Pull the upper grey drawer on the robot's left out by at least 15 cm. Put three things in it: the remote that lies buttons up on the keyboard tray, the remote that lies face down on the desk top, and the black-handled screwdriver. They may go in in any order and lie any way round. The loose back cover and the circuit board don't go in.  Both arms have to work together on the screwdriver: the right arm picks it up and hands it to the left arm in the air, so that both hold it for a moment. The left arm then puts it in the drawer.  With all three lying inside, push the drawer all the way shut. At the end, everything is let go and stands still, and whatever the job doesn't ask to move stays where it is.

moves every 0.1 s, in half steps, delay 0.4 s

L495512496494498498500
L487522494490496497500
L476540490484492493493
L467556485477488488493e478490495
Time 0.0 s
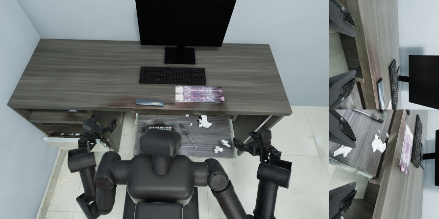C559 R602756365470557577594502535082e593747249 L415756398531528591595499468082e414777274

L474540489484490493494e472486489
L473544487481492494491
L468558483476490490493
L468550488480490491495e481494506
L470546488480490491492e477492505
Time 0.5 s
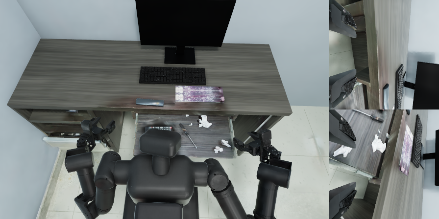C559 R602756365470557577594502535082e593747249 L410765395528537589596490474078e412777275

L468558481476488490494
L469550486480490491495
L472548489480490491492
L466556487476488490494e466486508
L473546487480490489495
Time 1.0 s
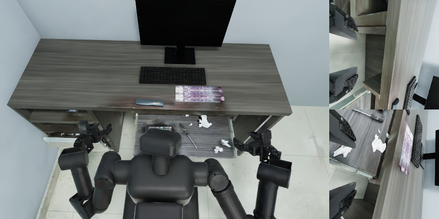C559 R602756365470557577594502535082e593747249 L403778392524552582597479485068e407775276

L470550488483488488494
L470562490481482487495
L479550493486486491500
L485548501491482489500
L477558507492472487500e525510494
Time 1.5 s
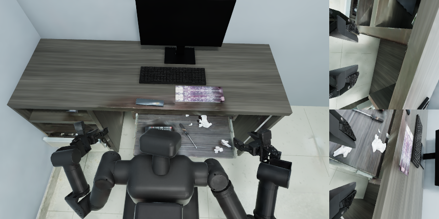C559 R602756365470557577594502535082e593747249 L396791388521564574595469499059e402774279

L490542505496480488500e508498482
L491546503495480490500
L479562506494472487500
L489546507495480490500e512502489
L487542508497478491495e505496485
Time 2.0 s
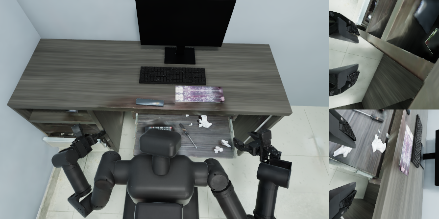C559 R602756365470557577594502535082e593747249 L389804388514569571590461520055e405775280

L482558505494472487495
L490550499493480489500
L489544509497480491500e508502496
L479554514496470488500e511504497
L490550499493480489500
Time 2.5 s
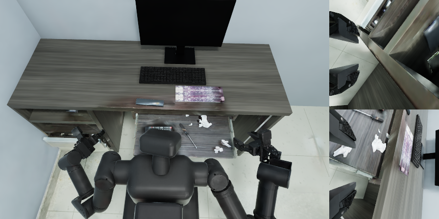C559 R602756365470557577594502535082e593747249 L385816390506571570580455540053e408776277

L492546504496480488500
L479554512496470488500
L489544507497478491500e502500501
L491542510497480491495e492496498
L480560504493472489495
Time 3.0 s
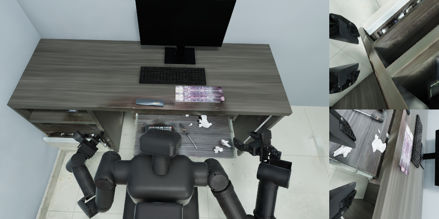C559 R602756365470557577594502535082e593747249 L381828391498574567566450557051e413778278

L491550503495480490495
L492542510497480489500e498504512
L477554512496470488500e496504520
L488546504494480492500
L493542508495482490500
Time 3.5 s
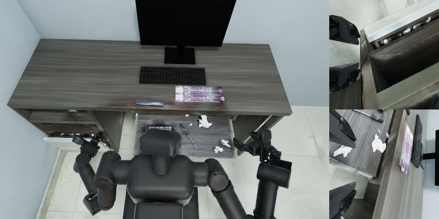C559 R602756365470557577594502535082e593747249 L376840393490577562547448572047e416780281

L484546510495476490500e497504522
L487544508497478491500e491500516
L492536506496484492495
L492532506496486492495
L493526508498486493500
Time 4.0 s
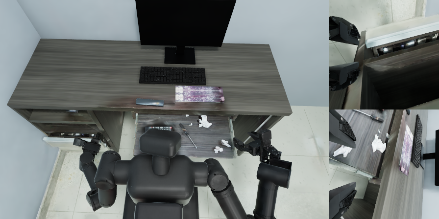C559 R602756365470557577594502535082e593747249 L371851394485581557527448581045e417781285

L494520506499488496500e484496505
L495516503499492497500e475492498
L499516497496496499500
L501516498497496497500
L497512501499494497500
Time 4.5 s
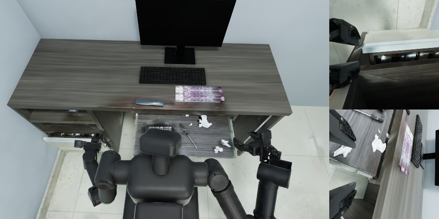C559 R602756365470557577594502535082e593747249 L369859396482583553511448585041e416782290

L497512503499494497500e482494503
L497512503499494497500e479492501
L498510499
L501508496
hold
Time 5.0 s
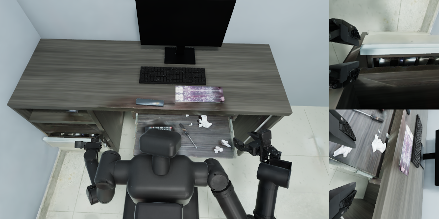C559 R602756365470557577594502535082e593747249 L367863396481584551505449586041e414782291

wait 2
L499510502
L501518504
L502532513
L500542519
L501542517e484498530
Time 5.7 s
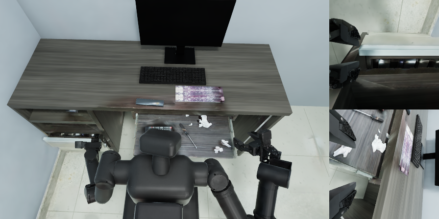C559 R602756365470557577594502535082e593747249 L367864396481584550504450586041e411781291

L499536516e482496528
L500526513
L501522511
L498512499
L497506491
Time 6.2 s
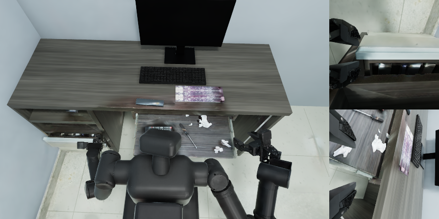C559 R602756365470557577594502535082e593747249 L367873399481584550503450586041e410781296

L499504472
L498506455
L497510432
L496512415
L498514430e490488448
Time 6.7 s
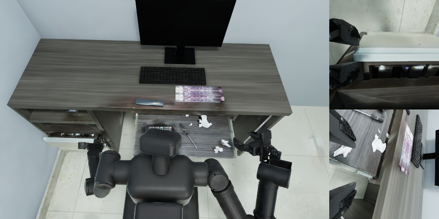C559 R602756365470557577594502535082e593747249 L367877400481584551504449586041e409781298

L496514429e489484450
L498510422
L500508424
L499510420
L498510415
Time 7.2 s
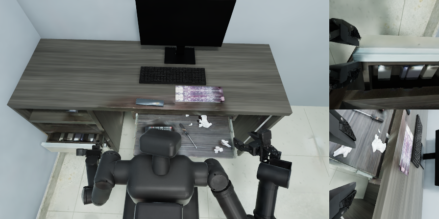C559 R602756365470557577594502535082e593747249 L366877387481584551503448585041e409779287

L498510422
L499512420
L498510415e493472449
L498510422e490470453
L499510420
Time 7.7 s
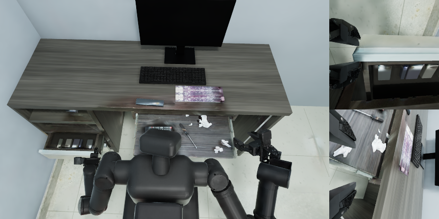C559 R602756365470557577594502535082e593747249 L366876372481583552504448585041e408775274

L500508416
L500508422
L500510418
L500508416
L500508422e492468466
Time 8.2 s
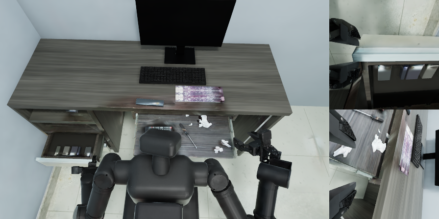C559 R602756365470557577594502535082e593747249 L365876356481583552504448585041e408769264

L499510420e490466467
L500508416
L500508422
L499508420494498498500
L498508422
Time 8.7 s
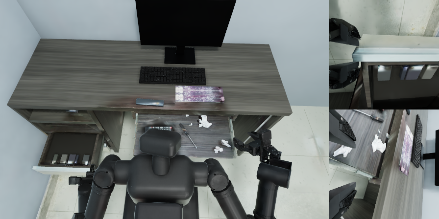C559 R602756365470557577594502535082e593747249 L364877340481583552504448585041e408763255

L501496446
L501484471e487470481
L504450493e487454470
L507420498
L504426493
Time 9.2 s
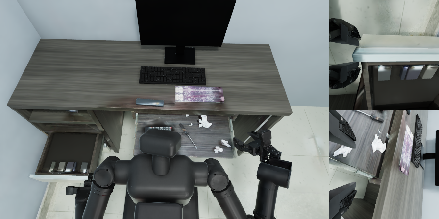C559 R602756365470557577594502535082e593747249 L364877325481584551504449586041e408756249

L499444489
L502472492
L501490496e491486495
Le489492501
hold
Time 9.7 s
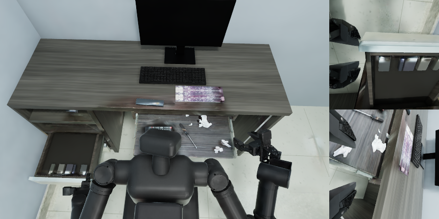C559 R602756365470557577594502535082e593747249 L365863323481585550503450586041e407746242

hold
hold
hold
hold
hold
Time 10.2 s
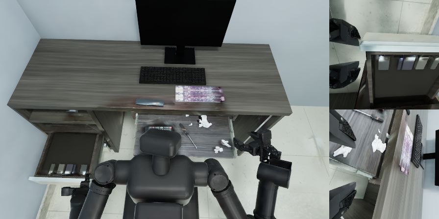C559 R602756365470557577594502535082e593747249 L365861322481585550503450587041e406743240

L505494504502506501500
L510486509502512501500
L517470518504522499504
L520456528506530500500
L524450531508536502508
L527448532508538502506
L528446530506540500508
L525446531506540500506
L523446533508538502508
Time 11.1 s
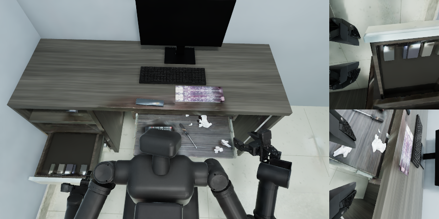C559 R602756365470557577594502535082e593747249 L369854327490582556518446582044e401738241

L527448532508538502506
L527446532508540501508
L527446532508540501506
L525448531508538502508
L527448532508538502506
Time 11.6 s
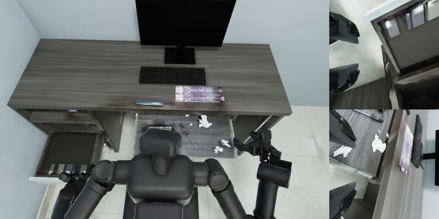C559 R602756365470557577594502535082e593747249 L377841336510578562544441567054e391728244

L527446532508540502508
L529444535508540502505
L533444534508538502505
L537442535510538503500
L543440535511538504500
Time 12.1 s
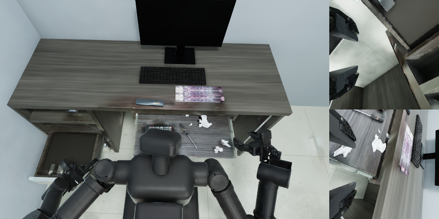C559 R602756365470557577594502535082e593747249 L384827344531573561564436544064e382720250

L544438538511538504500
L547440536509540505500
L544440538511540506500e479498533
L546438538511538504500e479502533
L546436540511538504500
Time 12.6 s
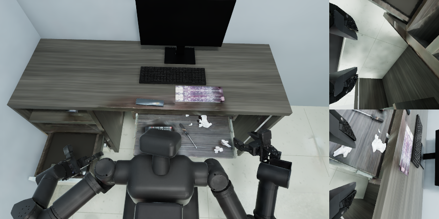C559 R602756365470557577594502535082e593747249 L394812352549569553575435514070e375714258

L546436540513538506500
L546436540513538506500
L546436540511538504500
L546436540511540504500
L548434541513538506500
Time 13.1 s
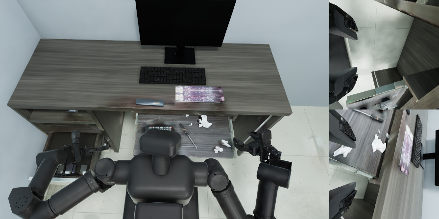C559 R602756365470557577594502535082e593747249 L406797361563567539576438483070e369713267

L549430543515538507500
L550424546516536509500
L552422548517536512500
L555416550518536510500
L555416550520536511500
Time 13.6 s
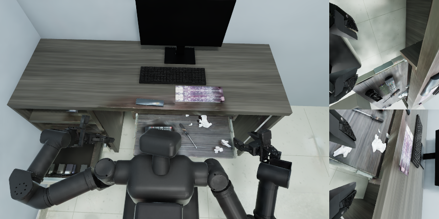C559 R602756365470557577594502535082e593747249 L419782370571566522567443452070e363712282

L553416551520534511500
L553416551517534512500
L554422553519534513500
L556430554520534511500
L552450553517532512500
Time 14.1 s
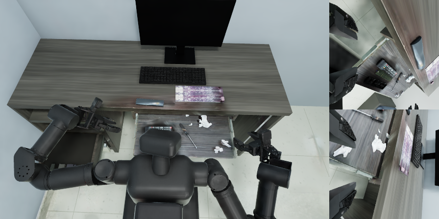C559 R602756365470557577594502535082e593747249 L432763380570570509552457426070e361710304

L550466552517528512500
L538480538512520508500
L538486538512520508500
L543488548515524511500
L538488538512520508500e531472548
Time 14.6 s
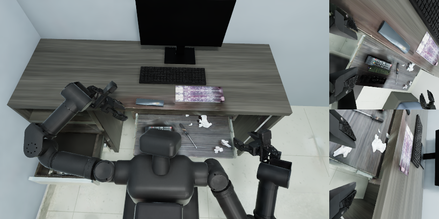C559 R602756365470557577594502535082e593747249 L445747393564577500531474409070e365704328

L538488540512520508500e534470545
L538488544513522511500
L538490538511520510500
L530490531510516508500
L524490529509514505500
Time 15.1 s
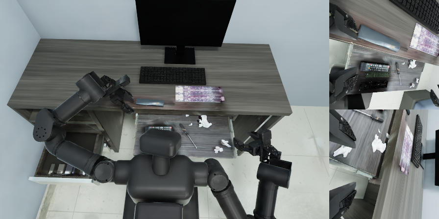C559 R602756365470557577594502535082e593747249 L455744402557582497515486402070e373700342

L524492525507512504500
L518494521505508504500
L514494515505508504500
L510494514505506504500
L509496511503504503500
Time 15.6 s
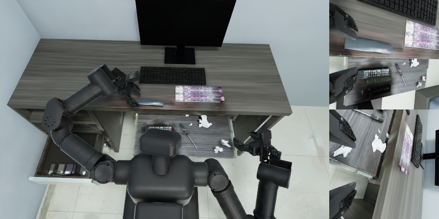C559 R602756365470557577594502535082e593747249 L463742410551586496500495400070e381695351

L510496509504504501500
L507496511504504501500
L507496511504504501500
L507496511503504503500
L506496506
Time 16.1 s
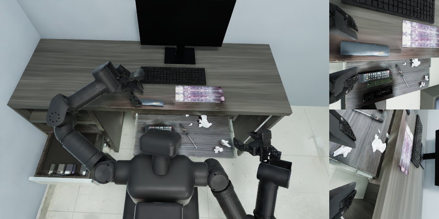C559 R602756365470557577594502535082e593747249 L466742413548588496494498400070e384694355

L503496503
L499496502
hold
hold
hold
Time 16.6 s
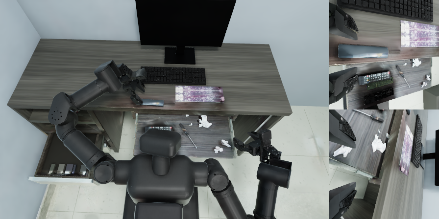C559 R602756365470557577594502535082e593747249 L468741415546588496491500400070e386693356

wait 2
L504506501
L506514502
L514528502
L518540502
L521548499
L520550498
L515544499
L511540497
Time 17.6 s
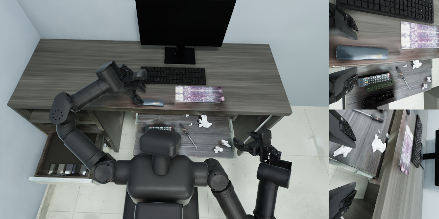C559 R602756365470557577594502535082e593747249 L469744416547588497492501400070e387694357

L507534498
L503530497
L501520496
L501514498
L500508500498500499460
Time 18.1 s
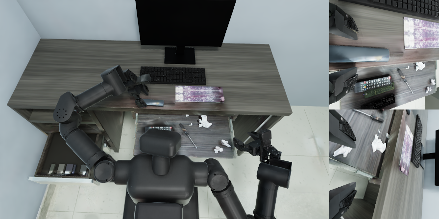C559 R602756365470557577594502535082e593747249 L472754417547588497492501400070e388698359

L500506500498500499460
L501504498500500500460
L501504498500500500460
L499506497500500500460
L499506497500500500460
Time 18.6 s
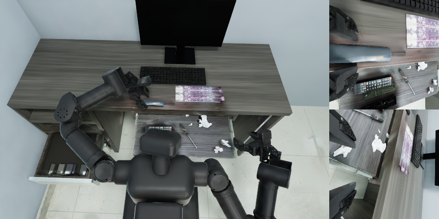C559 R602756365470557577594502535082e593747249 L473757417547588496492500400056e388699359

L499506497498500499460
L497496497
L494484498
L487462500
L485442506
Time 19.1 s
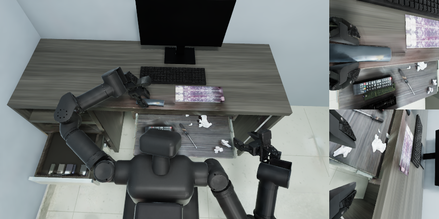C559 R602756365470557577594502535082e593747249 L473757417547588497491501400044e388699359

L487446506
L492458506
L494476504
L496486505
L499492502
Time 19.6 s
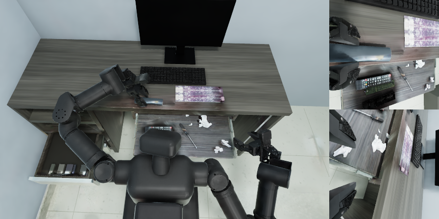C559 R602756365470557577594502535082e593747249 L471750416547588495491499400044e387697359

L499494502
L499494502
L499496502
hold
hold
hold
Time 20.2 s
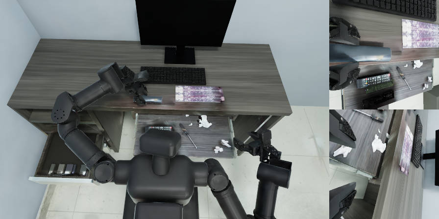C559 R602756365470557577594502535082e593747249 L470747417547588495491499400044e387695358

L488496492501494498490
L474494483499488496490
L454492472496478492490
L444492465495472490490
L453492470495478490490
L454492468495480490490
L447494464496474488490
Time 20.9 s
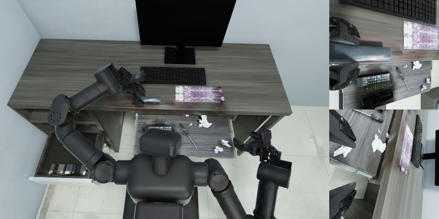C559 R602756365470557577594502535082e593747249 L466746414549587498498499400044e383696354

L447494468495476490490
L450496467495476490490
L445500463495474490490
L450500467495478490490
L454512466495478490490
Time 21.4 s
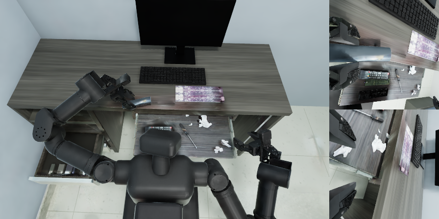C559 R602756365470557577594502535082e593747249 L453743406557582507520494402044e371700340

L452526459495474490490
L456528462492476491490
L460530462492476491490
L458538461493474489490
L460538462493476489490
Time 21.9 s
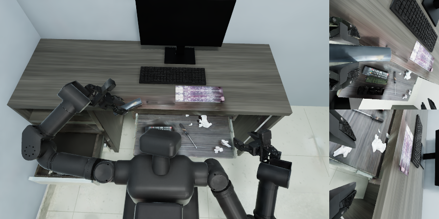C559 R602756365470557577594502535082e593747249 L441744398562577516539488409044e364704323

L460538462493478489490
L457538457493476489490
L458538461493476489490
L462538462495476490490
L458542461493474489490
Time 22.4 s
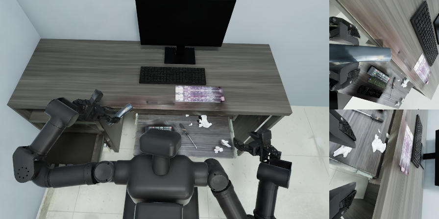C559 R602756365470557577594502535082e593747249 L430751389564572527556479420044e360710302

L462540462493476489490
L463546473494476492490e523528436
L459554478496472494490e526528439
L464548482497474497490
L465550484497476497490
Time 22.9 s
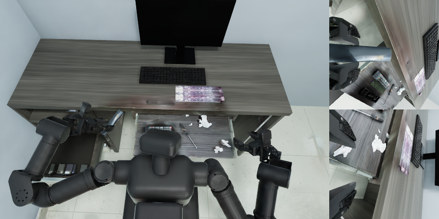C559 R602756365470557577594502535082e593747249 L419760380563568537570470435044e364715281

L463556486495474496490
L461558485495474496490
L463556486495474496490
L458560486495472496490
L463556486495474496490
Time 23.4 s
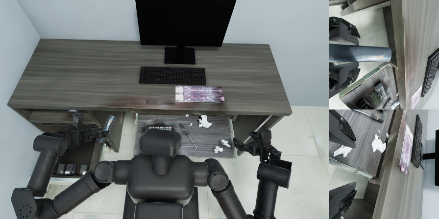C559 R602756365470557577594502535082e593747249 L408772376556567550582466454044e370721267

L463554486497474497490
L460556487497472497490e531530470
L462554488497472497490e529532476
L463554492497472497490
L459556495494470498490
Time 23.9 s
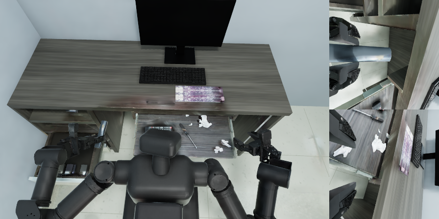C559 R602756365470557577594502535082e593747249 L398785373544567559589463475044e376725258

L468548496494476498490
L472544503494474498490
L463552509493466502490
L477538505496478501490
L479536506494478498490
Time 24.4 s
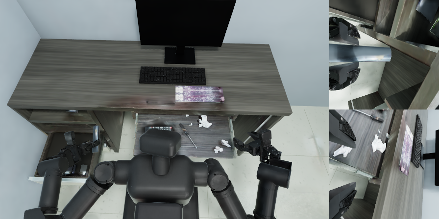C559 R602756365470557577594502535082e593747249 L387799371529569566592462500044e382731253

L463548511491468501490
L477536507494478500490e512536508
L482536509496478499490e516540509
L465548510493468502490
L479538508494478500490
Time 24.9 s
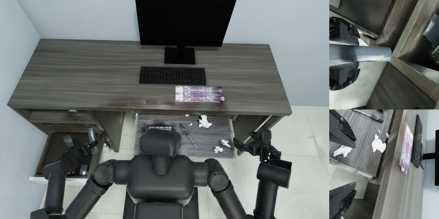C559 R602756365470557577594502535082e593747249 L378810372511574567590464525044e385738253

L480536510496478501490
L465548512493468502490
L479538506494478498490
L481536513494478498490
L466548514491468503490
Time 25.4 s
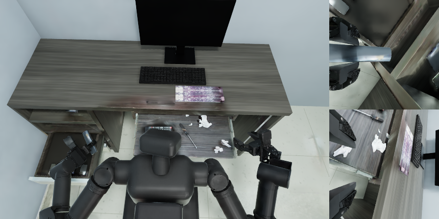C559 R602756365470557577594502535082e593747249 L370820374495577563582467546044e388747257

L481536513496478501490
L484536518494480500490
L465548522489472503490
L480538523492480499490
L481534527493480502490
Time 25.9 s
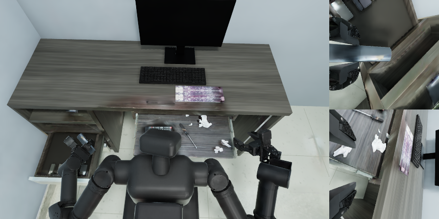C559 R602756365470557577594502535082e593747249 L362830376479581554569473567044e390756263

L466546527489472503490
L479536525491480501490
L479536527491478501490
L468546527487470502490e521540578
L479538525491478501490
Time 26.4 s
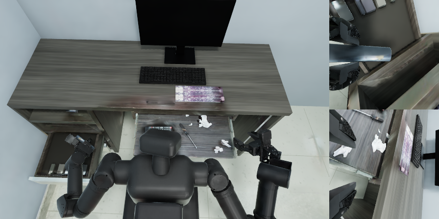C559 R602756365470557577594502535082e593747249 L354841379467585541553480582044e392765273

L480534529493480502490
L467546525487472502490
L477536524489478501490
L481536527494480500490
L472552522491476501490
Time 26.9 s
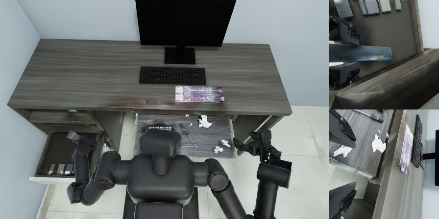C559 R602756365470557577594502535082e593747249 L347851385458587525535489593044e395773290

L479548518493480502490
L485546520497486501490
L482560511498486499490
L485562506498488499490
L491548508500492500490
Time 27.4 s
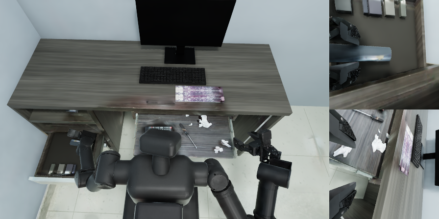C559 R602756365470557577594502535082e593747249 L340863389454588508514499599044e398775309

L494542506
L497528503
L499516502
L499504504499498502516
L500502500497498501516
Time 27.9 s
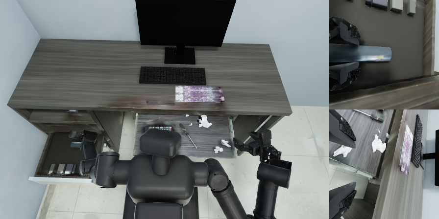C559 R602756365470557577594502535082e593747249 L336876391453588503504499600044e401773325

L499498502500500500515
L498500499500502500508
hold
L497502495
hold
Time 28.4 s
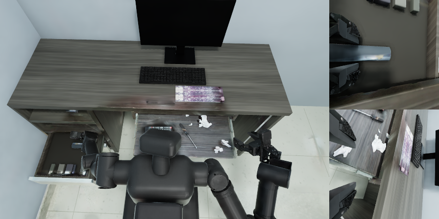C559 R602756365470557577594502535082e593747249 L336879391453588502503500600055e402771331

hold
L503464499
L506428500
L514404496502516501500
L525400489502532501500
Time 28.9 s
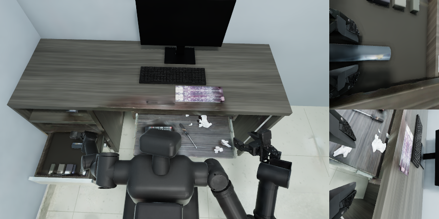C559 R602756365470557577594502535082e593747249 L336879391453588502504500600060e401771329

L513440485499522502500e495510431
L501482492499506502500e506506481
L503502497
hold
hold
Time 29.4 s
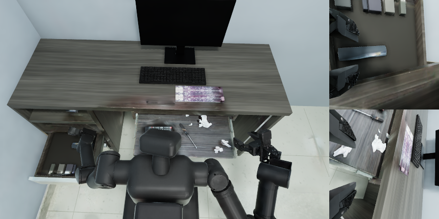C559 R602756365470557577594502535082e593747249 L340861391454588508516500599060e398775312

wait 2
L508494496503506499500
L515488492505510497500
L528478480508522496500
L537468472512530496500
L540464461512536496500
L541462457513536494500
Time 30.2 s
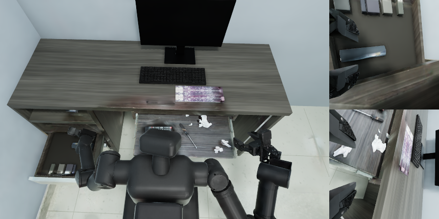C559 R602756365470557577594502535082e593747249 L341859390455588510520498598060e398775307

L543462457513536494500
L543462457512538496500
L545462458512538496500
L543460457513536494500
L543460457513536494500
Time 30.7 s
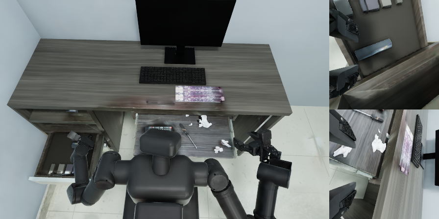C559 R602756365470557577594502535082e593747249 L352850384466588533545485588060e395771286

L544460455512536496500
L544462455512538496500
L545462458512538496500
L543462459512536496500e498452453
L547460461512536496500e500454460
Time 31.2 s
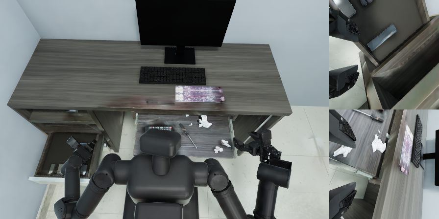C559 R602756365470557577594502535082e593747249 L364839376485583553570471565060e391760266

L546456469509536497500
L550452476507538498500
L552446490506540500500
L553444492504540499500
L554442497504542499500
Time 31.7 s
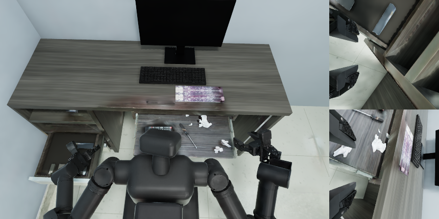C559 R602756365470557577594502535082e593747249 L377829368509576565585460535060e390747255

L552442496506542500500
L552442496506540500500
L552442496506540500500
L553442498506540502505
L553442498506540502505
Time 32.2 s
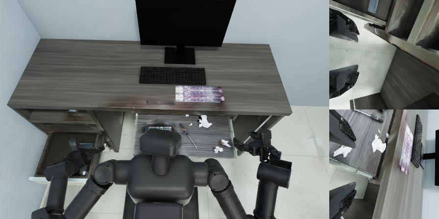C559 R602756365470557577594502535082e593747249 L391814366534571562590457500060e384736254

L559442500506540502505e475484525
L561442501505540504500e475488532
L566440509506540506500
L572442513505540510500
L577442515504540512500
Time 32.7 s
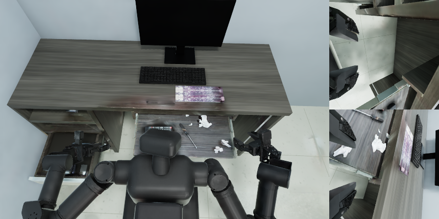C559 R602756365470557577594502535082e593747249 L405799366554568550584458466063e377728258

L579440515506540513500
L579442517506540513500
L577442515506540513500
L573450515507536511500
L566460515507532511500
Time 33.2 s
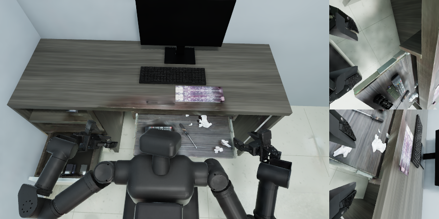C559 R602756365470557577594502535082e593747249 L423785367564570532570465438065e369724271

L554470514505526510500
L556478514505524510500
L561484518507524511500
L566486515507524511500
L568488518507524511500
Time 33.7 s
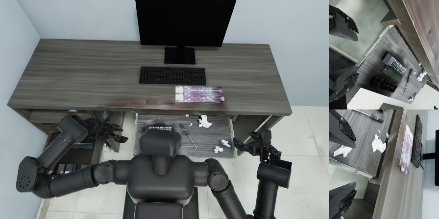C559 R602756365470557577594502535082e593747249 L441773371564575515550474418065e361717295

L570488519509524511500
L572490519509524511500
L542492512504514506500
L542494512506516506500
L554494516508520509500
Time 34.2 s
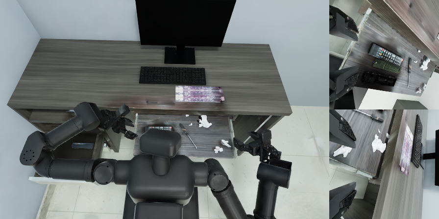C559 R602756365470557577594502535082e593747249 L457769375559580507534483408065e362708318

L563494514508522509500
L539496511504514506500
L533498509504512506500e530472537
L530500510506514506500e532472536
L529502509506514506500
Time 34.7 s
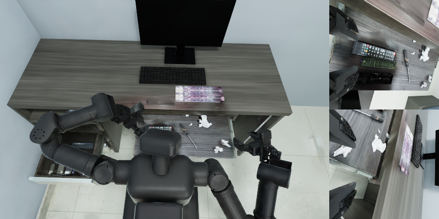C559 R602756365470557577594502535082e593747249 L471768378554584502519490402065e370699337

L523502507505510504500
L520502504505508504500
L516502503503506503500
L510500503
L507500504501504503500
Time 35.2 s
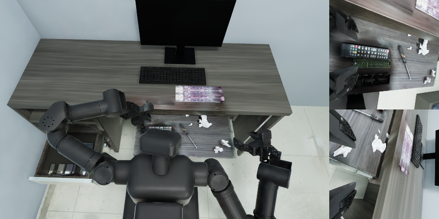C559 R602756365470557577594502535082e593747249 L479768380550587500508496400065e378693348

L510502503501506503500
L511502504503506503500
L511502504504504501500
L510502503502504501500
L506502502
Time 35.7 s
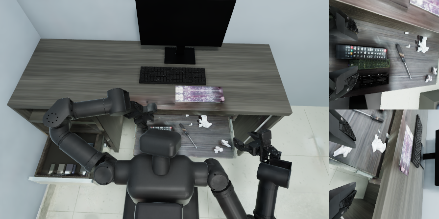C559 R602756365470557577594502535082e593747249 L482768381548588500503498400065e381691351

hold
hold
hold
L502508501
L504518501
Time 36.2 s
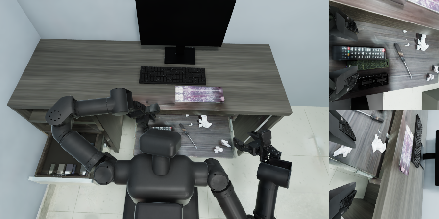C559 R602756365470557577594502535082e593747249 L484768381547588500500500400065e384691353

L506536500
L508548501
L507550498
L505546497
L503536499
L501530498
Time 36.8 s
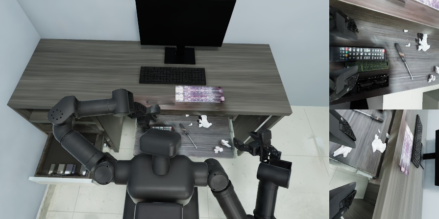C559 R602756365470557577594502535082e593747249 L485773382547588500500500400065e384693355

L500520500
L498514499
L497506501500502500460
L499502502500502500460
L500502500500500500460
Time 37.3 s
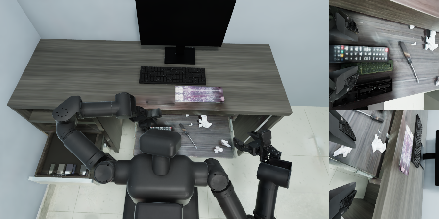C559 R602756365470557577594502535082e593747249 L487782381547588500500500400065e386697357

L498502499500498500460
L498502499500500500460
L499502497499500502460
L498490499
L494480500
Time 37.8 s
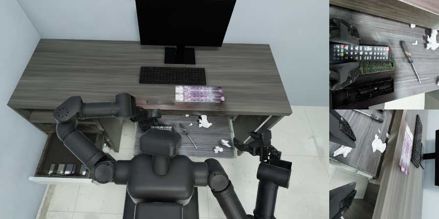C559 R602756365470557577594502535082e593747249 L487783382547588499499500400042e386697357

L487456506
L483440507
L485444508
L485456506
L491478503
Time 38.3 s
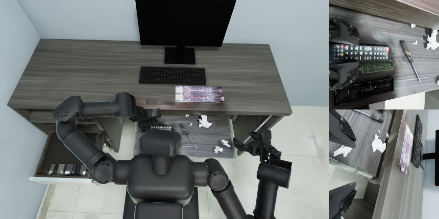C559 R602756365470557577594502535082e593747249 L485781381547589498499499400042e385696357

L497490503
hold
hold
hold
hold
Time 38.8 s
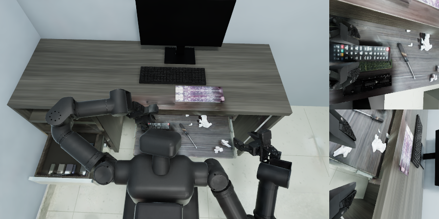C559 R602756365470557577594502535082e593747249 L482771382547588499499499400042e382692352

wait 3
L485498495499494497490
L470496490496488494490
L448496485492482491490
L435496481490478491490
L440498483490478491490
L442496483490478491490
L435496479489476490490
L437496479490478491490
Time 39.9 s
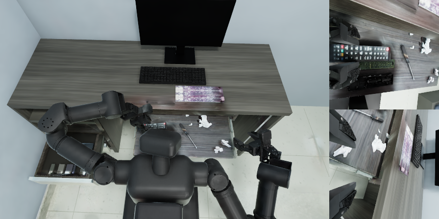C559 R602756365470557577594502535082e593747249 L475770380551586501508496400042e375696344

L439502480491476489490
L435506481491474489490
L440508483492476491490
L444516486495476490490
L440524483493474489490
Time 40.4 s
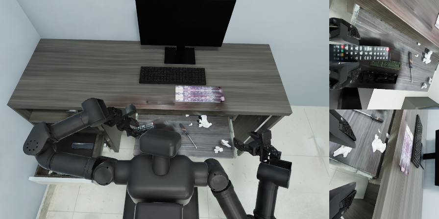C559 R602756365470557577594502535082e593747249 L459769375557582504527486405042e364705323

L447526483492476491490
L449528481494476492490
L443532481493474489490
L449530481493476489490
L449530483495476490490
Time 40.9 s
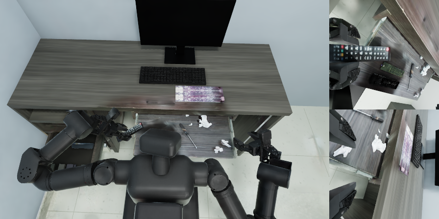C559 R602756365470557577594502535082e593747249 L444772371563577513546477414042e361717299

L442532483495472490490
L449530483492474491490
L450534486494474492490
L447540487494470492490e536526440
L460536487494476494490e529524457
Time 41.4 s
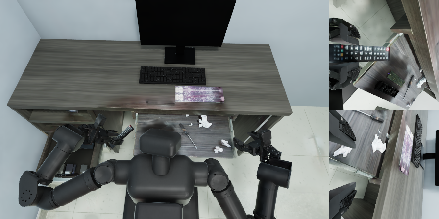C559 R602756365470557577594502535082e593747249 L430779367565572524561470426042e366725279

L467536491495474496490
L458546495496468499490
L468536494497476497490
L468536494495476496490
L459546495495468496490
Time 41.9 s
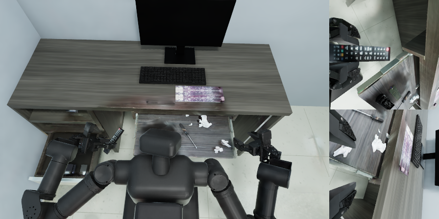C559 R602756365470557577594502535082e593747249 L418788364562570535574463444042e373730264

L468538494497476497490
L471536493497476497490
L459544495495468496490
L468536494495476496490
L470536496497476497490
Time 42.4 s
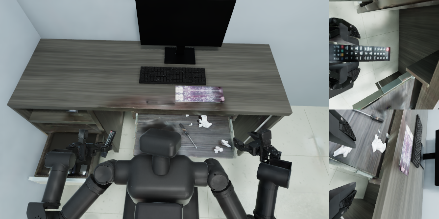C559 R602756365470557577594502535082e593747249 L408798363553571547585460465042e380734256

L458546499496468499490
L470534496496476499490
L474528502496476499490
L461538508495468503490
L453550508493462502490
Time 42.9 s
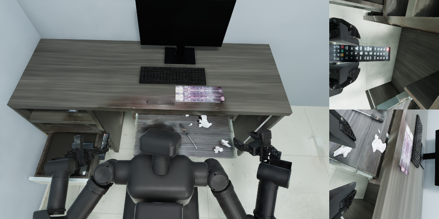C559 R602756365470557577594502535082e593747249 L399807362542572556590458487042e387739252

L456546511494462500490e544558508
L456546511496462501490e547560511
L456544513495460503490
L456544513495460503490
L458544514496462501490
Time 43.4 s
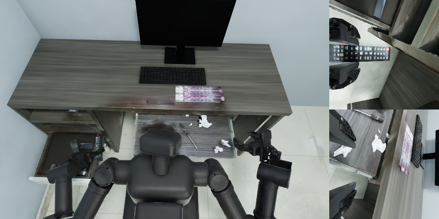C559 R602756365470557577594502535082e593747249 L389818362523576561590460515042e395748251

L455546515496462501490
L455544515495462503490e522534522
L455544515492462504490e515528526
L454546512491462503490
L453546514489464503490
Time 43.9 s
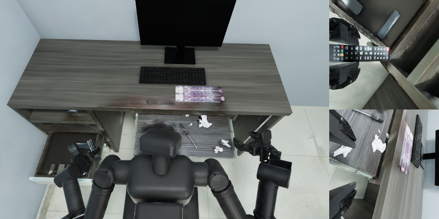C559 R602756365470557577594502535082e593747249 L376829364499580561580465548043e405761255

L450544517486466504490
L448544519486466504490e490528556
L447544521486464504490e486524556
L448544517484466505490
L450544519485466506490
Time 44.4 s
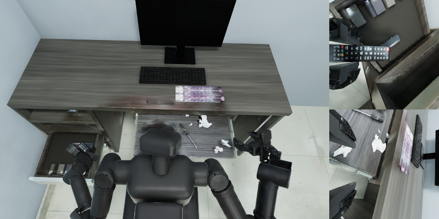C559 R602756365470557577594502535082e593747249 L363841366476584548561474575043e410770264

L445542520485466506490
L446542518484464505490
L450548519486468504490e484510581
L456552519491472503490e481504578
L470538509492482504490
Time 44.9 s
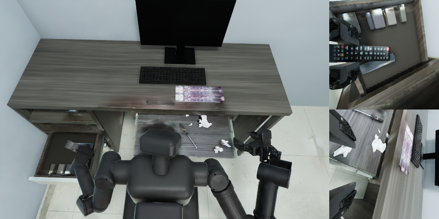C559 R602756365470557577594502535082e593747249 L348853369460588525534489593043e409777280

L480542508497488501490
L479558508497486501490
L482558503497488501490
L491546508500494500490
L490540505499496502490
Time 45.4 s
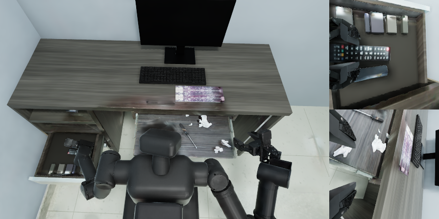C559 R602756365470557577594502535082e593747249 L338864371454588506511499599043e407780298

L493528502
L497516501
L494504500500500500516
L494500500500500500516
L496498501500500500515
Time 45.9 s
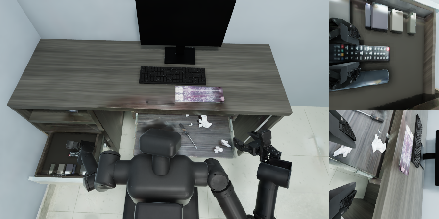C559 R602756365470557577594502535082e593747249 L335877372453588502504500600043e407780307

L498500499500500500508
hold
hold
hold
hold
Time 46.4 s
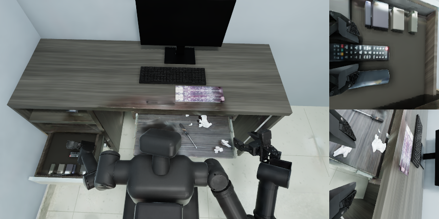C559 R602756365470557577594502535082e593747249 L335878372453588502504500600057e406779309

L503464499
L506428500
L514404496501516503500
L527402488499532502500
L518442483499522502500e484488434
L501480490499506502500e486492472
L501502492
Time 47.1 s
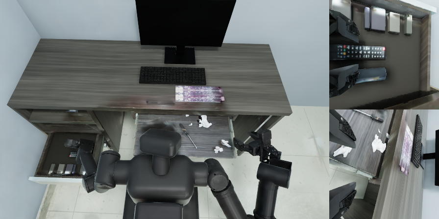C559 R602756365470557577594502535082e593747249 L336868373454588503506500600058e406780304

hold
hold
hold
hold
hold
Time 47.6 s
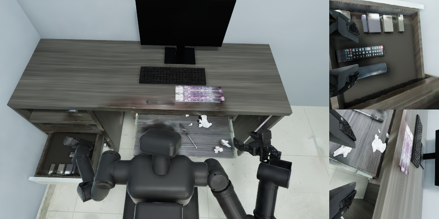C559 R602756365470557577594502535082e593747249 L339858371454588508517500598058e404778294

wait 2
R499500502e502500501
R493496508501498498500e507496504
R485492520503496499500e515492507
R476490528503494497500e522488511
R469488536505494497500e527484515
R459484541505492497500e532480519
R450484545505490497500e539476523
R443484546505490497500e541472528
R434486546503490499500e544468533
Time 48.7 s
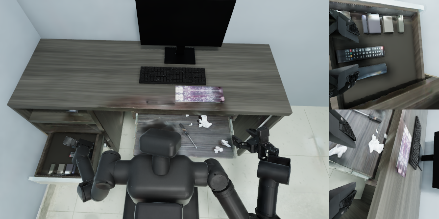C559 R599754369469555577593500537082e596745251 L339859371454588508517500599058e404778293

R426486545503488499500e546464538
R421490542501490498500e545464542
R415494533497492501500e544462546
R414498526496492501500e541460549
R413504520496492501500e538458550
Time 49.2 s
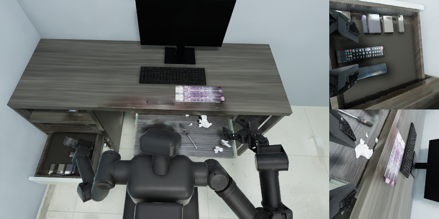C559 R585750381464552577590497544082e606739257 L339859371454588508517500599058e404778293

R412512511491492501500e535458554
R413518501487494500500e533458559
R420522493485496499500e530458562
R428528483482498496500e524458562
R435534474478500495500e521458566
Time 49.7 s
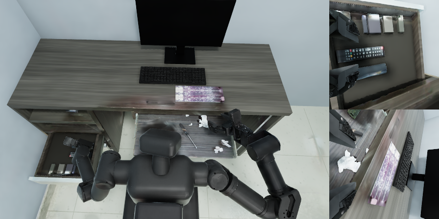C559 R564749389459554573587499549082e616729270 L339859371454588508517500599058e404778293

R443536469479500493500e517460564
R453540464478500491500e511462563
R462540456477498488500e509464562
R469538452477498486500e504468560
R479536453478500484500e500470557
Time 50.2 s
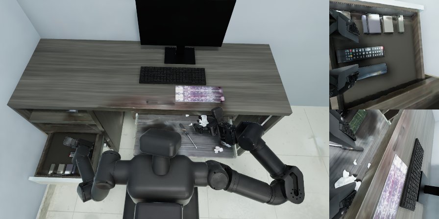C559 R546755386459565564587505550082e623718286 L339859371454588508517500599058e404778293

R486534453480500483500e499474554
R492530455482500484500e497478547
R495526458482498486500e495482541
R499520464485498487500e495484536
R504514474489500488500e496488526
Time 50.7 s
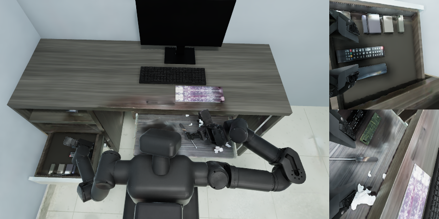C559 R538764374468581549588505548082e624710300 L339859371454588508517500599058e404778293

R502510480492500491500e496490520
R502506488496500494500e498494512
R500502494e499498504
hold
hold
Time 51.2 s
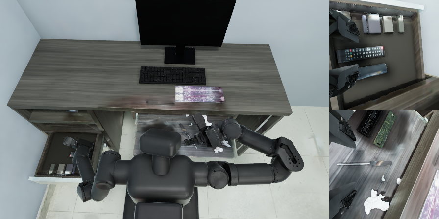C559 R538769366478590538588501548082e624706309 L339859371454588508517500599058e404778293

hold
hold
R497506501500498500460 L506494500503506499500
R497510503500498500460 L515486499505514497500
R496518505500500500460 L518484495505516497500
R496524507500500500469 L517482493505516497500
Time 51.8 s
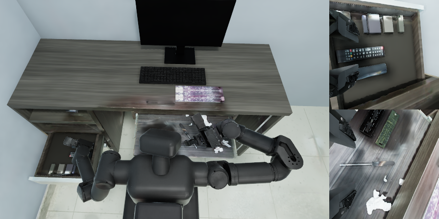C559 R538770364480591537588500548082e623705311 L339859371454588508517500599058e404778293

R494528506497498501486 L516482495507516498500
R494528504497498501494 L515482494507514498500
R496528507 L517484493505514497500
R496528505 L518484495505516497500
R497528503 L516482495505516497500
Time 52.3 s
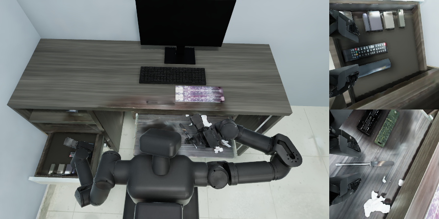C559 R537773366480590538587499549038e623705312 L343855371457589517528495596058e404777286

R499530502 L516482495505516497500
R500524500 L516482495505516497500
R501518498 L516484495507516498500
R500510500500500500465 L508490496504508501500
R500506500500500500465 L502496494
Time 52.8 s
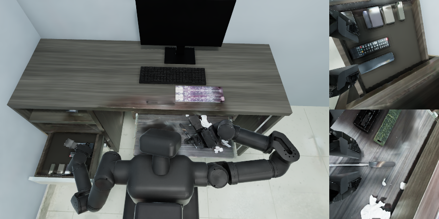C559 R536780368479590537587500550035e622706315 L348851370463589528540489591058e403774279

R500502500498500499474 Le490494497
R501500498498500499493 Le490492497
hold
hold
hold
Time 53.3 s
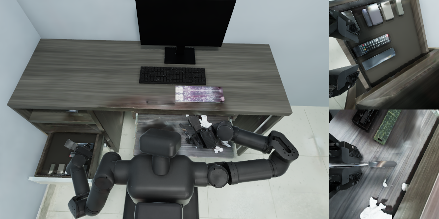C559 R536782368479590537587500549006e622707316 L351849370466588533547485587058e402772274

R503496499500494500496 L506492500503508499500
R501490496500488500496 L515486499505514497500
R501482498502480501496 L518484495505516497500
R500476500502474501496 L519484494505514497500
R503472503503472499496 L519484494505514497500
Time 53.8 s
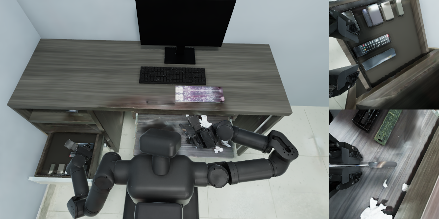C559 R536782367479591536586500550005e622706316 L352849370466588534548485586058e401771273

R503472503503470499496 L519484494505516497500
R500472500503470499496 L519484494505516497500
R500472500503470499496 L519484494505516497500
R500472500502468501496 L519484494505516497500
R502472501502468501496 L519484494505514497500
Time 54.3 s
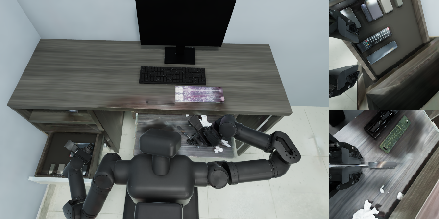C559 R536778365471591530574501568005e622704315 L356845369473587542558479579058e399767268

R501480503503482499496 L513488494503510499500
R501490503503492499496 L508494494503506499500
R500496500 L505496497503504499500
R500496500500496500496 L505496497502504501500
R500496500 L505496497502504501500
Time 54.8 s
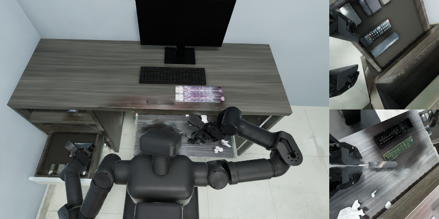C559 R536772364464591522553500585005e622701315 L361841368481585550567474569058e398762263

R499496502500496500496 L505496497501504498500
R499496502 L505496497501504498500
R501496503502496501496 L504496499
R501496503
hold
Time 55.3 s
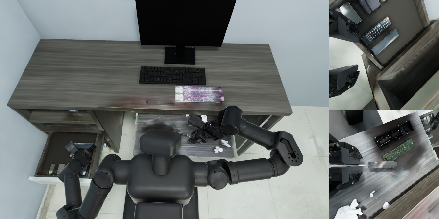C559 R535771364463591521550500587005e622701315 L363840368484584552570472566058e397761261

hold
hold
hold
hold
R497498503e498496508
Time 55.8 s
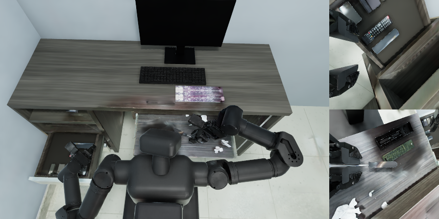C559 R536770364463590521548500588005e622700316 L364839368485584552570472565058e397760261

R492496512499494497496e493488523
R484490529499490497496e484476543
R474484542499486497496e476468560
R460480552497482497496e465462575
R445476558497476497496e450456589
R432474560497474497496e438454593
R419472555496472494496e422454597
R406472549494468494496e407458598
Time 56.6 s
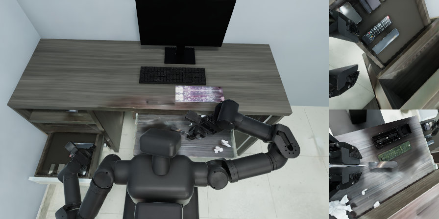C559 R531768370463592516540500592005e618696325 L364839368485584552571472565058e397760261

R397474540494468494496e395462590
R388478528493468496496e387468581
R383480516492466493496e380474570
R386482503492468493496e377480561
R389486491492470493496e379486547
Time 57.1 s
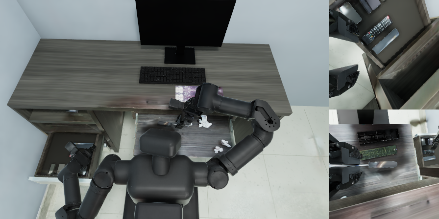C559 R512761382466594502514504599005e599685348 L364839368485584552571472565058e397760261

R400490484492474493496e388492535
R412494480492478493496e400498524
R427496478494482494496e417500515
R445498482495486496496e438502509
R468498489498492499496e465502505
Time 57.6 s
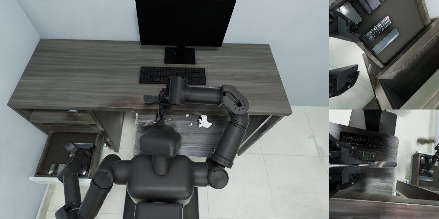C559 R485757383474595485486511598005e570679363 L364839368485584552571472565058e397760261

R486500498e487502502
R496500501
hold
hold
hold
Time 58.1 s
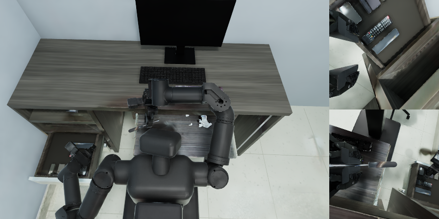C559 R471756378480596478474516595005e554678366 L364839368485584552571472565058e397760261

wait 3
L507494498503506499500
L513488498504512499500
L523480493507520498500
L537472491510528495500
L542468486510534495500
L543466485512534496500
L545460485509536497500
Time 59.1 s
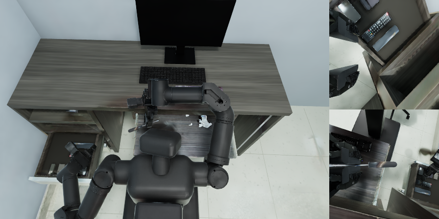C559 R471756378480596478474516595005e554678367 L366837368490582556574469560058e396758259

L544458487509536499500
L547450492506538500500
L549450493504536499500
L549446497506538500496
L550446495506538500500
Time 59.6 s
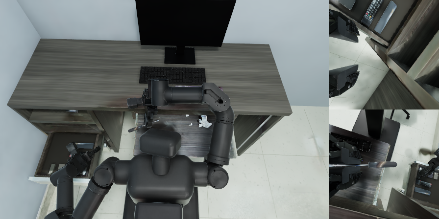C559 R471756378480596479474516595005e554678367 L378827367513575565586459531058e392748254

L548446495506538502494
L547446497504538501500
L549448497504538501500
L549446497506538500500e475478517
L549444497506538500500e477482520
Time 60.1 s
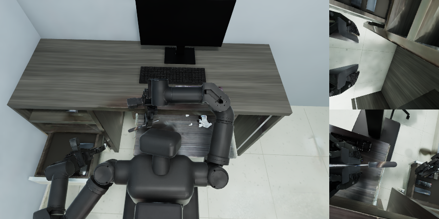C559 R471756378480596479474516595005e554678367 L392813366535570561590457497055e385738253

L548442501506538502500
L549432505507538504500
L547424509506538506500
L548416514508538509500
L551410517507538511500
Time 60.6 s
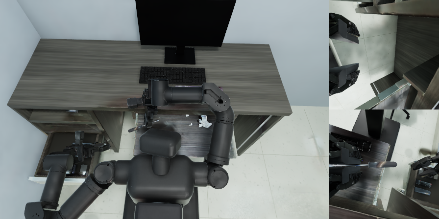C559 R471756378480596479474516595005e554678367 L406799366556567549583457465052e378731258

L551408517507538511500
L550404521510538509500
L550406521510538509500
L550406521510538509500
L555420518511536510500
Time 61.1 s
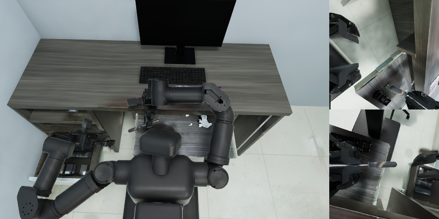C559 R471756378480596479474516595005e554678367 L419779368566568532568463437052e369724270

L558436517511536512500
L566468509511534512500
L567490507511530512500
L548500501508520509500
L537510502504512506500
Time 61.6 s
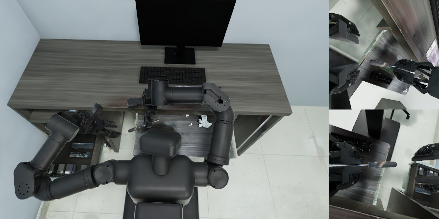C559 R471756378480596479474516595005e554678367 L434758371568572514545473415052e361717291

L532518504503506503500
L532520500501506503500
L523518499501506503500
L519514500
L510508501
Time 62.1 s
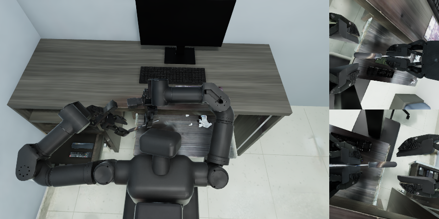C559 R471756378480596479474516595005e554678367 L447756373565576506530482406052e360711306

L506508500
L506510502
L508512501
L508510501
L508510501
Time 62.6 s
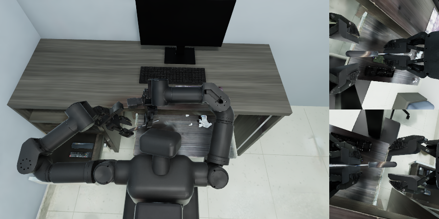C559 R471756378480596479474516595005e554678367 L452759373564577504527483405052e361709311

L506510500
L504508499
L502504501
hold
hold
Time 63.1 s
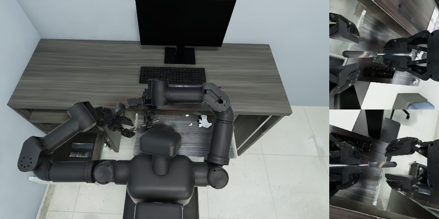C559 R471756378480596479474516595005e554678367 L454761373564577505527483405052e361709312

hold
L499500502502502501460
L499500502500502500460
L500500500500500500460
L500500500500500500474
L497500501500500500483
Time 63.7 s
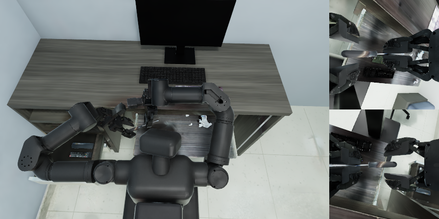C559 R471756378480596479474516595005e554678367 L454762373564577504527483405048e361709313

L497500501500500500483
L497500501500500500483
hold
hold
hold
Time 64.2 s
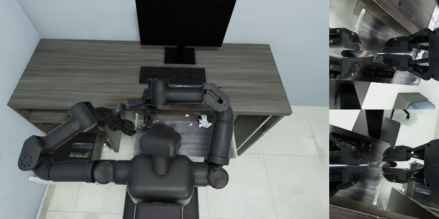C559 R471756379480596479474516595005e554678367 L454762373564577504526483405018e361709313

hold
R500500500498500499536
R500500500498500499536
R499502502500500500530
R499500502502500501513
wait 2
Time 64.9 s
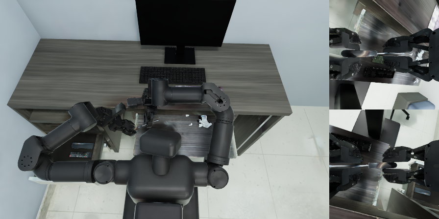C559 R471756378480595478474517595018e554678367 L454762373564577504526483405018e361709313

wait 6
L489510494
L477520488
L459532483499494497490
L449540481499490497490
L459534484497492497490
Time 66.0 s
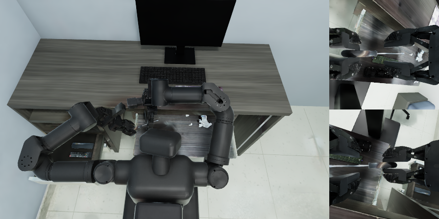C559 R471756378480596478474516595040e554679367 L453763373564577504526483405018e361710311

L461532485494484494490
L454534485492472493490
L448538485489464490490
L451538484489464490490
L449538488489462490490
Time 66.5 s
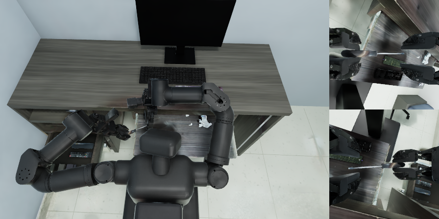C559 R471756378480596478474516595040e554678367 L444770369565576507531481407018e361715297

L451536488487462487490
L449540490489460490490
L446544491492460493490
L446546491494462494490
L446548493494462494490
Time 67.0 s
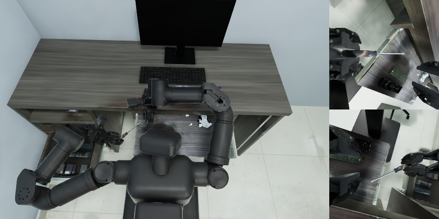C559 R471756378480596478474516595040e554678367 L431780366567572520556470423018e365720278

L466532495497474497490
L466532495497474497490e526522466
L457540496497468497490
L463532496496476499490
L465530497497476497490
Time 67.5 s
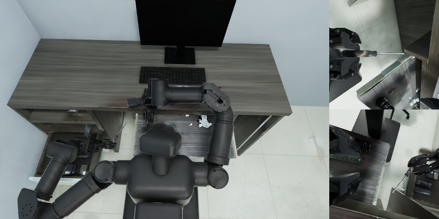C559 R471756378480596478474516595040e554678367 L418791364561570536576462447018e372723264

L454540500497468497490
L463534498497474497490
L467530498499474497490
L454538500498468499490
L463532496496476499490
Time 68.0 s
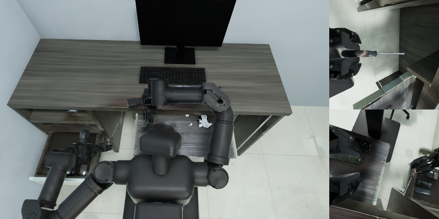C559 R471756378480596478474516595040e554678367 L409800362552571547585459467018e378727257

L466528501498474499490
L455538502498466499490
L448548498496460501490
L451544503495460503490
L453542503495460503490e540552492
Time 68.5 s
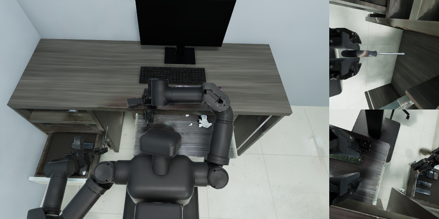C559 R471756378480596478474516595040e554678367 L399809361541573556590458489018e384732251

L450542505496460501490e543556497
L453544503496460501490
L453544503495460503490
L453544503495460503490
L452544505497460503490
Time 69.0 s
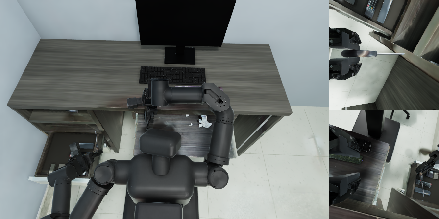C559 R471756378480596478474516595040e554678367 L386820360518577562589461523018e393741248

L450544505497460503490
L450544505496460501490
L446544505496462501490
L444544505493462502490e510534528
L465526505496476501490e496514518
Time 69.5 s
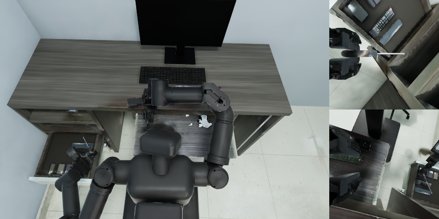C559 R471756378480596478474516595040e554678367 L373832359493581559577466555018e402752249

L467526506498478499490
L449536500495468503490
L462528500496476501490
L464528507496476499490e493518527
L447536502493468502490e492524537
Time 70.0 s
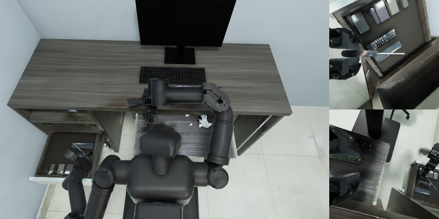C559 R471756378480596478474516595040e554678367 L361842359476583550558471576018e406761255

L463528503495478503490
L465528505497478501490
L447536502495468503490
L461528502496474501490
L472534510498480499490e490516537
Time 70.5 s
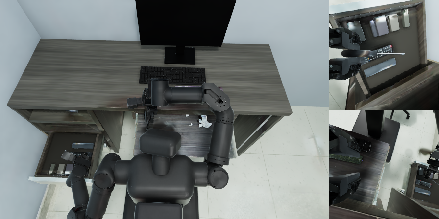C559 R471756378480596478474516595040e554678367 L350851357464586537537477590018e406767262

L463550505497476501490e489518547
L468544502496480501490
L480540508498486499490
L480540510502490501490
L487542506502492501490
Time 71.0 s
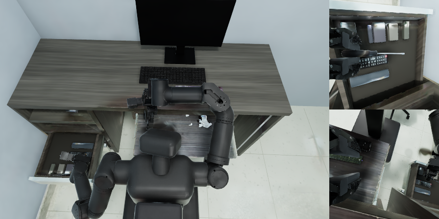C559 R471756378480596478474516595040e554678367 L340859357457587525517481597018e406773271

L490532505500494500490
L491526508500494500490
L491516508
L494512506e491498510
L494510504e489496507
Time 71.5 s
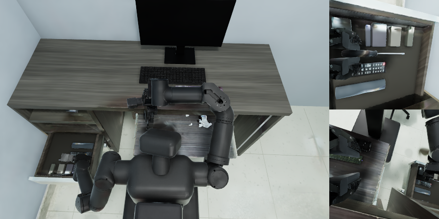C559 R471756378480596478474516595040e554678367 L336870357454587519507483598018e406776280

L495512503
L496512501500498500490
L494510504
L496508507
L496506505
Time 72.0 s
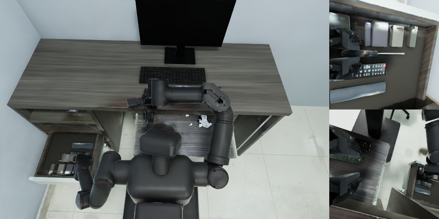C559 R471756378480596478474516595040e554678367 L335875358454587518505483598018e405777284

L496502505
L494500504
L494498504
L497496503
L497496503
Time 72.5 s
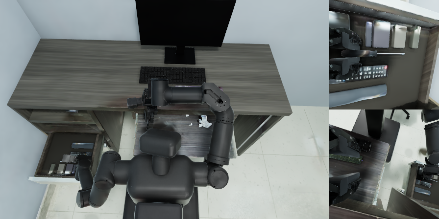C559 R471756378480596478474516595040e554678367 L334878358454587517504483598018e405777285

L497498503
hold
hold
hold
hold
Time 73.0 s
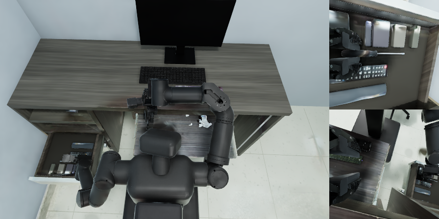C559 R471756378480596478474516595040e554678367 L334877358454587517504483598018e405777286

L499500502500498500517
L500500500500498500517
L501500498500500500515
L501500496500500500507
L501500498
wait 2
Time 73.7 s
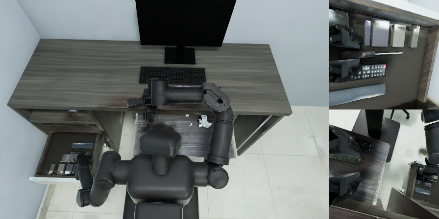C559 R471756378480596478474516595040e554678367 L334877358454587517504482598030e405777286

hold
L504486495
L506470489
L511446474503500499500
L517430461503502497500
L519442443509504492500
L518462432514504488500
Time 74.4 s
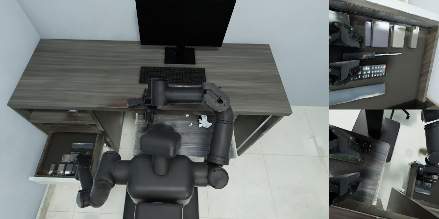C559 R471756378480596478474516595040e554678367 L334875358454587517504482598034e405777283

L512482439512502489500
L512490439514504488492e494456435
L519494437520506483492e490446434
L513500427513506485493
L513502428513506485493
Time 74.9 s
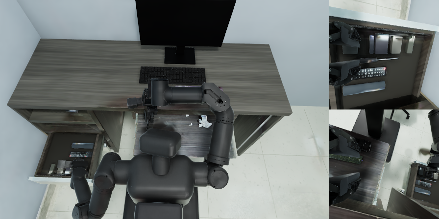C559 R471756378480596478474516595040e554678367 L339863347460588525504474597034e407771267

L515502427518506485495
L509504427513502485500
L507514428508502490500
L505520432508502494500e485468482
L505526428504502495500e483470486
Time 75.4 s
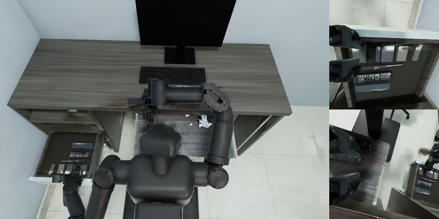C559 R471756378480596478474516595040e554678367 L343861334473587542505457590025e407760254

L502542435
L502556448
L504552463
L503550490
L498552512
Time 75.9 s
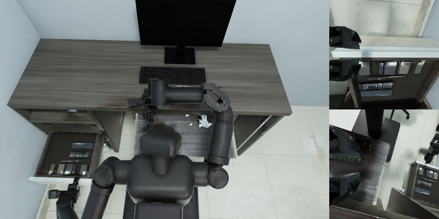C559 R471756378480596478474516595040e554678367 L344866317480584550503450586023e405754249

L501538540
L502518553
L502504570
L504498590
L505492582506502500500
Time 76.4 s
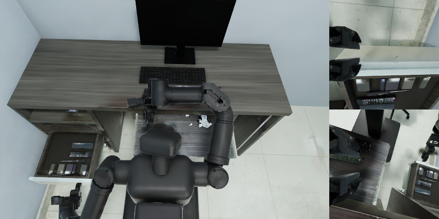C559 R471756378480596478474516595040e554678367 L345879312481585549503451587023e403758254

L504492583509502499500
L503496581
L502498572
L504492583
L504492590
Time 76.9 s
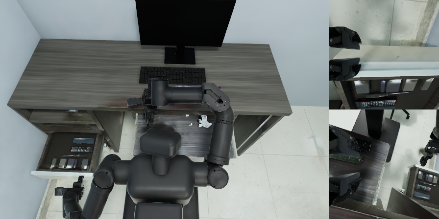C559 R471756378480596478474516595040e554678367 L345880325481585548503451587021e402763260

L504492585
L503492587
L504494585
L502494577
L503492581
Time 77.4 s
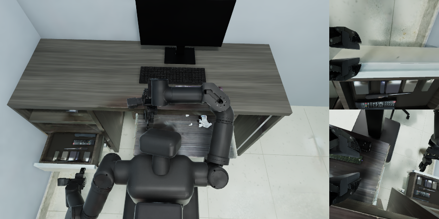C559 R471756378480596478474516595040e554678367 L346881340481585548503451587021e401767267

L502494583
L504494579
L505492582
L504492583
L502492577
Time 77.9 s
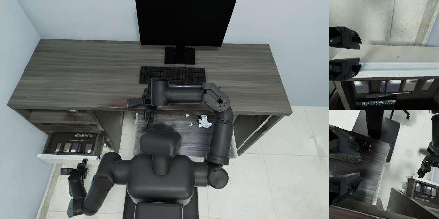C559 R471756378480596478474516595040e554678367 L346881357481585549503451587021e400771276

L503492581
L502494583
L502492578
L503490581
L502492583
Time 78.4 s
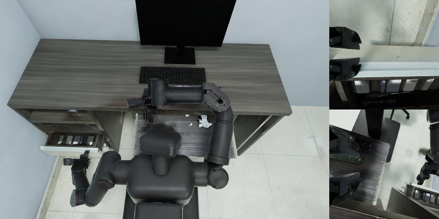C559 R471756378480596478474516595040e554678367 L347881373481585549503451587021e399774288

L503492562
L502488551
L499494542
L500498540e505500542
L500492544
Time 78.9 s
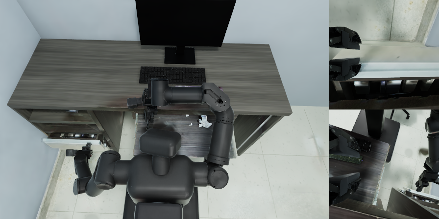C559 R471756378480596478474516595040e554678367 L347881389481585549503450587021e398776301

L503490541
L503490535
L502490526
L503484522
L504480508
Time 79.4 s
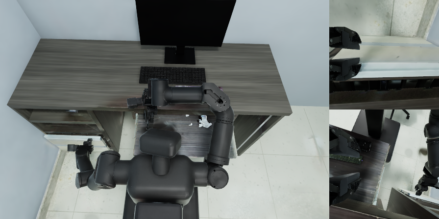C559 R471756378480596478474516595040e554678367 L347881397481585548503451587021e398775309

L502476492
L509462471504500501509
L516452451500500500509
L527436444500500500521
L529422449500500500517
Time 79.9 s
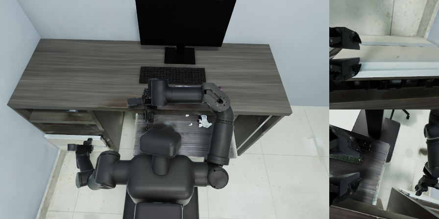C559 R471756378480596478474516595040e554678367 L348880397481585549503450587021e399776308

L526436466500500500518
L514456475500500500511
L508480488500500500507
L502494494
hold
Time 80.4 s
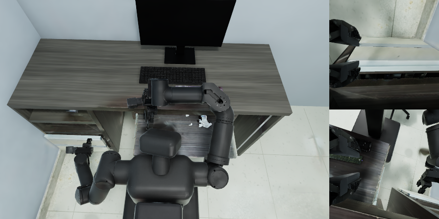C559 R471756378480596478474516595040e554678367 L353865388481585550503450587041e403777289

hold
hold
hold
hold
hold
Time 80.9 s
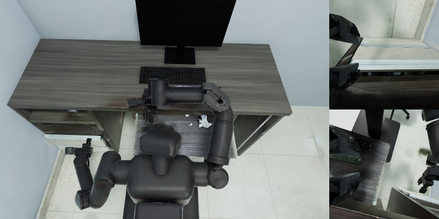C559 R471756378480596478474516595040e554678367 L355861385481585550503450586050e405777284

hold
hold
hold
hold
hold
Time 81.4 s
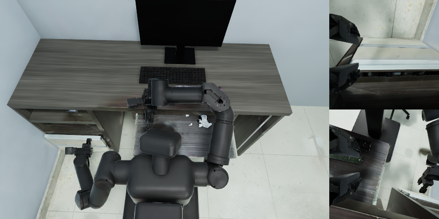C559 R471756378480596478474516595040e554678367 L355861385481585550503450587050e405777284

hold
hold
hold
hold
hold
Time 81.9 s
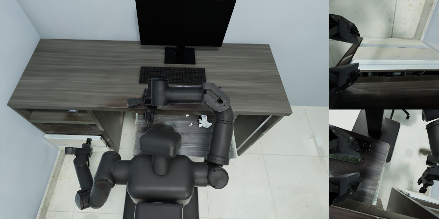C559 R471756378480596478474516595040e554678367 L355861385481585550503450587050e405777284

done
